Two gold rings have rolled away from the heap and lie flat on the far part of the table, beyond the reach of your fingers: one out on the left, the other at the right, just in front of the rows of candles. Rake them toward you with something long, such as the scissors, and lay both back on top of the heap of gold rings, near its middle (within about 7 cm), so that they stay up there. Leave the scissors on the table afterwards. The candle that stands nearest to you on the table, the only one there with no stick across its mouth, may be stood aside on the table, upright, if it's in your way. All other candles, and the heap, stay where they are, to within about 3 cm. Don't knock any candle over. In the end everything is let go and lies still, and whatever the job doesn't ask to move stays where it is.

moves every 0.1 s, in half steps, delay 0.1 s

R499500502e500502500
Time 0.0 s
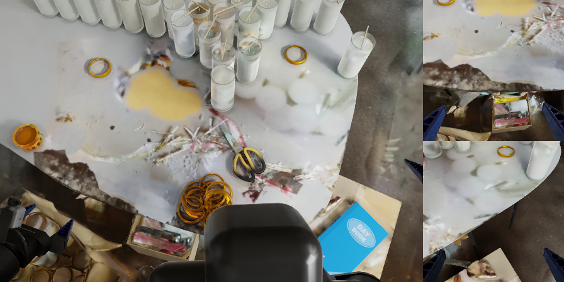C566 R629719346455557569582497556104e632667239 L403721307528558577594499467103e410681194

R495500509503500502500e500506500
R489500519510502503500e501510498
R481500528515504506500e502516497
R474500536518504508500e503522499
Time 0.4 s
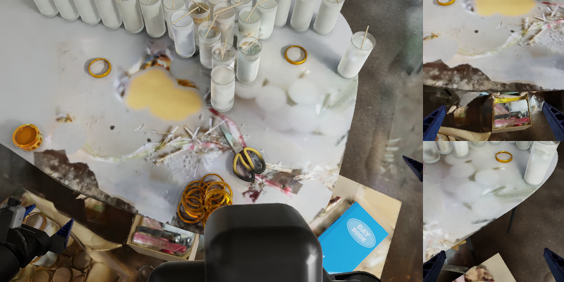C566 R628718349455553572583496555104e632669239 L403721307528558577594499467103e410681194

R470500543520504509500e503528502
R466500547522506510500e503534502
R458500552522508513500e502538504
R453502554521510515500e503542506
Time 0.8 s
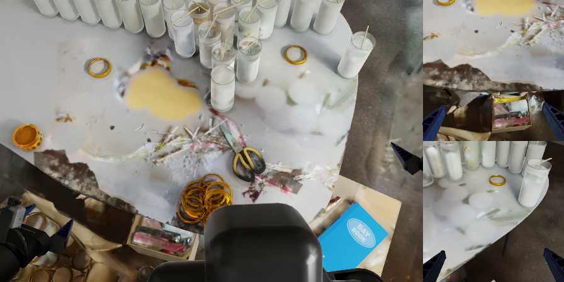C566 R623718358456538581586493550104e633675239 L403721307528558577594499467103e410681194

R450504554521512515500e503546511
R443508555519514515500e501550514
R435516552515514518500e500550521
R428522548511512518500e498552527
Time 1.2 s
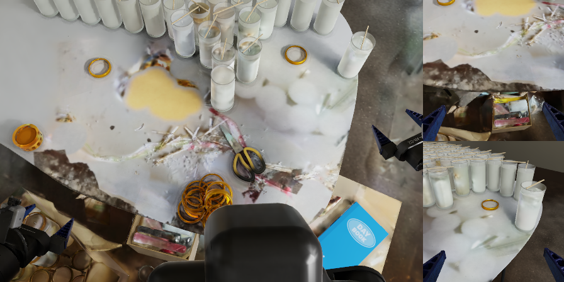C566 R614719370462521590591495540104e633684242 L403721307528558577594499467103e410681194

R420532542504512516500e495552532
R409536537500512516500e495550536
R396546528494508515500e492548542
R386552517490504510500e489546547
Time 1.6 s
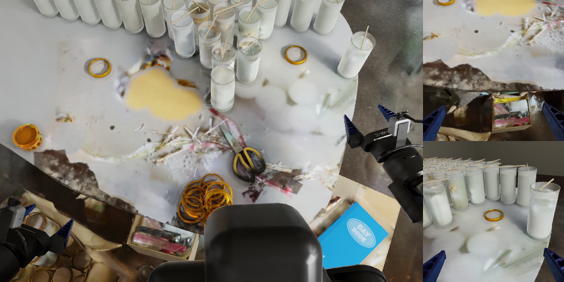C566 R601725377469515594595504531104e632693247 L403721307528558577594499467103e410681194

R378560503484502507500e486546548
R367562490481496505500e484542551
R363564476477492500500e482534554
R365562461475488495500e481530556
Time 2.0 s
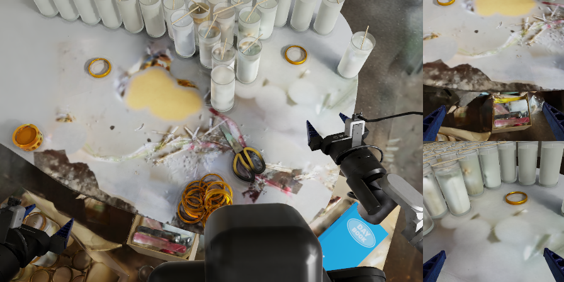C566 R575739378470526592595511528104e630702258 L403721307528558577594499467103e410681194

R368558449475484490500e480524555
R377556438475482488500e480520555
R389552429476478486500e480516551
R402546425480476484500e480512546
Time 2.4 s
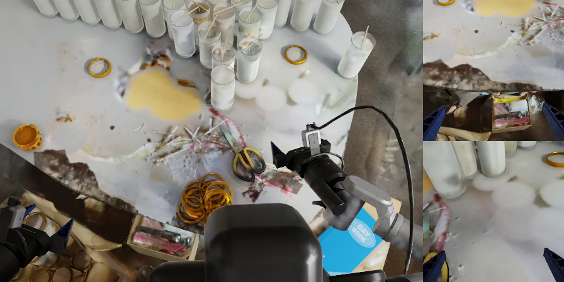C566 R551752368464545582593509536104e626707269 L403721307528558577594499467103e410681194

R420540426481478482500e481508545
R434534430482480483500e481506540
R450526439488480484500e484502532
R464522447492484486500e488500525
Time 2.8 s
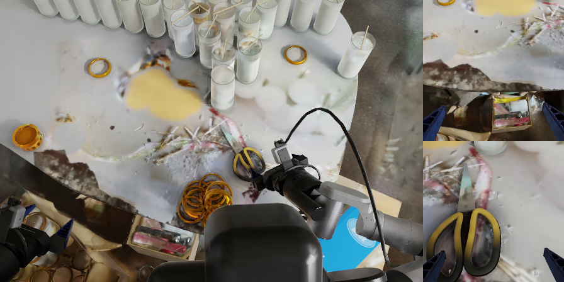C566 R537760353460560569588503548104e622709277 L403721307528558577594499467103e410681194

R475516460492488491500e491500520
R482508476496492495500e494502510
R493502492e497502505
R496500495
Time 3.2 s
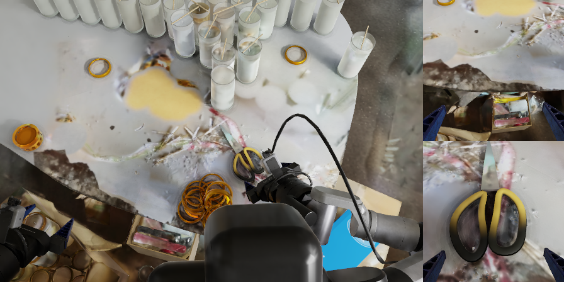C566 R533763347459565564584500554104e621709280 L403721307528558577594499467103e410681194

hold
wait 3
R496502502
R495506504500498500500
R497510505
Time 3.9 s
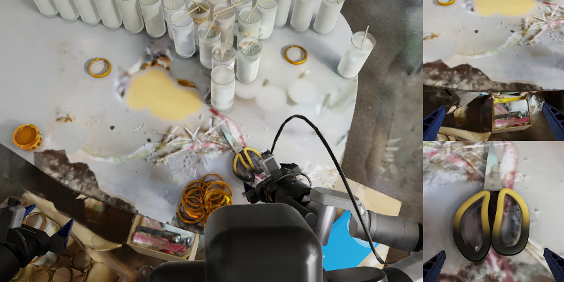C566 R532764346459565564584500554104e620709281 L403721307528558577594499467103e410681194

R497512505498498499500
R495512504500496500500
R495510504
R498512503
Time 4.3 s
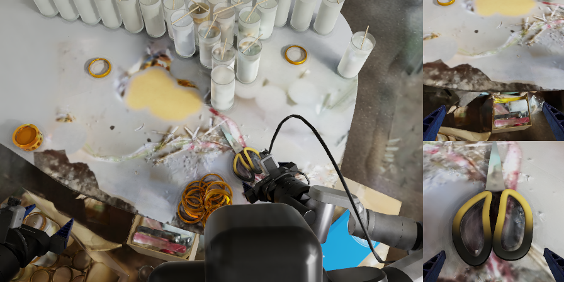C566 R531765347458565563583500556104e620709281 L403721307528558577594499467103e410681194

R496512502498498499500
R498512503
R498508503
R499510502
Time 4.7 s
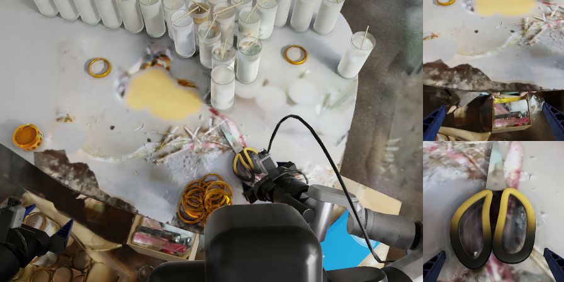C566 R530767348457565562582500557104e619710281 L403721307528558577594499467103e410681194

R497512501500498500500
R498514499
R501514498
R500500500500500500500
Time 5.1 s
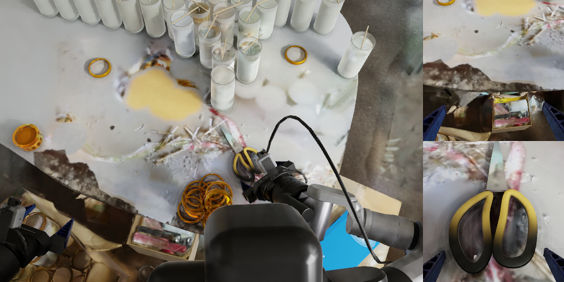C566 R530768349456565562582499558104e619711281 L403721307528558577594499467103e410681194

R500500500
hold
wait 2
R501500498495500497475
R503500495490502494475
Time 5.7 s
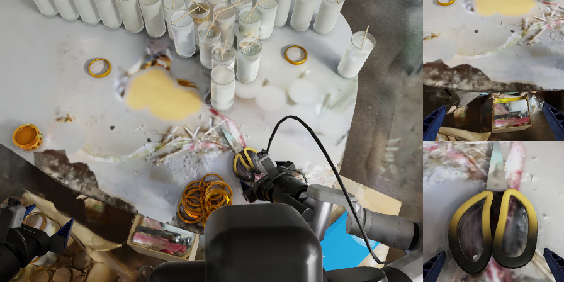C566 R530768349457565562582499558099e619711282 L403721307528558577594499467103e410681194

R501500498493502496486
hold
R498506499
R500510500
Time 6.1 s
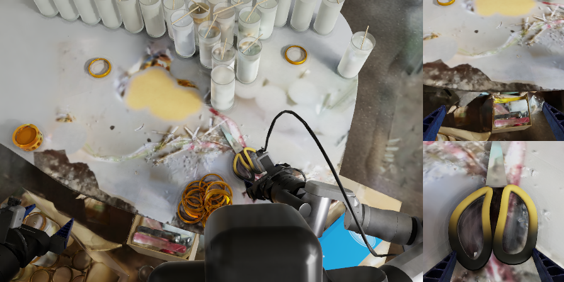C566 R530768348459569560582500557080e618710284 L403721307528558577594499467103e410681194

R500510500
R501510498
R500510500
R500510500
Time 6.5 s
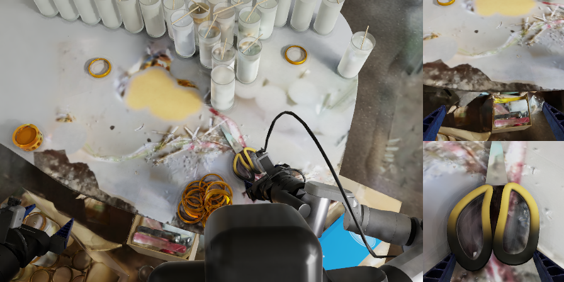C566 R530770348459569560582500557080e618711283 L403721307528558577594499467103e410681194

R500510500
R501512498
R501510498
R504510498
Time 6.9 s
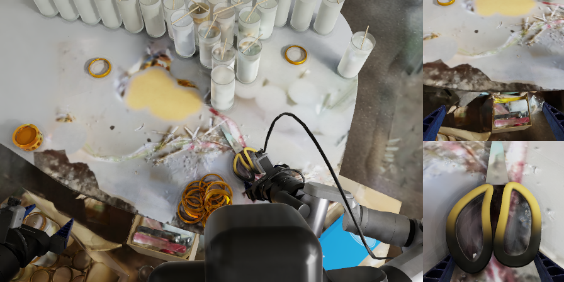C566 R530771349458568560582500557080e617711283 L403721307528558577594499467103e410681194

R500500500500500500500
hold
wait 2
R500502500500500500465
R500502500500500500465
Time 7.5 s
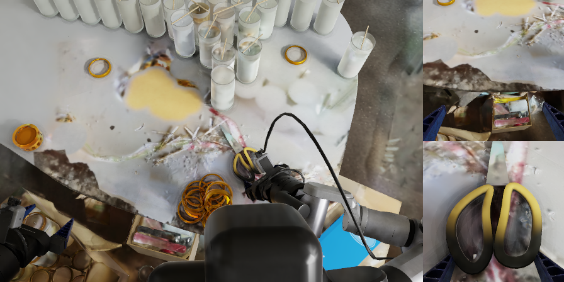C566 R529771349458568560582500557075e618711283 L403721307528558577594499467103e410681194

R500502500500500500476
R500502500500500500476
R500500500500500500476
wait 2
R509476501
R515450502
R539422513
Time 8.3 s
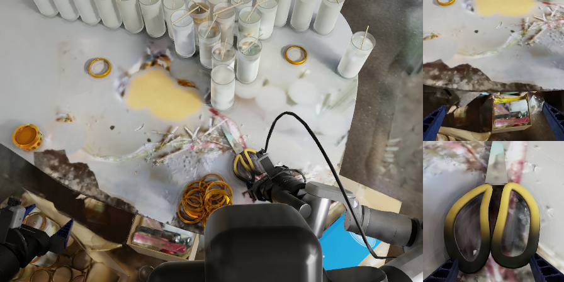C566 R531769348458569559582500557070e619708283 L403721307528558577594499467103e410681194

R555412516
R567414520503500499490
R563418516
R549434515
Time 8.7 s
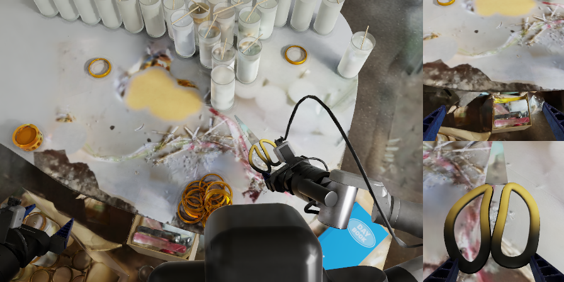C566 R541756349458569559582501557069e626693281 L403721307528558577594499467103e410681194

R535450511
R515472506
R504486505
R496494502
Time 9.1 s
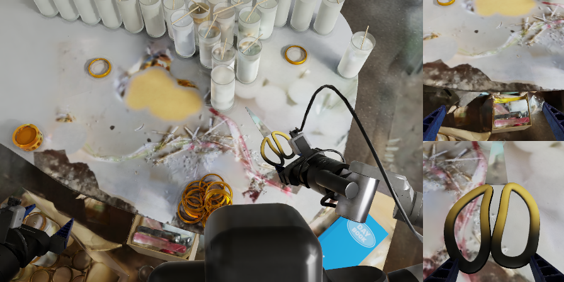C566 R549747351458569559582501557069e630679276 L403721307528558577594499467103e410681194

R498494503
R498494503
R498494503
R499494502
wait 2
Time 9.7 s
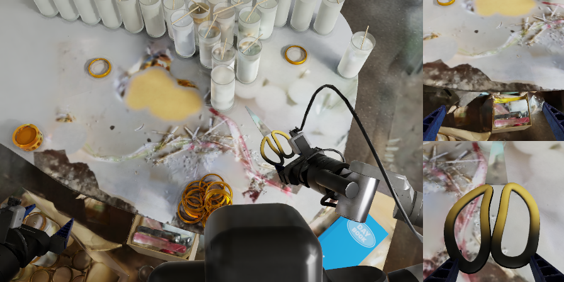C566 R548746352458569560582500557069e630679276 L403721307528558577594499467103e410681194

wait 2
R500500504498502499490e497504505
R506502517499504497490e497508510
R517504535501508498490e495512513
R527506553500512500490e494516515
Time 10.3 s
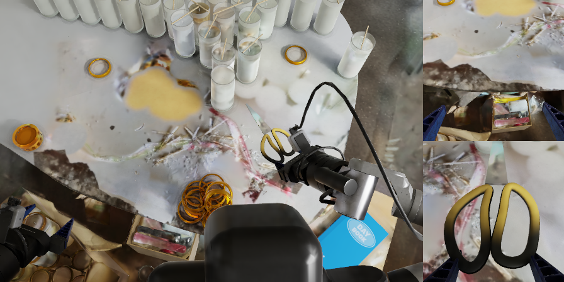C566 R549746354460569560583500556069e629680278 L403721307528558577594499467103e410681194

R535508567500516500490e490520522
R540510579498518499490e486522529
R543512585497520498490e482524536
R546512589497522498490e477524540
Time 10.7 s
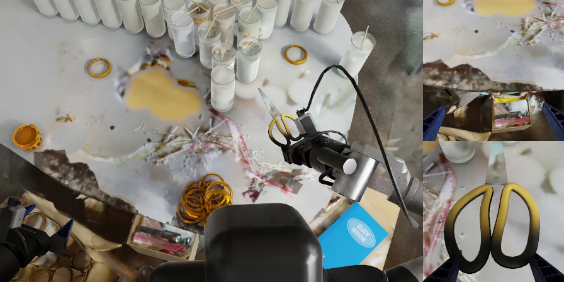C566 R556747368467569564589500546069e627683282 L403721307528558577594499467103e410681194

R546514589496522500490e472524544
R546516589493524500490e467522548
R542518587491524499490e460520553
R538518582489522498490e454516556
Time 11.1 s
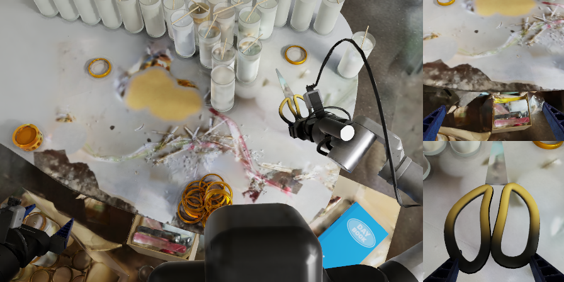C566 R564749383476571566594501534069e622688290 L403721307528558577594499467103e410681194

R532518576489522498490e449510556
R527516569488522497490e445506556
R519516559487518499490e441502554
R514512552487518499490e440496551
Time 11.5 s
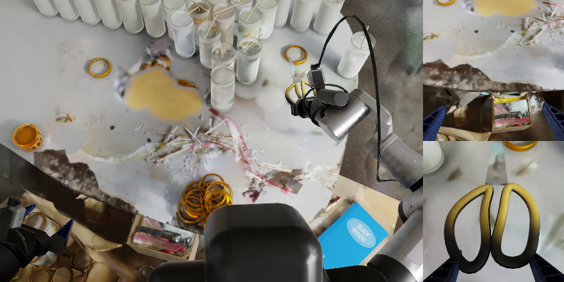C566 R570752400487577562598502518069e611690303 L403721307528558577594499467103e410681194

R512508546486516496490e437490549
R505502540488514497490e434488545
R503498532488514497490e436486539
R500496523488514497490e439482534
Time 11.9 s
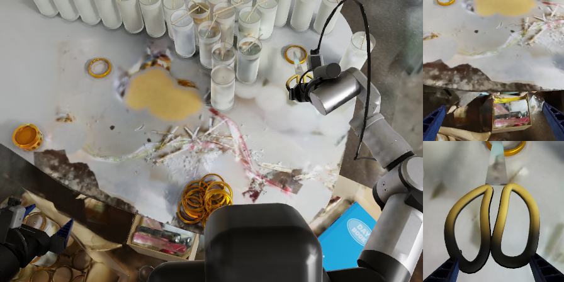C566 R571753409494583556600502507069e598688312 L403721307528558577594499467103e410681194

R498490520490512497490e442480529
R498486515493510496490e448482523
R497488510492508498490e452484519
R496488507494506499490e457484514
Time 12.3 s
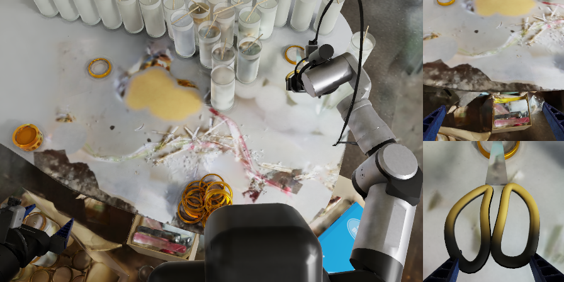C566 R570751413499586551600501500069e587685318 L403721307528558577594499467103e410681194

R500488504497506498490e466486510
R499492502497504498490e475490507
Re481494505
Re490498501
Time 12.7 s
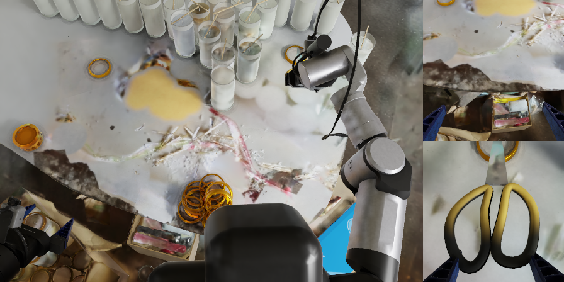C566 R569749414501588548600501497069e581682320 L403721307528558577594499467103e410681194

R504502498
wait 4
R503528499
R500554500501502498490
R499552478494502499490
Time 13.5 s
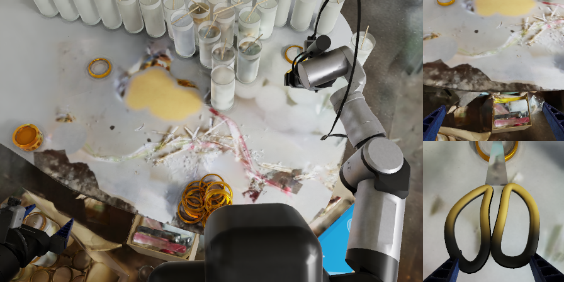C566 R569751414502587549600500496069e581683320 L403721307528558577594499467103e410681194

R496532463488500500490
R497506445483498502490
R496496431478498501490
R494486427478498501490
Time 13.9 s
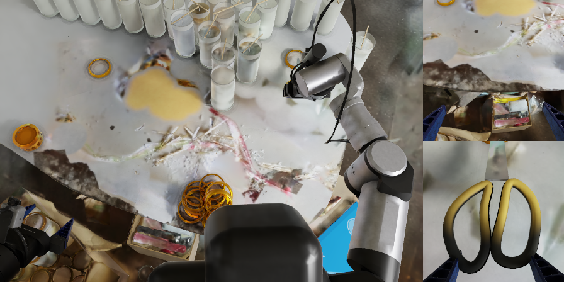C566 R569757407502591542600500495070e583685319 L403721307528558577594499467103e410681194

R491486428480498502490
R494486427480500502490
R494488427479500500490
R494492427481498501490
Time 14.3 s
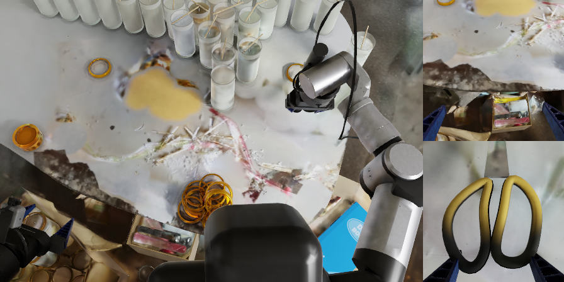C566 R569753391501596526600500495070e591682316 L403721307528558577594499467103e410681194

R494496427486498501490
R497500433488498500490
R493502440490498501490
R493478464499498502490
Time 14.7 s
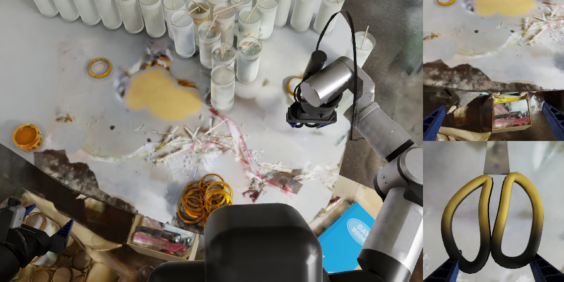C566 R568752377501599517600500495070e598680313 L403721307528558577594499467103e410681194

R496454484506498501490
R491454492521496500490
R486468488531494499490
R484480479533490498490
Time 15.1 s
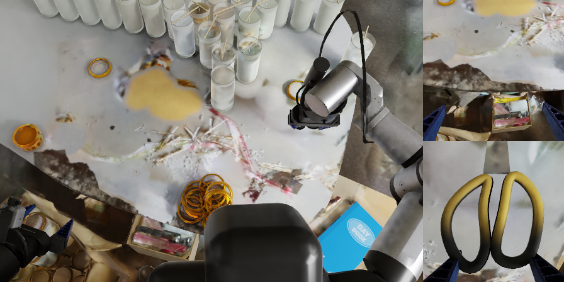C566 R567745374501597526600500496070e605677309 L403721307528558577594499467103e410681194

R484480479531490499490
R487484483523492500490
R489490487518494501490
R492496493509496501490
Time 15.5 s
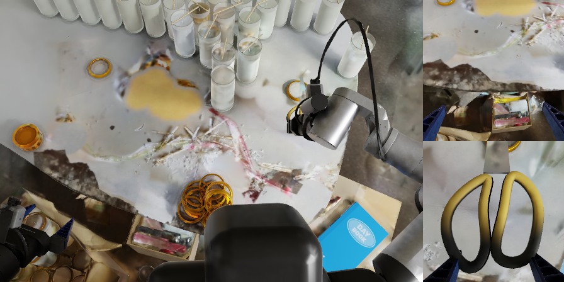C566 R565741371500590544600500500070e613675302 L403721307528558577594499467103e410681194

R498498496
hold
hold
R478502478500492500490
R457504459500484500490
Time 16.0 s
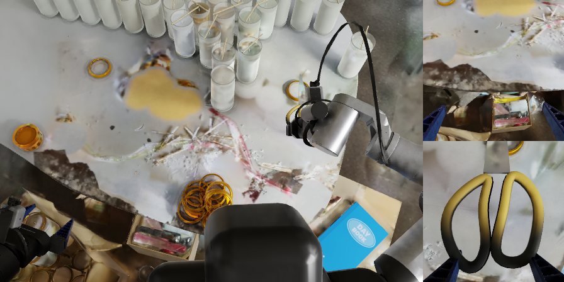C566 R565741370500589546600500501070e615675300 L403721307528558577594499467103e410681194

R448506447500480500490
R449506448500480500490
R449506445500478500490
R467504465500486500490
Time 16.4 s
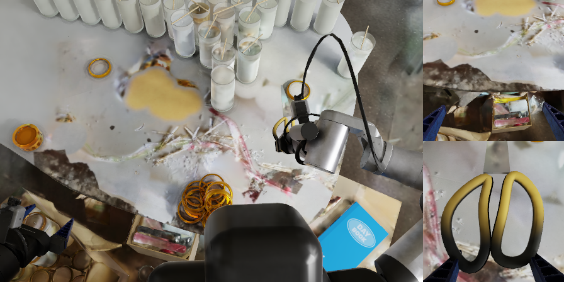C566 R554742359493588546599500515070e615675300 L403721307528558577594499467103e410681194

R462506466500486500490
R451508460502482501490
R439508451500478500490
R461506468500486500490
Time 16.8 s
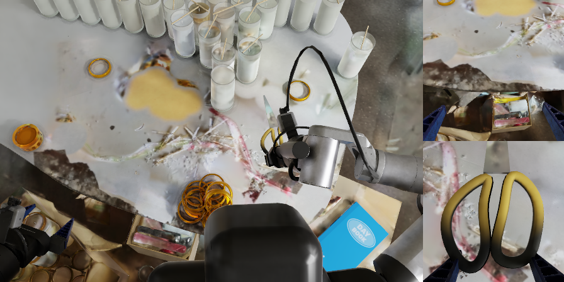C566 R546743352488588545596500526069e614676301 L403721307528558577594499467103e410681194

R454506480500488500490
R438510483500486500490
R425512477500482500490
R455508486500488500490
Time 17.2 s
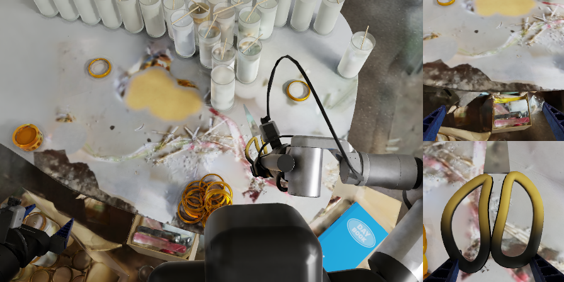C566 R535745347483588544593500536069e608678306 L403721307528558577594499467103e410681194

R453510501502492501490
R439512513502492501490
R428516516500490500490
R457510514
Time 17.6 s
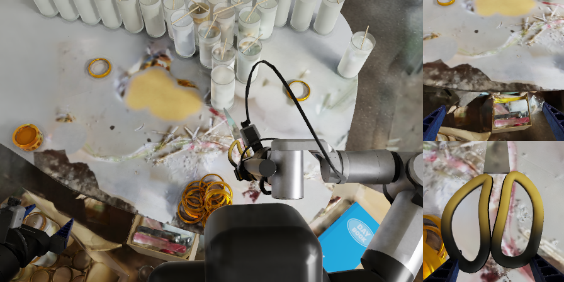C566 R525747347480588544591500542069e601681311 L403721307528558577594499467103e410681194

R462510522
R451512536
R439514541
R462510529502498501490
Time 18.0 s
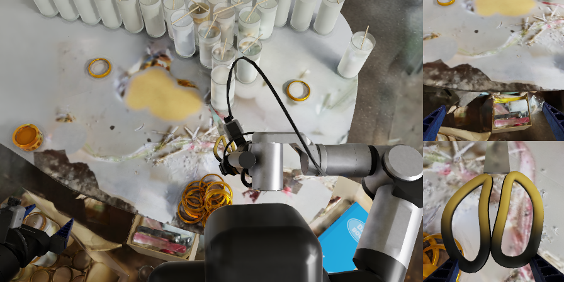C566 R514749353479588543590500544069e591684316 L403721307528558577594499467103e410681194

R464510530
R454514540
R442514545
R465510533
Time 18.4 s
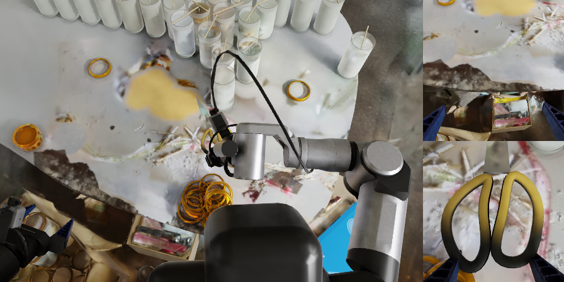C566 R504752360478587543589500545069e581686319 L403721307528558577594499467103e410681194

R465510533
R454514540
R442514545
R465508533
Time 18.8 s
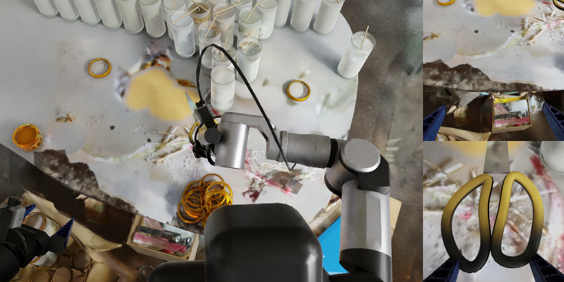C566 R495754367478587543589500545069e571688321 L403721307528558577594499467103e410681194

R465510533
R455516541502502501490
R444520544
R468512532
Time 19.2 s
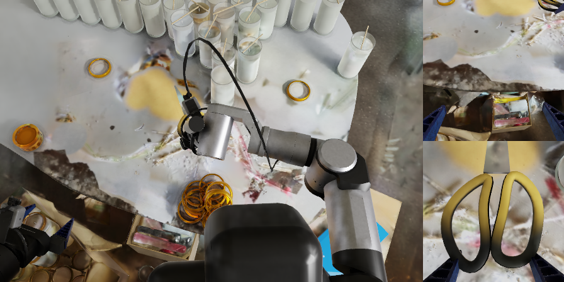C566 R487757375478587544589500545069e560689321 L403721307528558577594499467103e410681194

R477522524
R480534523
R478536517
R486530517
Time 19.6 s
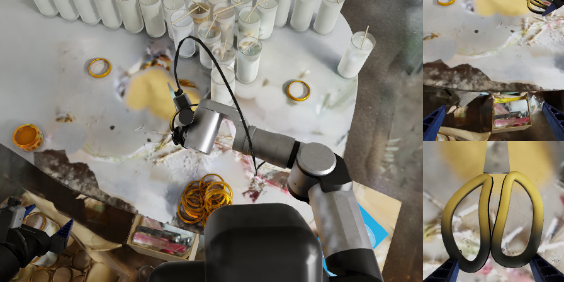C566 R481761379478587544589500545069e552691319 L403721307528558577594499467103e410681194

R488526514
R493522508
R498520503
R500518500
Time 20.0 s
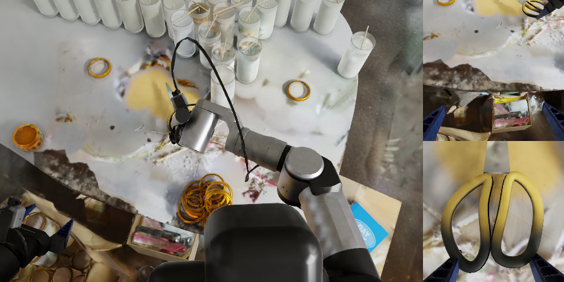C566 R479766382478587545590500544069e546693317 L403721307528558577594499467103e410681194

R498516499
R498514499
R498514499
R497514501e496494500
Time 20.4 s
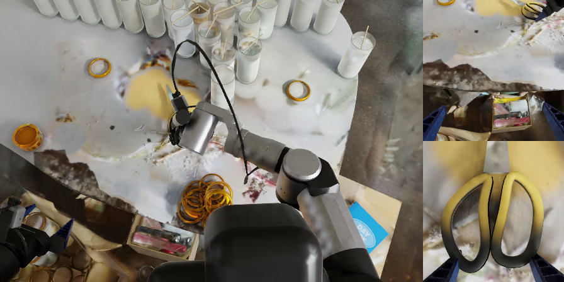C566 R479769382478587545590500544069e545694317 L403721307528558577594499467103e410681194

R497512501e496492500
R501504503
hold
hold
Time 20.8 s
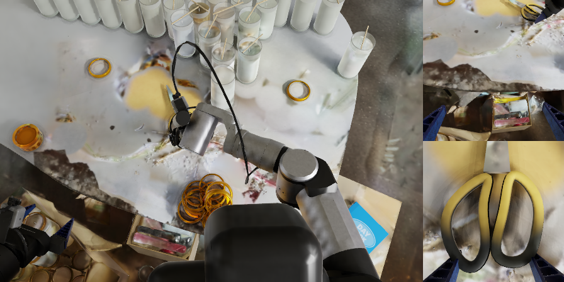C566 R479770383478587544590500544070e544693317 L403721307528558577594499467103e410681194

hold
R498500499500500500534
R498500499500500500534
R498500499500500500527
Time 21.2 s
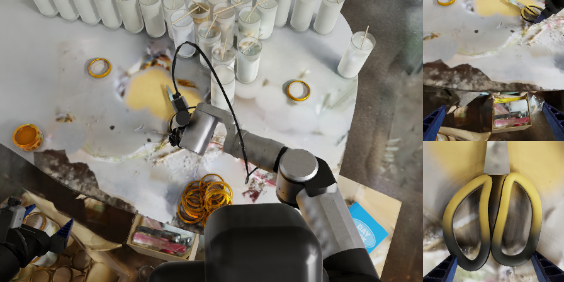C566 R479770383478587545590500544085e544693317 L403721307528558577594499467103e410681194

R499502497500500500508
hold
hold
hold
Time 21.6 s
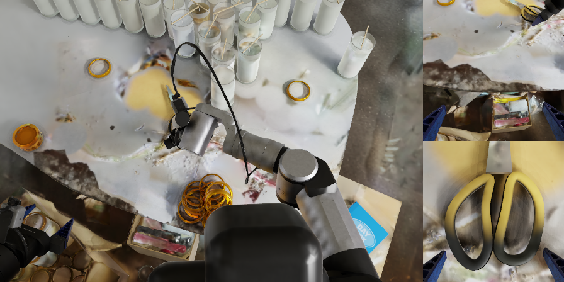C566 R478770382478587544590500544102e544693317 L403721307528558577594499467103e410681194

R504470500
R507442500
R528440495
R548458484
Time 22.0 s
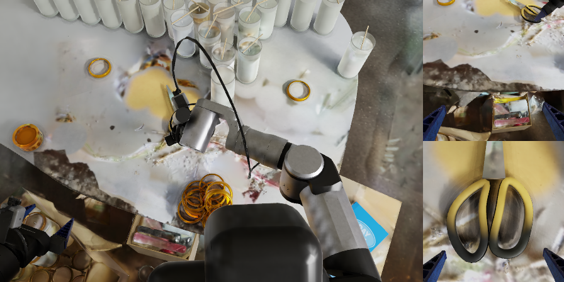C566 R480764382479587545590500544103e548690318 L403721307528558577594499467103e410681194

R565470480
R535482483
R537486484
R553482480
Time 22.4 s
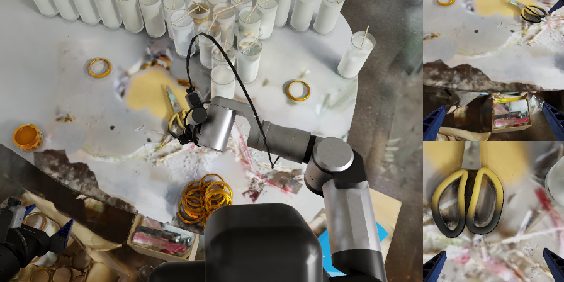C566 R490758379478587545590500544103e561686321 L403721307528558577594499467103e410681194

R571478481
R541486485
R540486484
R553482480
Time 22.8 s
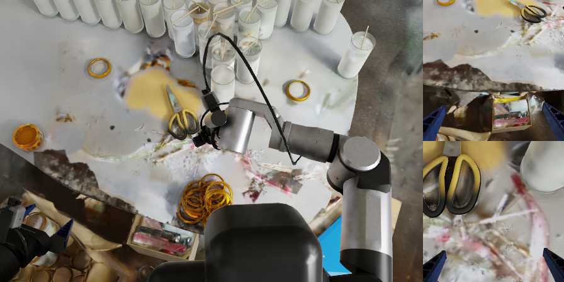C566 R501755376478587545590499544103e574684321 L403721307528558577594499467103e410681194

R569478480
R544486484
R539488485
R544486484
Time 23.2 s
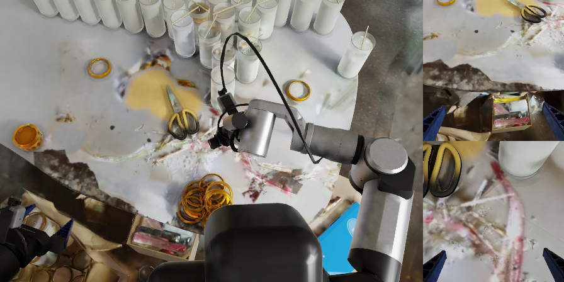C566 R511751374479587545590499544103e584682319 L403721307528558577594499467103e410681194

R547484486
R535488488
R527490490
R524492491
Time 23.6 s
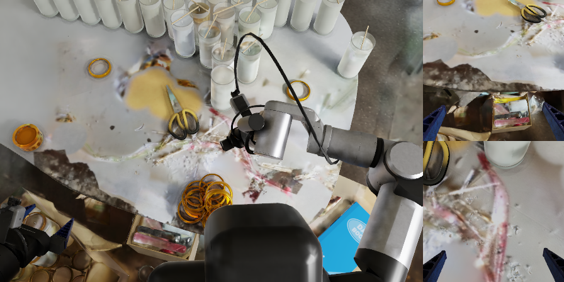C566 R520749371478587545590500544103e592680316 L403721307528558577594499467103e410681194

R520494493
R515496495
R510496494
R509496496
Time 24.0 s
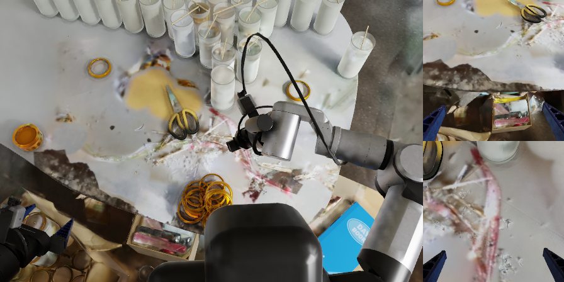C566 R524748370479587545590499544103e596679314 L403721307528558577594499467103e410681194

R509496496
R509496496
R509496496
R506496497
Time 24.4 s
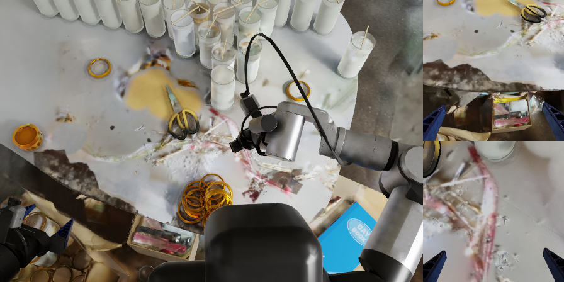C566 R526747369479587545590500544103e598678313 L403721307528558577594499467103e410681194

hold
hold
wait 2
R501498510501500503500e501504498
R505496540506504506500e501512498
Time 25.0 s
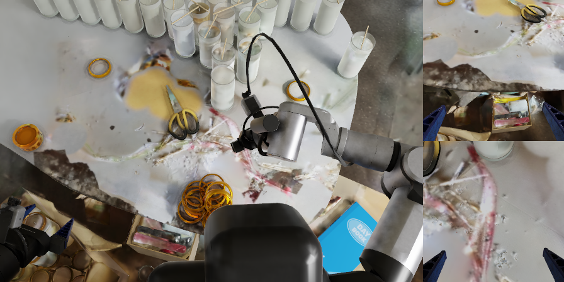C566 R526747369478587545590500544103e599679313 L403721307528558577594499467103e410681194

R516496576510512510500e500522500
R529498605514516512500e498532499
R555502624515520511500e498540499
R582510630516524509500e498546496
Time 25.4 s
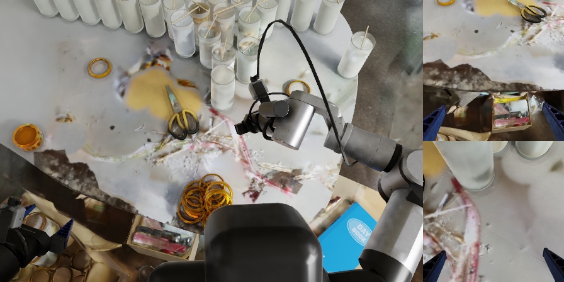C566 R531746386476581553592503538103e599683312 L403721307528558577594499467103e410681194

R607522627517528507500e500548493
R627536608514528504500e501548491
R635546585510526499500e502544489
R629548561506524497500e499538490
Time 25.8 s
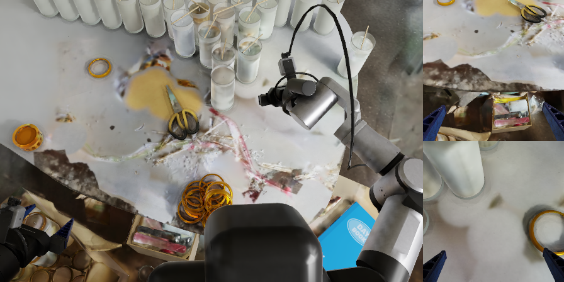C566 R553750410484573566598502522103e599692311 L403721307528558577594499467103e410681194

R605542538504520498500e501530491
R566530518501512498500e499518495
R525514505e499508497
R502504501
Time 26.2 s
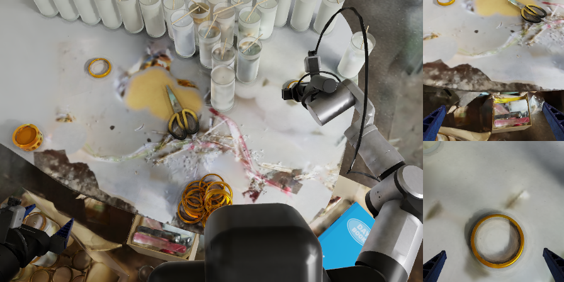C566 R571757416493572569599500511103e599697309 L403721307528558577594499467103e410681194

R497500501
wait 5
R500514512
R500530523
R500546528
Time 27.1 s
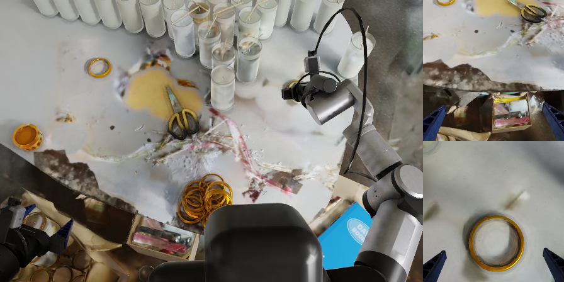C566 R571758417493572569599500511103e598698310 L403721307528558577594499467103e410681194

R502554529
R503548518
R505538507
R503520502500502500460
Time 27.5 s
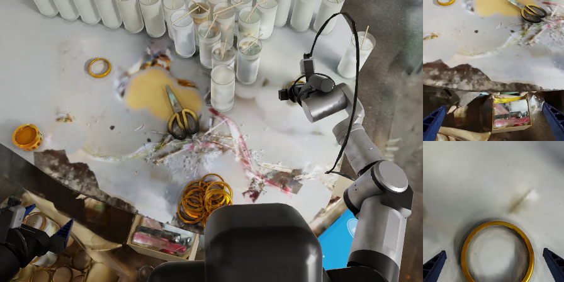C566 R571768423492572569599500511103e589701313 L403721307528558577594499467103e410681194

R501508498500502500460
R501502498500500500460
R501502498500500500477
R503500499500500500477
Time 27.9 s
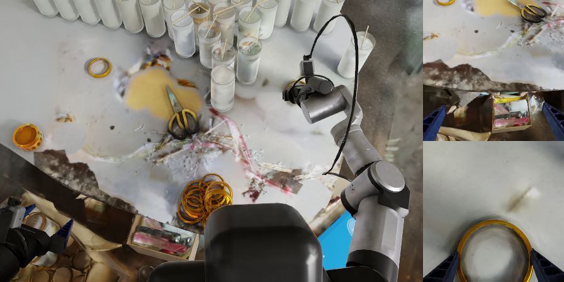C566 R571770423493572569599500510074e588702313 L403721307528558577594499467103e410681194

R503500499500500500477
R502476497
R500450493
R497424477
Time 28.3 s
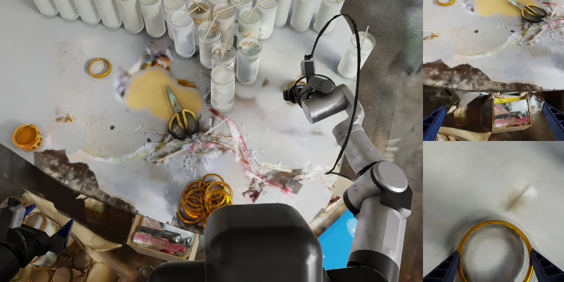C566 R571768422493572569600500510074e590701312 L403721307528558577594499467103e410681194

R493410461
R492414447
R491422444
R491440456
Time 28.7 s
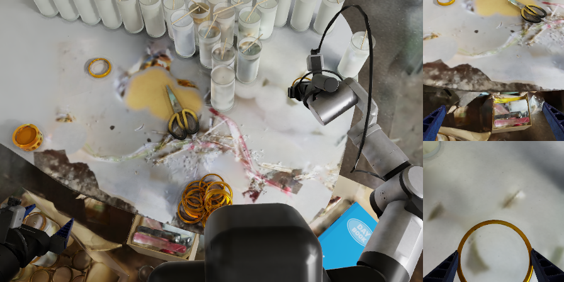C566 R571751413493572569600500509074e602695308 L403721307528558577594499467103e410681194

R493454468
R494476483
R499490495
hold
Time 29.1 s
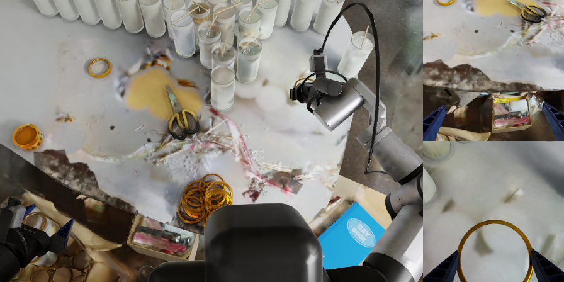C566 R570744408493572569599500510074e607692305 L403721307528558577594499467103e410681194

hold
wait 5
R490498497501496498490e500498500
R464494486502482497490e504494498
R429492468501464494490e509488496
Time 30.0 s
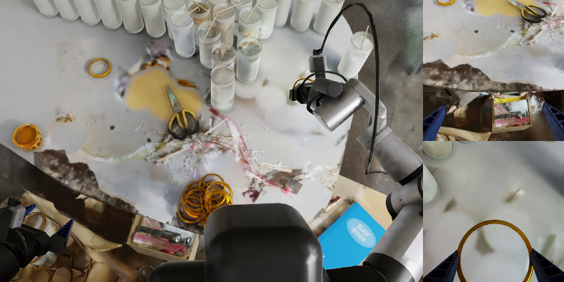C566 R569744407491572569599500513074e608691305 L403721307528558577594499467103e410681194

R399492446502448492490e514482492
R379496418503438490490e519478488
R369504387502430492490e522474485
R364510356500422493490e523472484
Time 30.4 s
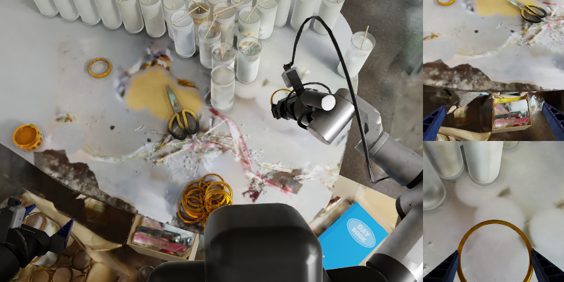C566 R548743394469572563587494549074e611688303 L403721307528558577594499467103e410681194

R374516330500422493490e523472481
R389518309498424496490e524472479
R408518296494428499490e523472476
R429514299492434502490e520474477
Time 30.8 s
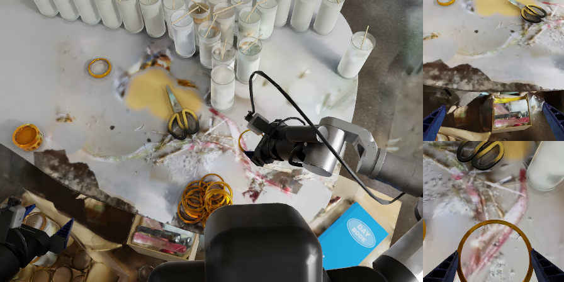C566 R523745358443574537548493587074e616682299 L403721307528558577594499467103e410681194

R447508312493444505490e519476479
R465502341493456505490e515480481
R476498378494466506490e511486485
R488498428495480504490e508492491
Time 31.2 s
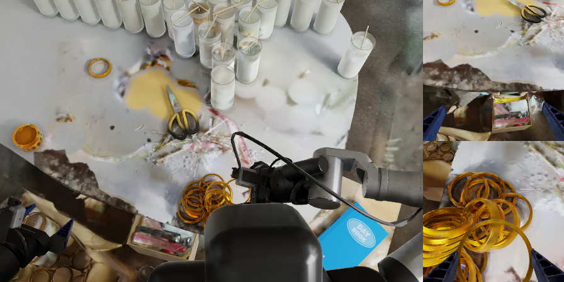C566 R513746323432573510513498599074e619678295 L403721307528558577594499467103e410681194

R498502471497494501490e502496497
R500500496
hold
hold
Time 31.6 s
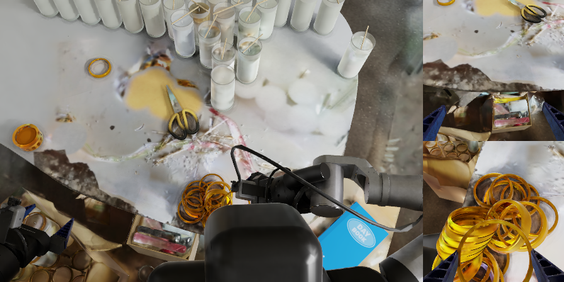C566 R512746317431572505508500600074e620677294 L403721307528558577594499467103e410681194

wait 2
R501506498
R501510498
R499512497
R499512497
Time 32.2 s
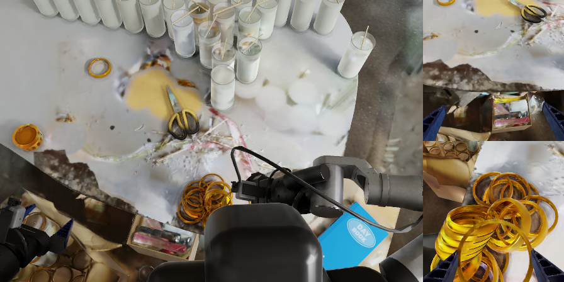C566 R512747317431572505508500600074e620677294 L403721307528558577594499467103e410681194

R499512497
R499512497
R499512497
R499512497
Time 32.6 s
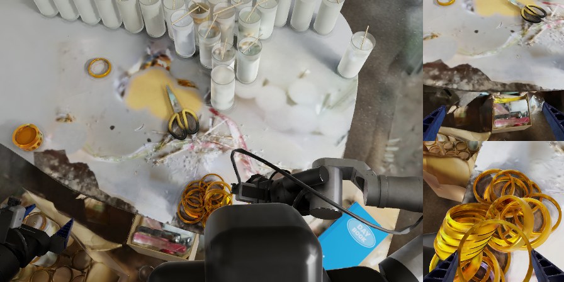C566 R512749316431572505507500600074e620678294 L403721307528558577594499467103e410681194

R498514499
R498510499
R500508500
R500510500
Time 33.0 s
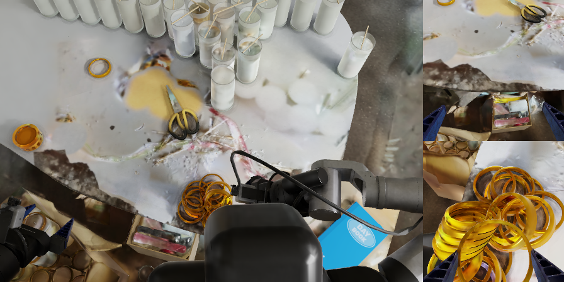C566 R512751316431572505507500600074e620680294 L403721307528558577594499467103e410681194

R500512500
R498514499
R498514499
R498512499
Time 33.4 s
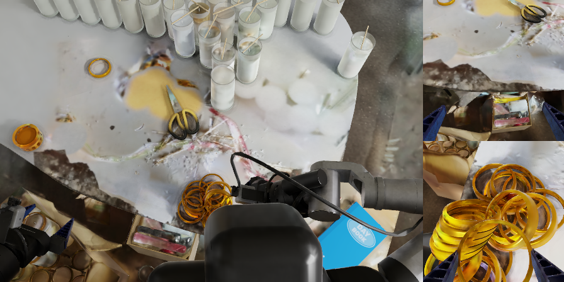C566 R512753316431572505507500600074e620681294 L403721307528558577594499467103e410681194

R500512500
R500512500
R500510500
R498508499
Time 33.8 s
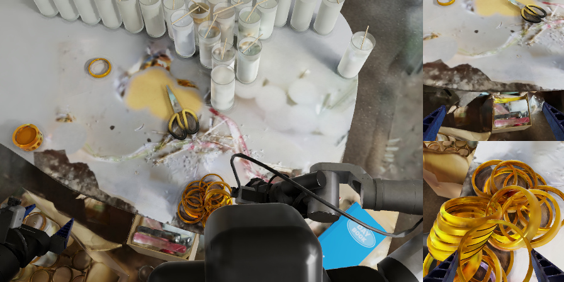C566 R513755316431572505508500600074e620682294 L403721307528558577594499467103e410681194

R498510499
R498514499
R500514500
R500512500
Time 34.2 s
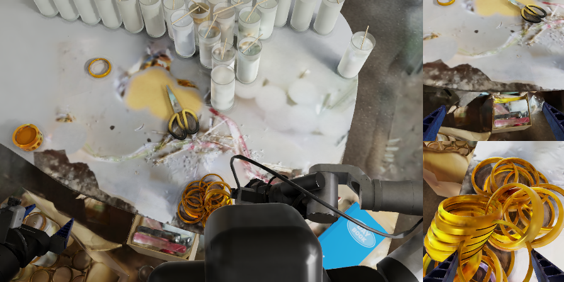C566 R512757316431572505507500600074e619683295 L403721307528558577594499467103e410681194

R500510500
R500508500
R500504500
R500500500
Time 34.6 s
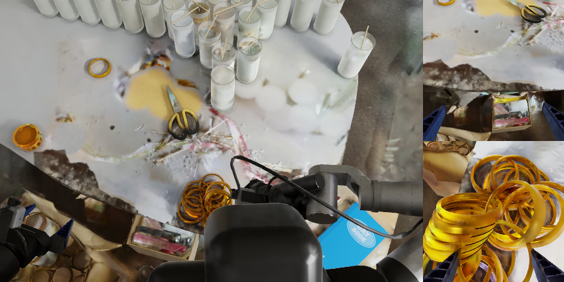C566 R512758316431572505508500600074e619684295 L403721307528558577594499467103e410681194

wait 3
R500500500500500500517
R500498500500500500517
R500472500500500500513
R502446501
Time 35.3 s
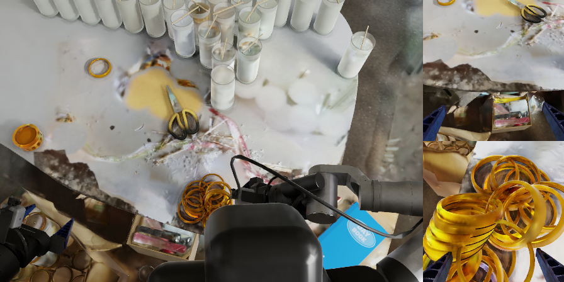C566 R513757316431572505508501600088e620682294 L403721307528558577594499467103e410681194

R528426512503500502514
R556426519502500501514
R564440525503502499508
R561454526
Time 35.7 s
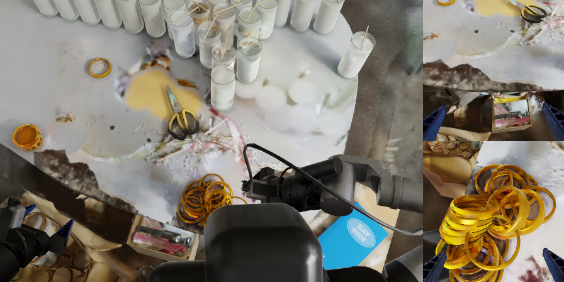C566 R518746316431572504507501600102e623674289 L403721307528558577594499467103e410681194

R561464522
R563466523
R563464523
R562464524
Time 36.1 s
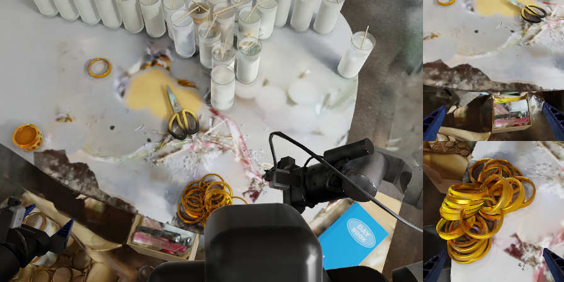C566 R532737321431572505507500600103e628664277 L403721307528558577594499467103e410681194

R559468522
R549472519
R539478516
R534482513
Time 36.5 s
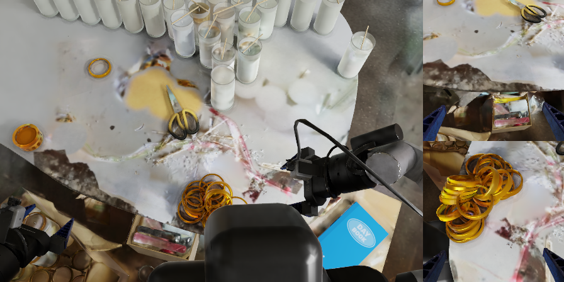C566 R543730324431572505507500600103e629659271 L403721307528558577594499467103e410681194

R529486510
R515492506
R510492506
R513492505
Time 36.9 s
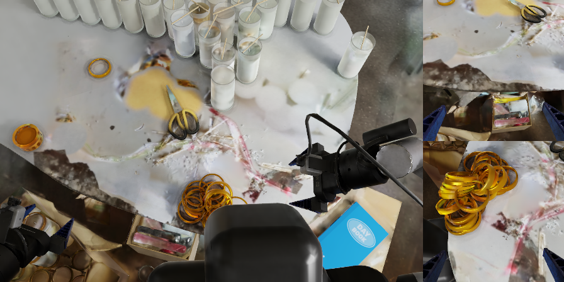C566 R547728325431572505507500600103e629657268 L403721307528558577594499467103e410681194

R514492508
R512492507
R511492504
R511492504
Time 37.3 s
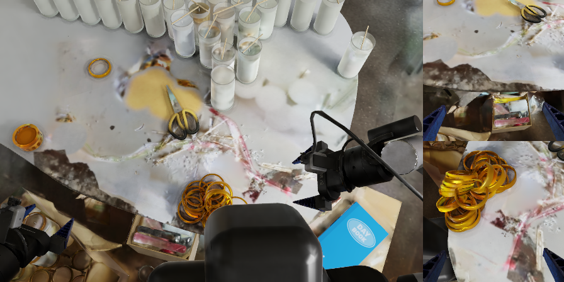C566 R549727326431572505508500600103e629657268 L403721307528558577594499467103e410681194

R511494504
R509496505
R505498503
R503498502
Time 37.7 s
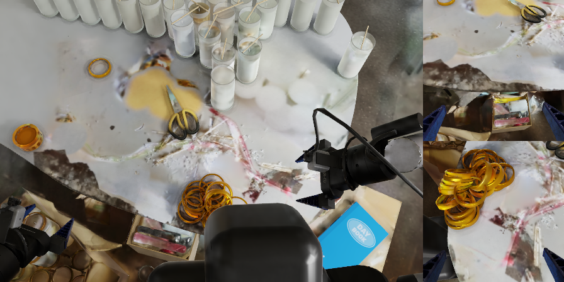C566 R551726327431573505508500600103e629656267 L403721307528558577594499467103e410681194

hold
hold
hold
R502500501500500500500 L503502502e499502502
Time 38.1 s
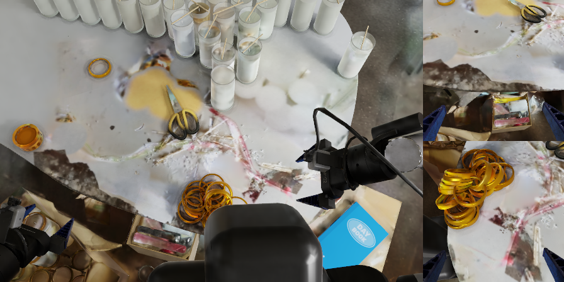C566 R551726327432573505508500600103e629656267 L403721307528558577594499467103e410681194

L510506506499500495500e495512504
L523510511499502490500e490524510
L536514518497504485500e486536517
L546518524497504482500e479544525
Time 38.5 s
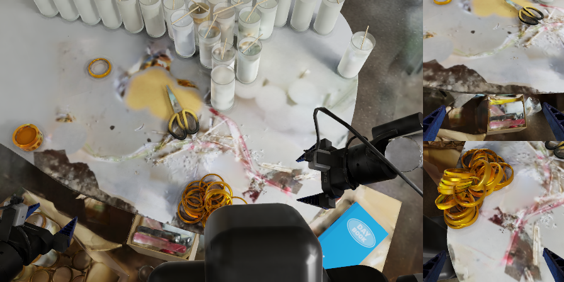C566 R551726327432573505508500600103e629656267 L406723309530557576594494467103e408685196

L556518530495506481500e476552533
L567518532492508477500e473558542
L575516539492510477500e472562553
L578516541491510479500e473564563
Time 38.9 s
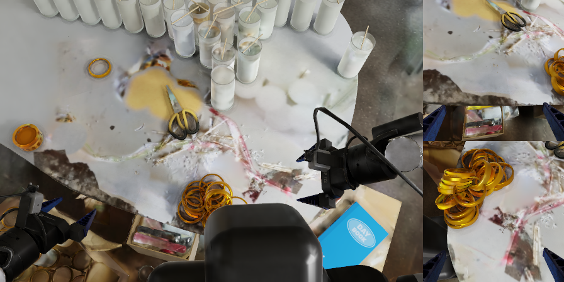C566 R551726327432573505508500600103e629656267 L415726314540556573592481465103e404693201

L583510544489510482500e472562572
L588506544487510483500e473558582
L588500544487510486500e477552591
L585496545489508491500e482546596
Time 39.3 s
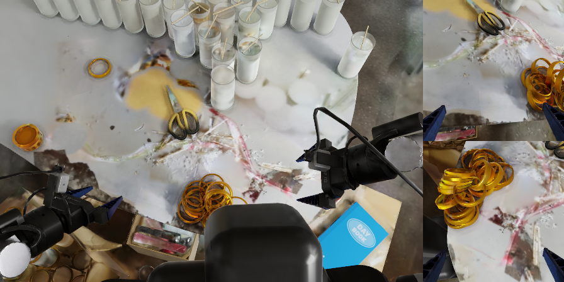C566 R551726327432573505508500600103e629656267 L433729323552556564585463463103e398707218

L582492545489506496500e485536602
L578486545489506498500e487526606
L570480543493504500500e492516606
L563474543494500503500e495508604
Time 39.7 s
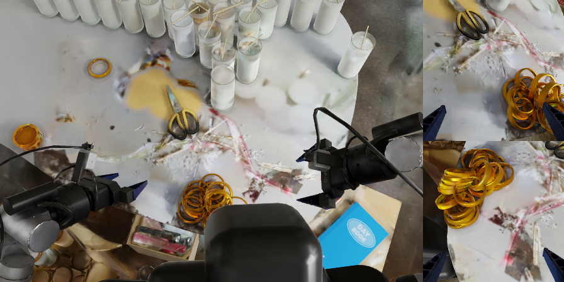C566 R551726327432573505508500600103e629656267 L448728332556560558583457465103e395714238

L557470542494496506500e498498603
L550466541498494508500e502490596
L543464537502492508500e504484585
L536460534505490507500e507478576
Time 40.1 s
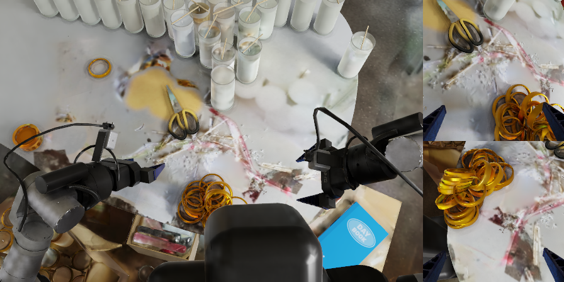C566 R551726327432573505508500600103e629656267 L458722341550564558586458471103e395713258

L529460530505490507500e507476569
L523462527506490506500e509474561
L518466524505490503500e508476551
L515470518505492503500e507478539
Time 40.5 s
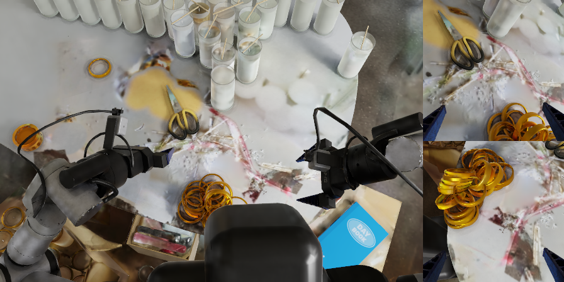C566 R551726327432573505508500600103e629656267 L463715347543564564590463478103e397709270

L511478513505494503500e505482531
L508486507e503488518
L503496502e502494508
hold
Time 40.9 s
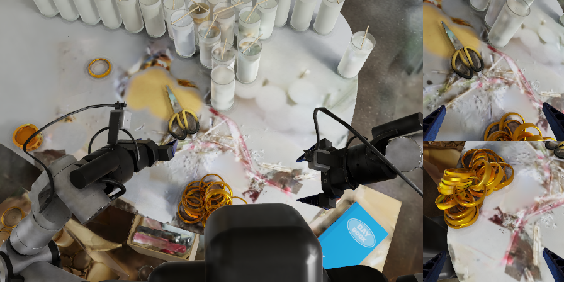C566 R551726327432573505508500600103e629656267 L465711350539562568591464480103e398706275

hold
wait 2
L500504504498496499500e501500505
L499516518495492497500e509506512
L499532534490486494500e519514523
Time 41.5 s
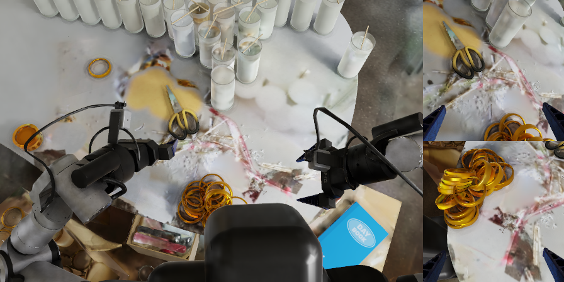C566 R551726327432573505508500600103e629656267 L465712351538563568591464482103e398707276

L501554547483480493500e529522530
L506574554480476495500e540526539
L514592556478472499500e550530545
L522606554477470503500e558530547
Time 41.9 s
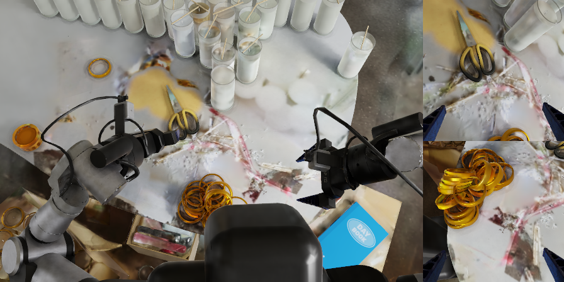C566 R551726327432573505508500600103e629656267 L465724361530569566591459502103e405711282

L527616548477472508500e566528550
L532620541479472516500e571524548
L534616533486474524500e576520549
L535604527493478528500e579516543
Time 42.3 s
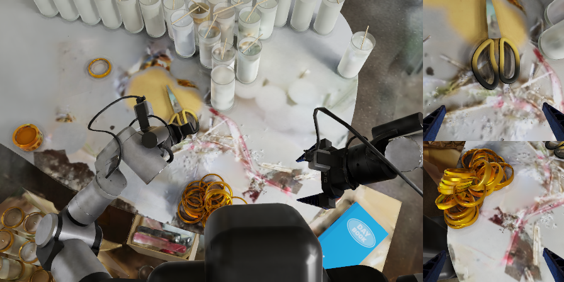C566 R551726327432573505508500600103e629656267 L470747371509579560591468527103e418716292

L532586521500480532500e577512538
L528564519508484535500e575506534
L528542519512490535500e572502528
L522524517516494532500e561500522
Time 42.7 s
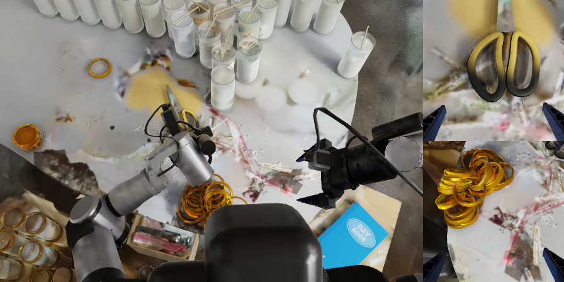C566 R551726327432573505508500600103e629656267 L476762376483577562591488540103e434719300

L520510516517496526500e551498516
L514502512514498520500e538498510
L509498508509498512500e522498506
L502500504504500505500e510498503
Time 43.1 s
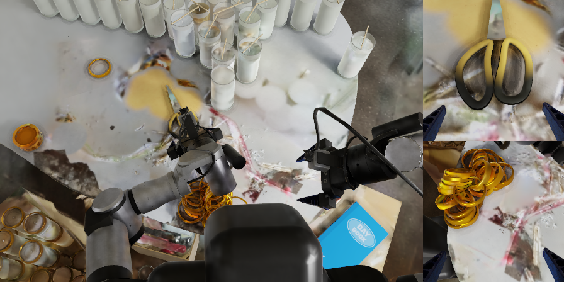C566 R551726327432573505508500600103e629656267 L479764379469565569591499542103e443719303

L502500501
hold
hold
hold
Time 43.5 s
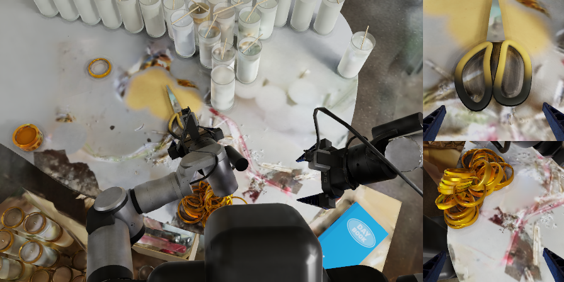C566 R551726327432573505508500600103e629656267 L479764379468564570591500542103e444718303

L501502503
L500504504
L497506505
L498506503
L497506505
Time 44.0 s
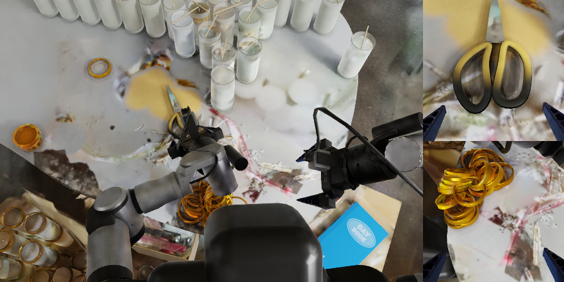C566 R551726327432573505508500600103e629656267 L479765380468564570591500542103e444718303

L497506505
L497506505
L498506503
L498506503500498500500
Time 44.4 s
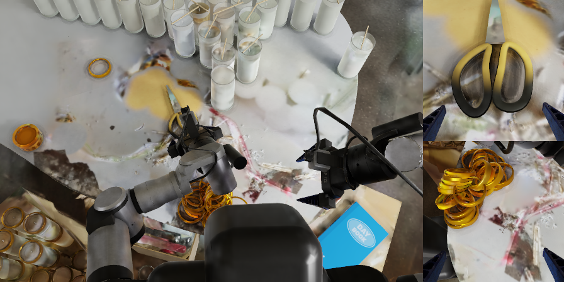C566 R551726327432573505508500600103e629656267 L478765381468564570591500542103e444718303

L498506503
L497506505e499490506
L497506505e499490506
L496502507
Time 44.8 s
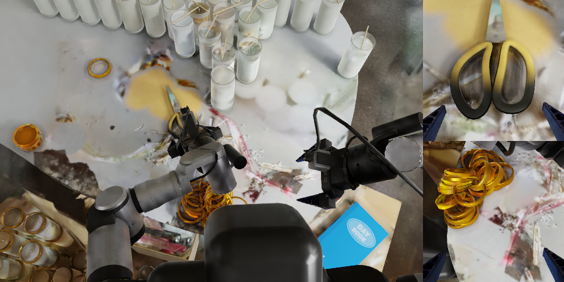C566 R551726327432573505508500600103e629656267 L478767382468564569591500543103e444718303

L500504504
L500506504
L501506503
L499506502
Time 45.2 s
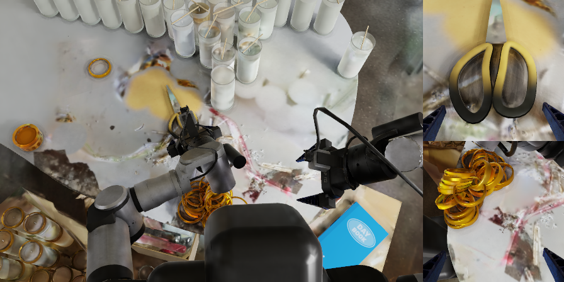C566 R551726327432573505508500600103e629656267 L478768383468564570591500543103e444718304

L499508502
L499506502
L500508500
L501508498
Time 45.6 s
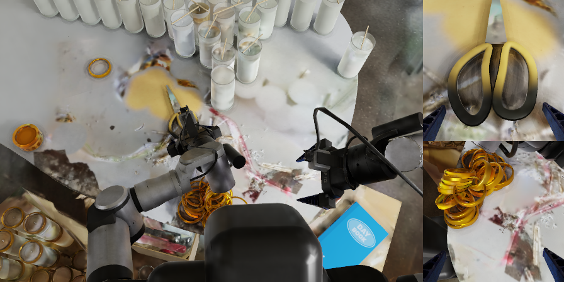C566 R551726327432573505508500600103e629656267 L478769383468564570591500542103e444718304

L499510497
L498508499
L500508500
L500510500
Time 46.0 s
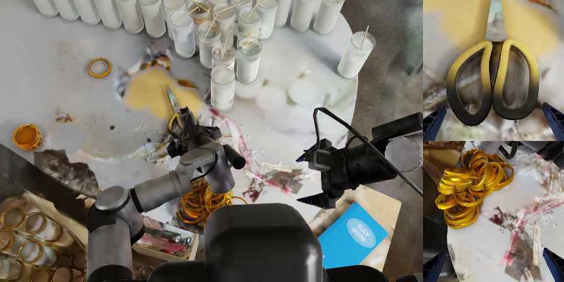C566 R551726327432573505508500600103e629656267 L478770383468564570591500542103e444718303

L501510498e500494504
L499510497e500494504
L500500500500500500500
hold
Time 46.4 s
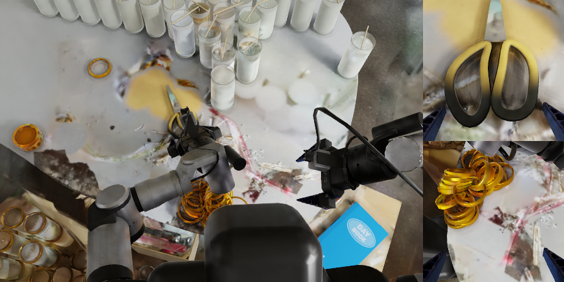C566 R551726327432573505508500600103e629656267 L478770384467563570590499543103e444717304

hold
hold
L500502500500500500460
L500502500500500500460
L501502498500500500460
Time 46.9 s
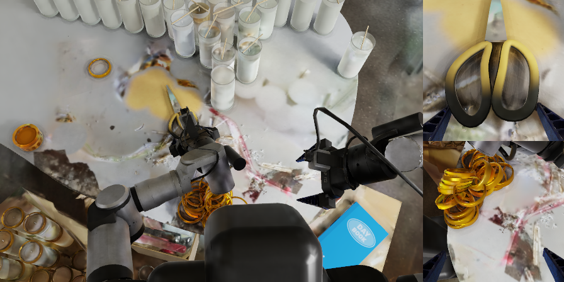C566 R551726327432573505508500600103e629656267 L478770384467563570590499543081e444717304

L500502500500500500474
L500502500500500500476
L500500500500500500476
L500500500500500500476
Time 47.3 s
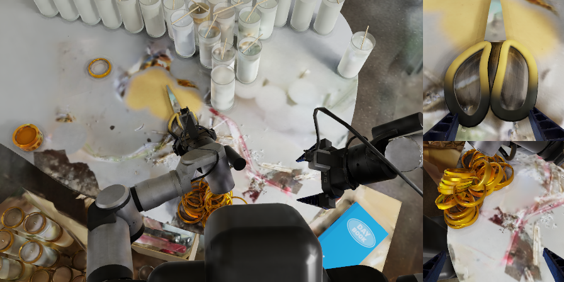C566 R551726327432573505508500600103e629656267 L478770384467563570590499543069e444717304

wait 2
L492474507
L483448513
L457426538
L442424556501500498490
L429426563
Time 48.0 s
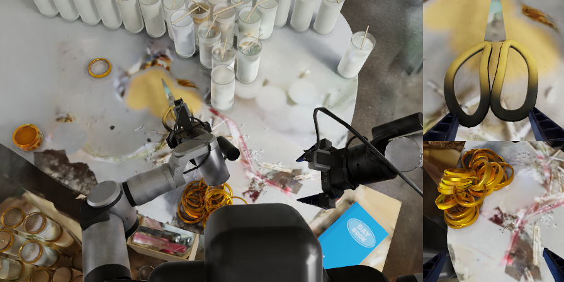C566 R551726327432573505508500600103e629656267 L472762387468564569591500542069e440713306

L433426560
L447440548
L463452536
L483474518
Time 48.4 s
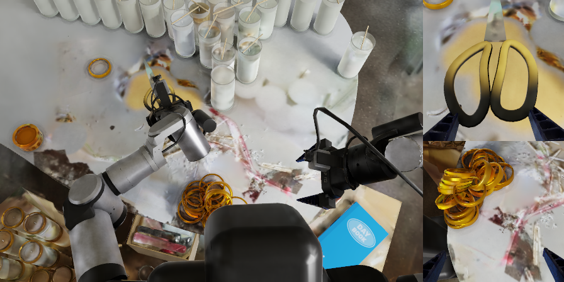C566 R551726327432573505508500600103e629656267 L460751397467564569590500543069e434706308

L492484509
L501492503
L501492503
L501492503
L501492503
L501494503
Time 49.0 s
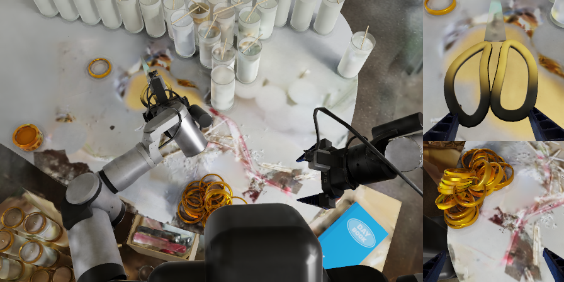C566 R551726327432573505508500600103e629656267 L458749399467564569590500543069e433704308

L501496503
hold
hold
hold
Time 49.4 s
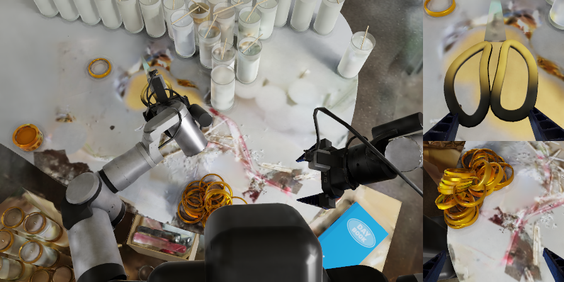C566 R551726327432573505508500600103e629656267 L458748399468564570590499543069e433704308

hold
L492502502496500502490e501496503
L471508506489500503490e498490503
L447514511481500505490e493482505
L418514515476500505490e488472505
L403512516473500503490e485466505
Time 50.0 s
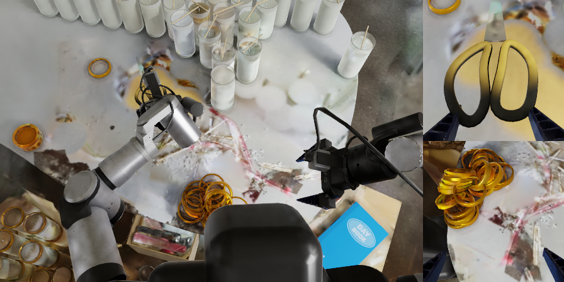C566 R551726327432573505508500600103e629656267 L451750401467570563591506541069e433701309

L392506514473500498490e484462504
L395500511475500490490e484460504
L396490509480500486490e483460502
L404484509487500483490e486460501
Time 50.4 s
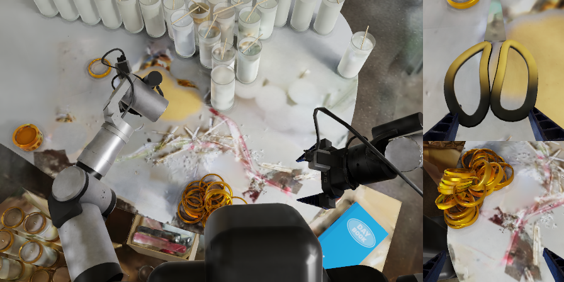C566 R551726327432573505508500600103e629656267 L431752403471582549592511536069e429694310

L419478508494500483490e486464501
L430476506497498485490e487470499
L449480505501500487490e491476499
L469486505502498492490e494486499
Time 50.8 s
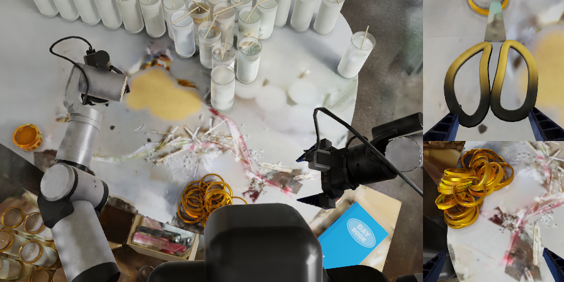C566 R551726327432573505508500600103e629656267 L416748404481587546594502535069e427687310

L486494501e498496499
hold
hold
L501504498
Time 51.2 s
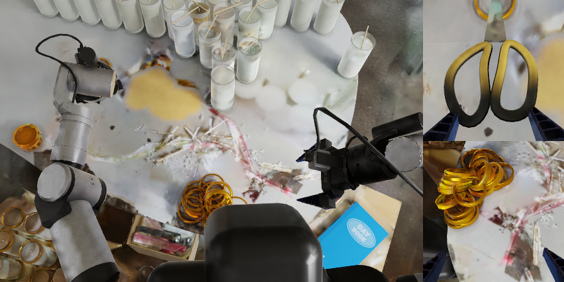C566 R551726327432573505508500600103e629656267 L413746405483587546594500535069e426685310

L501504498
L499504497
hold
hold
hold
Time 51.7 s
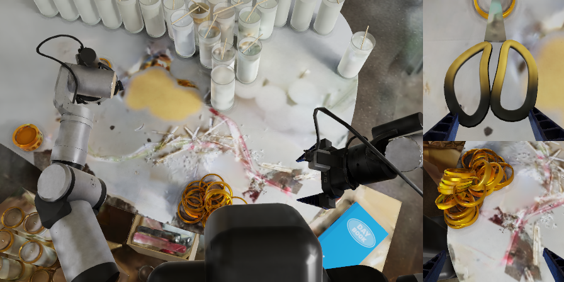C566 R551726327432573505508500600103e629656267 L414746405483587546594500535069e426686310

hold
L499512502
L498524503
L497532501
L496530500502500501490
L500528493500502500490
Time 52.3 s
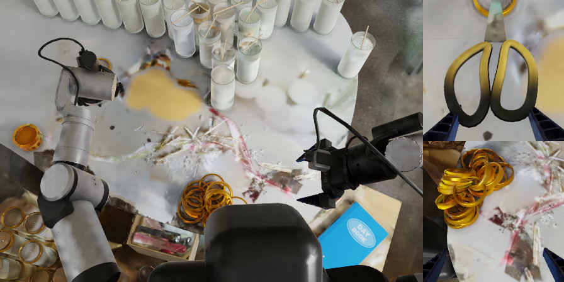C566 R551726327432573505508500600103e629656267 L413750405483587547593499536069e427687310

L504526486496502500490
L505522484
L507514476494500499490
L506506469492500498490
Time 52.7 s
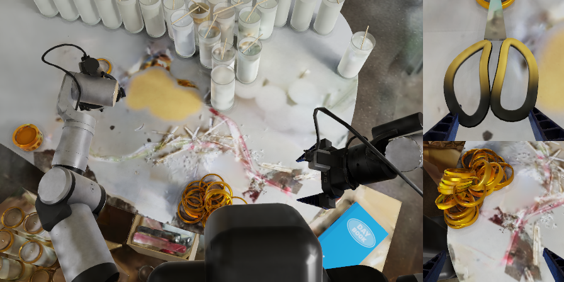C566 R551726327432573505508500600103e629656267 L414754403483588545594499535069e425690308

L508498470492500498490
L508498470492502498490
L509500477
L507500476495500497490
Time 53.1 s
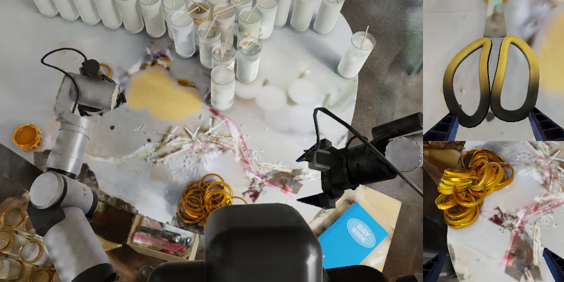C566 R551726327432573505508500600103e629656267 L415754397485590541594500535069e421690306

L509498473493500496490
L509498473492500498490
L509498473494500499490
L509498477495500497490
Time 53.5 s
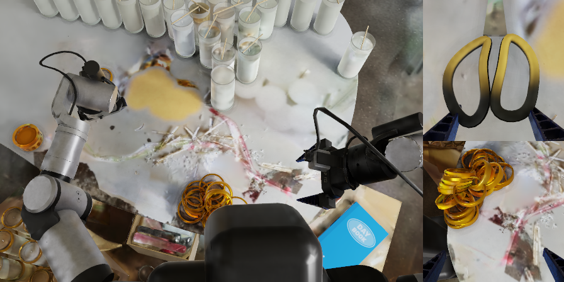C566 R551726327432573505508500600103e629656267 L417754392486592537594500535069e418690304

L507498476495502497490
L509498473492500498490
L508498470492500498490
L510498471492500498490
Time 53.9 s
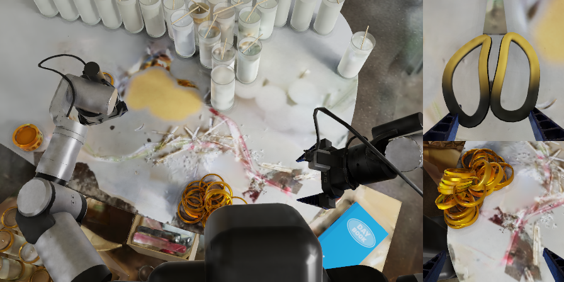C566 R551726327432573505508500600103e629656267 L418753387488594533594500535069e415690303

L506498478
L507498476495502497490
L507498472495502497490
L508500470494500499490
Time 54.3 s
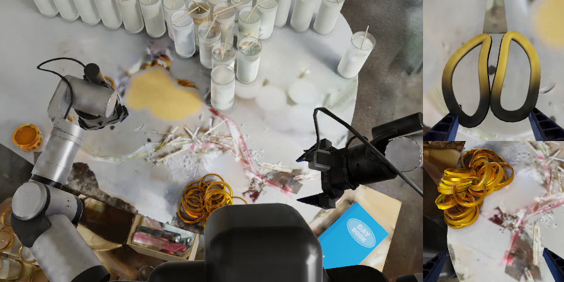C566 R551726327432573505508500600103e629656267 L419752381489595529594500535069e413689301

L510500471494500499490
L509500477495500497490
L507500476495500497490
L506500473
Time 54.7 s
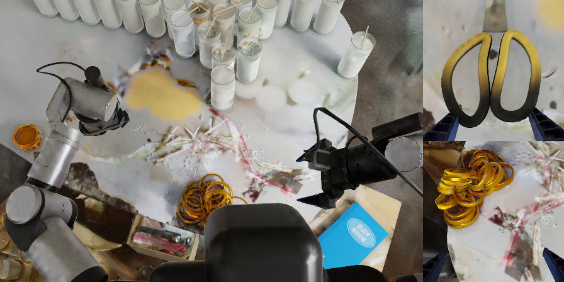C566 R551726327432573505508500600103e629656267 L421752376491596525594500535069e411689299

L508500470496500500490
L508502470494502499490
L509502477
L507502476497500498490
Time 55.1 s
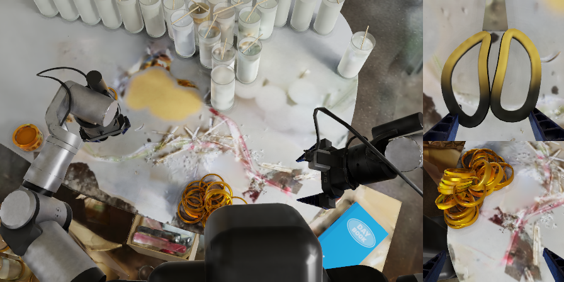C566 R551726327432573505508500600103e629656267 L422752371492597522594500535069e408689297

L509500473e484486488
L508500470495500497490e485482487
L504502481
L504484493507502504490
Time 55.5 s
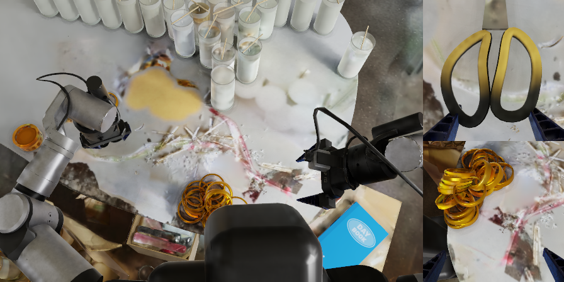C566 R551726327432573505508500600103e629656267 L424752366493598520593499536069e405687294

L502466497515500506490
L506478490515502506490
L511500481513502505490
L515514474511502504490
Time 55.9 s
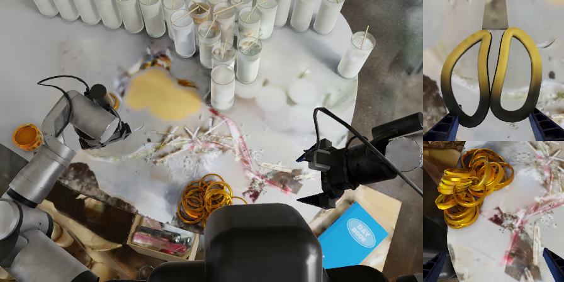C566 R551726327432573505508500600103e629656267 L424748364490595528593500536069e401685290

L514512476511502504490
L514510476511502504490
L511508481508502502490
L510510483505502503490
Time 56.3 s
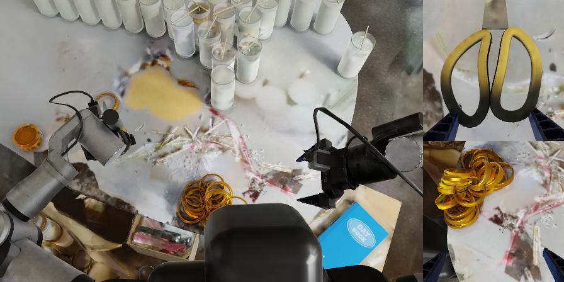C566 R551726327432573505508500600103e629656267 L427750359487593535593500536069e397685285

L509510484507500504490
L511514481508500502490
L509514480505500503490
L508514482503502502490
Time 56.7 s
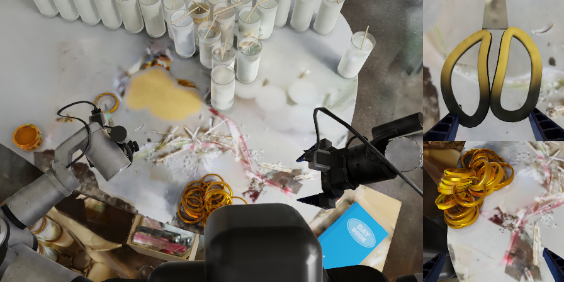C566 R551726327432573505508500600103e629656267 L429752356485590540593499536069e396686282

L506510485503502502490e494492490
L504510486503500502490
L506508490505500503490
L508508491
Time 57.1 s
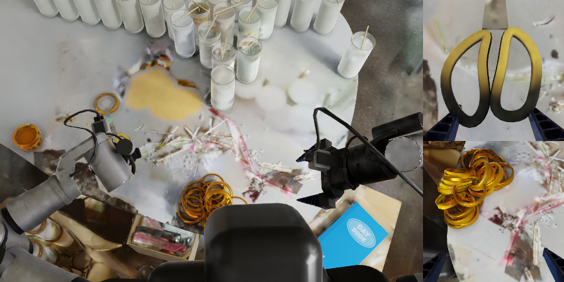C566 R551726327432573505508500600103e629656267 L429754354484589542593500536069e395685281

L505510487502502501490
L502506492
L502506492502500501490
L504506493
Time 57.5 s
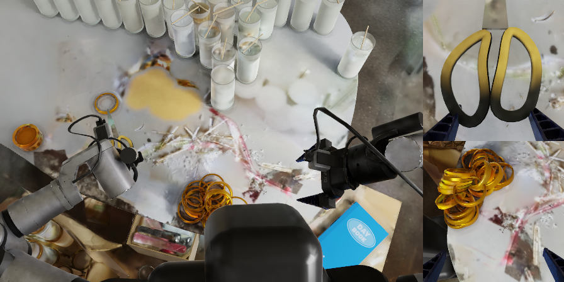C566 R551726327432573505508500600103e629656267 L431755352483588545593500536069e394685280

L503506490502500501490
L502506492
L502506492502502501490
L501506494
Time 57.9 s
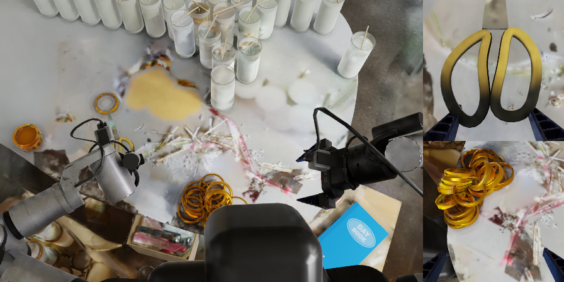C566 R551726327432573505508500600103e629656267 L431756351483587546593499536069e394686279

L502506492502500501490
L504506493
L502506492501500503490
L502506492
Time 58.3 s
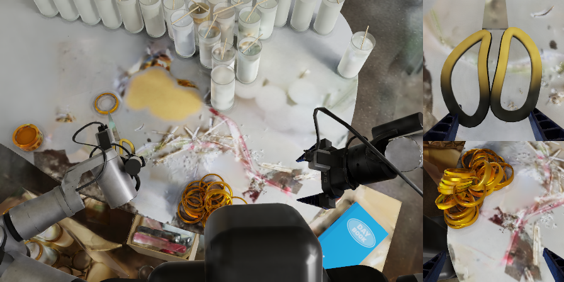C566 R551726327432573505508500600103e629656267 L432756350483586547593499536069e393686278

L504506493502500501490
L504506493
L503506495
L502504497
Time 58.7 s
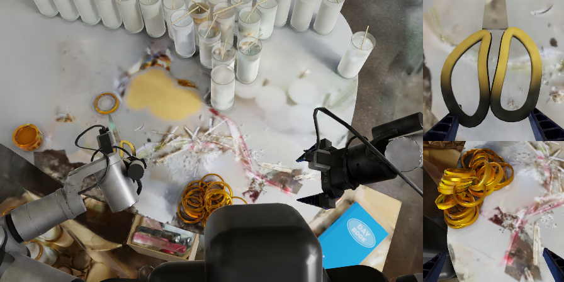C566 R551726327432573505508500600103e629656267 L432757349482585549593500536069e393687278

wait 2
L500514500
L500526500502502501490
L499534497
L500534496
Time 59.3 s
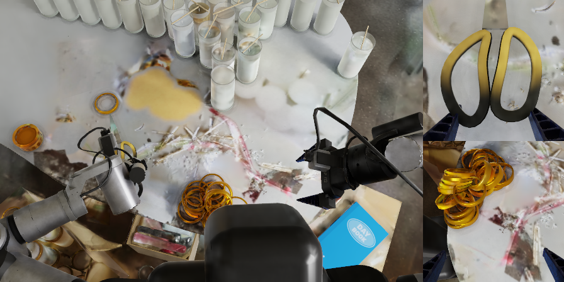C566 R551726327432573505508500600103e629656267 L432760349481585550594500535069e394688278

L501528498502500501490
L498528499
L499530497
L499532497
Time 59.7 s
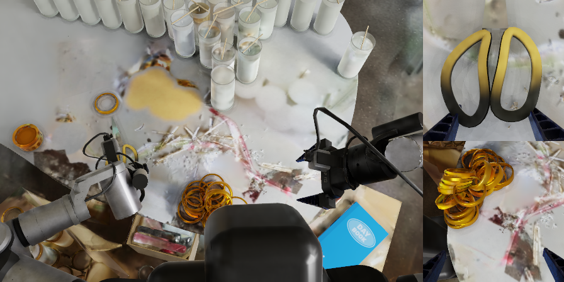C566 R551726327432573505508500600103e629656267 L432766349481584551594500535069e394692278

L501528498502498501490
L501516498500498500534
L499506497498500499534
L497500501500500500527
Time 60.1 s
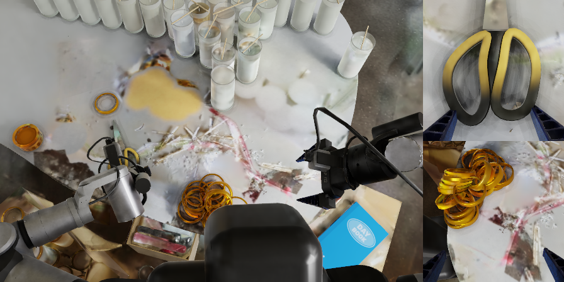C566 R551726327432573505508500600103e629656267 L433770348481584551593500536075e394694278

L499500502500500500507
hold
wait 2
L499474506
L497446510
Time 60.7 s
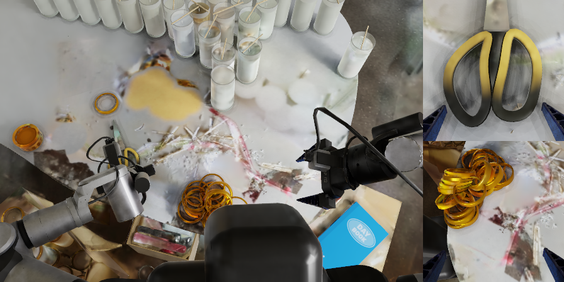C566 R551726327432573505508500600103e629656267 L432769348481585550593500536101e394693278

L487420539
L483418557
L480430555
L485448542
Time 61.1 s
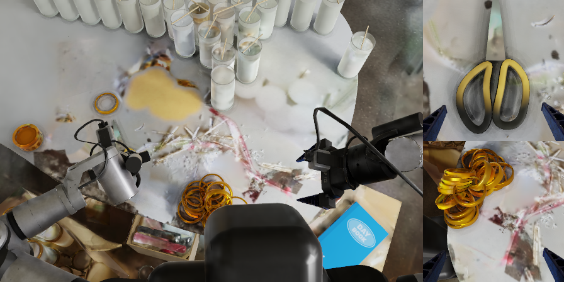C566 R551726327432573505508500600103e629656267 L430758354481585550594500535101e394688279

L491474520
L497488510
hold
hold
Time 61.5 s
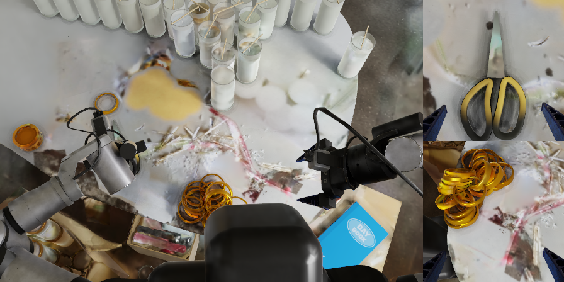C566 R551726327432573505508500600103e629656267 L429751359481584550593500536101e395685281

L500498507e502502501
L499498525503504499500e504506505
L498498552506508497500e507512511
L492498574509508496500e512518516
L487500587509508496500e517522522
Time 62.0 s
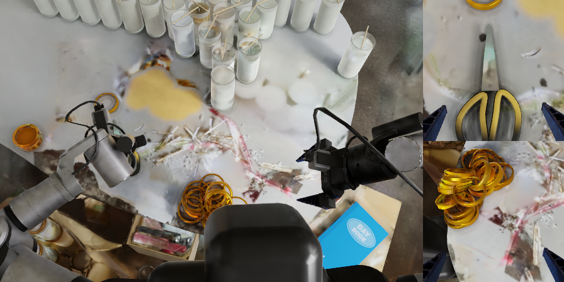C566 R551726327432573505508500600103e629656267 L428751366484583553595498532101e396687283

L481498597509510496500e522526526
L472496604513512498500e525526528
L462500601513510501500e528526528
L456506592512508503500e530526529
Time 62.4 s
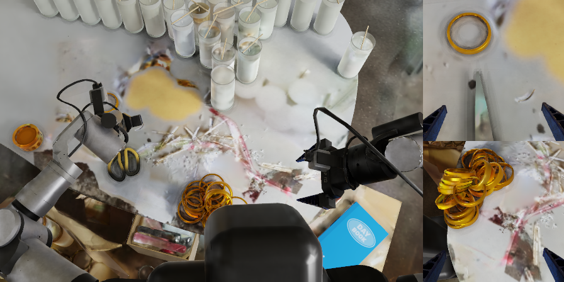C566 R551726327432573505508500600103e629656267 L425751386491579561597495522101e400692288

L452510583511508504500e531526527
L448514569509506505500e530524524
L451518557508504507500e526520522
L459518543506502506500e522516517
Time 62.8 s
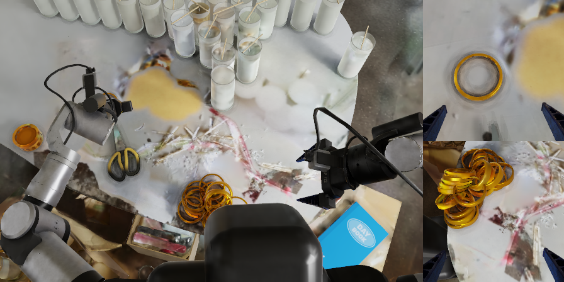C566 R551726327432573505508500600103e629656267 L416754401492574567599497515101e406698293

L468516528504502505500e516512512
L479508516e510506506
L492502507e503502502
L500498504
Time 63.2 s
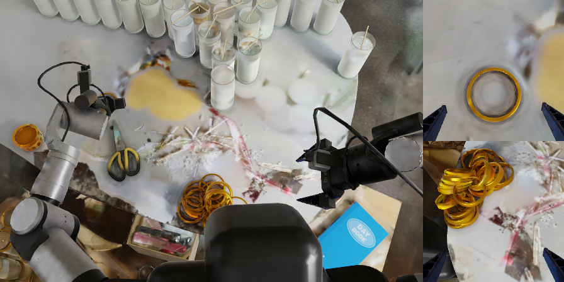C566 R551726327432573505508500600103e629656267 L410757406491572568599500513101e409700295

L502496504
L501496503
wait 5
L500510507502500501500
L499520513
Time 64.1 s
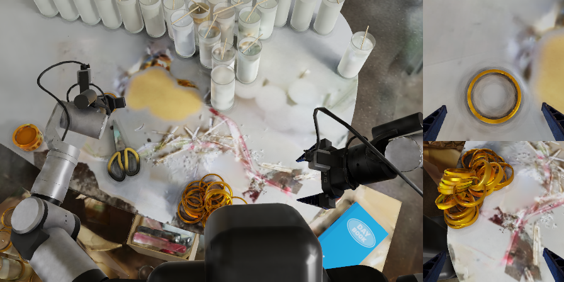C566 R551726327432573505508500600103e629656267 L410757407491572569599499513101e409700295

L498526515502500501500
L497516510
L496518507
L498524511502500501500
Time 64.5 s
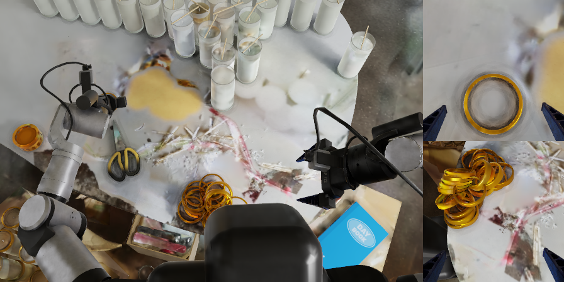C566 R551726327432573505508500600103e629656267 L410760410491571570599499513101e413702297

L498530511
L496530511502500501500
L497522510
L498526503
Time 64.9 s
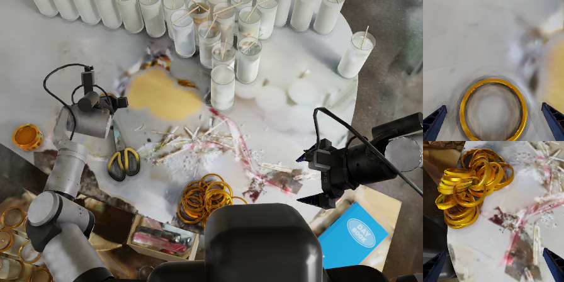C566 R551726327432573505508500600103e629656267 L409765412491570571599499513101e416703299

L499528502
L498526499
L499512497499500502460
L498504499499500502460
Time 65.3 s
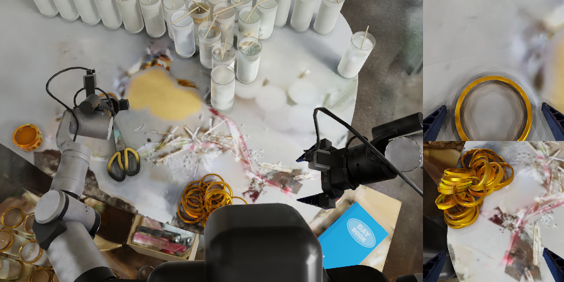C566 R551726327432573505508500600103e629656267 L409769413491570571599499514095e418705300

L501502498500502500461
L499504497500500500474
L499504497500500500474
L499504497499500502474
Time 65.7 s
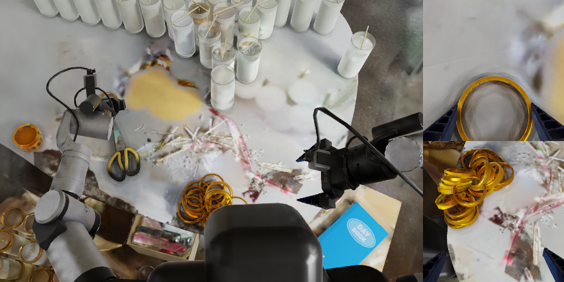C566 R551726327432573505508500600103e629656267 L410769413491569572599499513076e418705300

L499478495
L501452491
L509426473
L518418453
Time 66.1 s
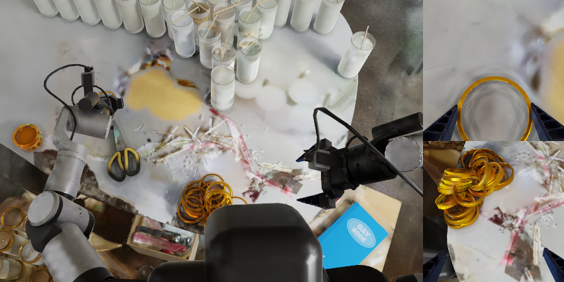C566 R551726327432573505508500600103e629656267 L409763411490570571599500514076e414702298

L523418437
L527420433
L526424432
L525426436
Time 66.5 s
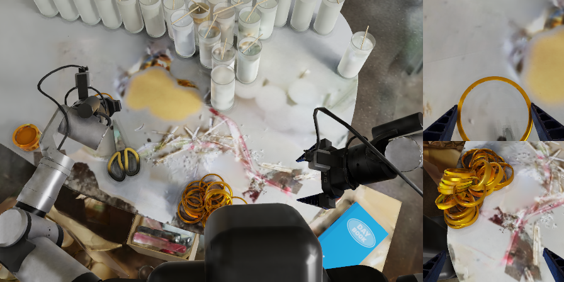C566 R551726327432573505508500600103e629656267 L413747398490570571599500514076e402696288

L519442451
L514458464
L507480481
L503492495
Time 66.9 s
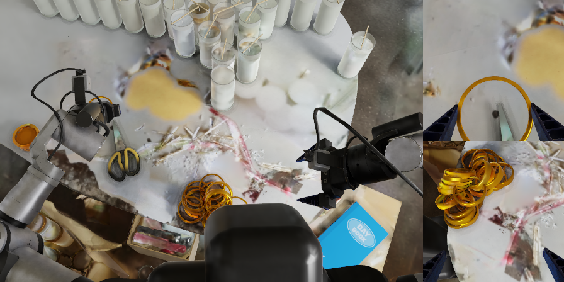C566 R551726327432573505508500600103e629656267 L416736389490570571599500513076e396690282

hold
hold
L514502496500506500490e498500499
L548508489499522502490e498498496
L596514475497542505490e496496495
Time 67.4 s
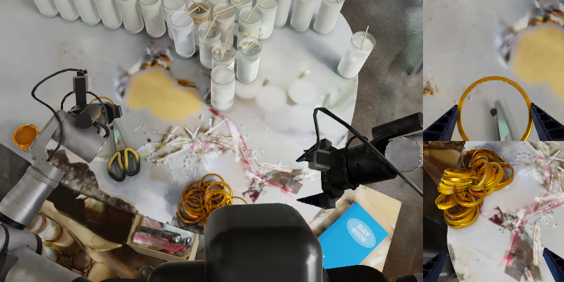C566 R551726327432573505508500600103e629656267 L418736388493570572600500509076e395690281

L639524451495560509490e497494494
L669532424495574509490e493492492
L683534396494582506490e493490489
L684534366496584502490e491490488
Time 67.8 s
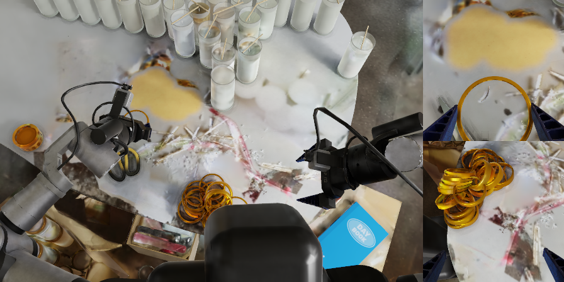C566 R551726327432573505508500600103e629656267 L448741377522572566593505464076e394688279

L674530344497582498490e492490486
L657524330496578495490e492492486
L631514333498568492490e493492489
L602504351499556490490e494492490
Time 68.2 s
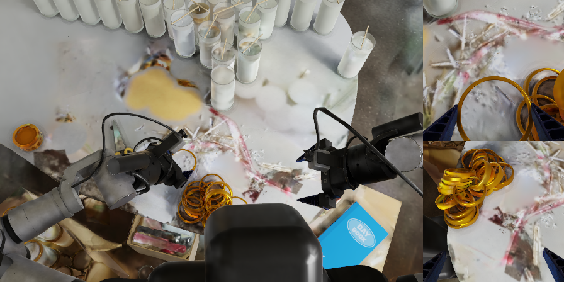C566 R551726327432573505508500600103e629656267 L482746345555572542558503419076e393687277

L571500382498542492490e495494493
L540500426499524495490e498496496
L515502470499510497490e498498499
L502502492
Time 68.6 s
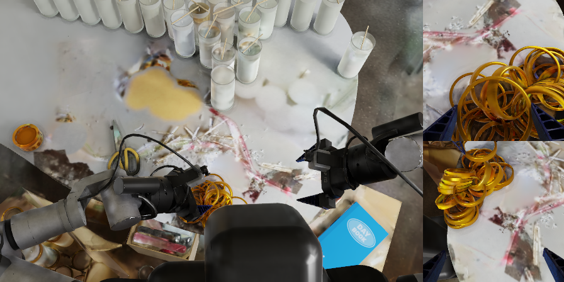C566 R551726327432573505508500600103e629656267 L495746325567569526536500407076e392685276

hold
hold
hold
L497512501
L496524500
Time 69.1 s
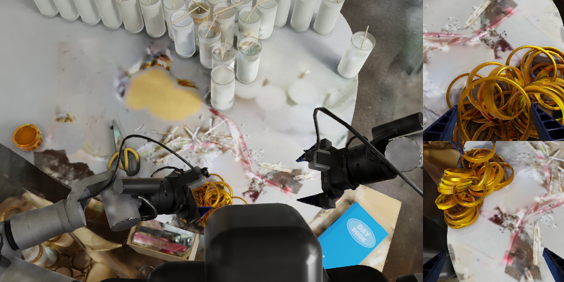C566 R551726327432573505508500600103e629656267 L495746325568569525535500406076e392686275

L496532500
L498532499
L498524499
L498524499
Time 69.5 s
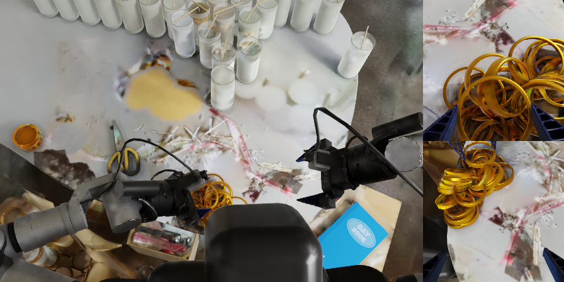C566 R551726327432573505508500600103e629656267 L494752325568569525535500406076e392688275

L498526499
L498530499
L500522500
L500510500499500502514
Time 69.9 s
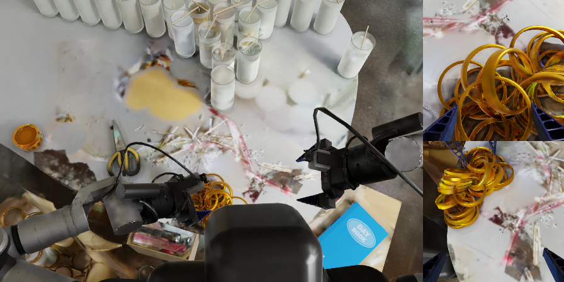C566 R551726327432573505508500600103e629656267 L494757325568569525535500406076e392691275

L501502498500500500514
L500500500500500500512
hold
hold
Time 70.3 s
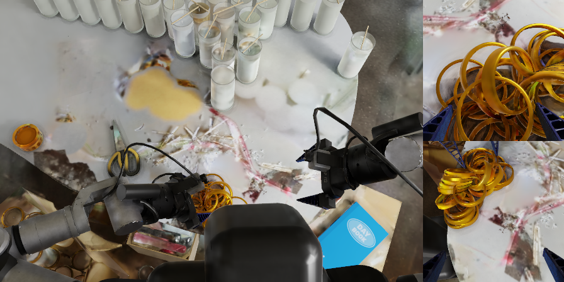C566 R551726327432573505508500600103e629656267 L494757325568569525535500406089e392691275

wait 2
L500470500
L500442500
L472418512503500499514
L443414518503500499514
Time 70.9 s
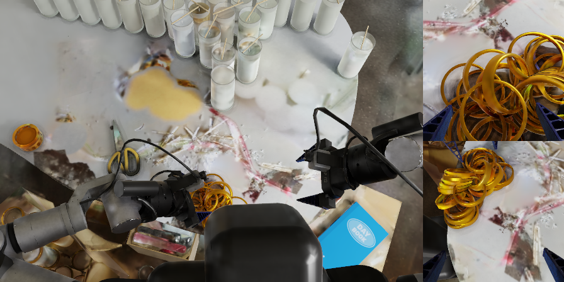C566 R551726327432573505508500600103e629656267 L493752324567570525536499407089e392688275

L423416529504498500508
L416422530
L411428529
L412432528
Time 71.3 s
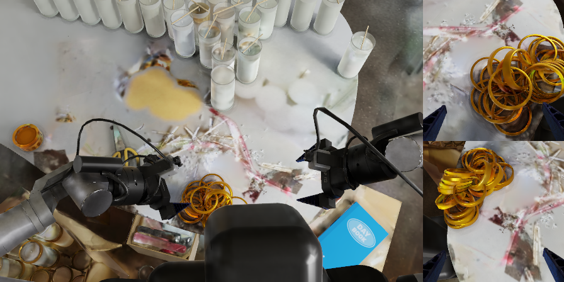C566 R551726327432573505508500600103e629656267 L478734328568569525534500406102e389669264

L430448524
L450462519
L474480508
L490494506
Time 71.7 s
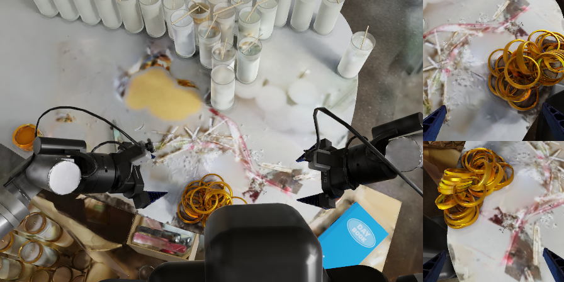C566 R551726327432573505508500600103e629656267 L465724332567569526535500406102e389659257

hold
hold
hold
hold
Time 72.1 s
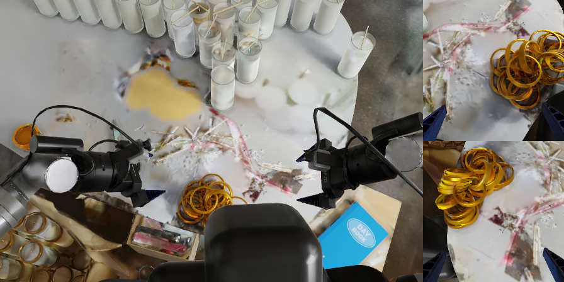C566 R551726327432573505508500600103e629656267 L465724332567569526536500407102e390659257

hold
hold
hold
hold
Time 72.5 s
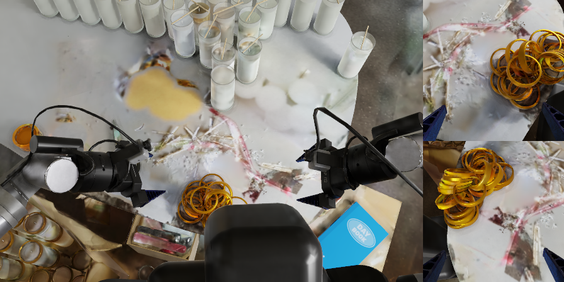C566 R551726327432573505508500600103e629656267 L465724332567569526536500407102e390659257

hold
hold
hold
hold
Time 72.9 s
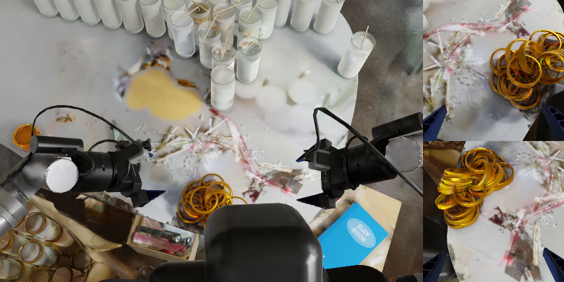C566 R551726327432573505508500600103e629656267 L465724332567569526536500407102e390659257

done
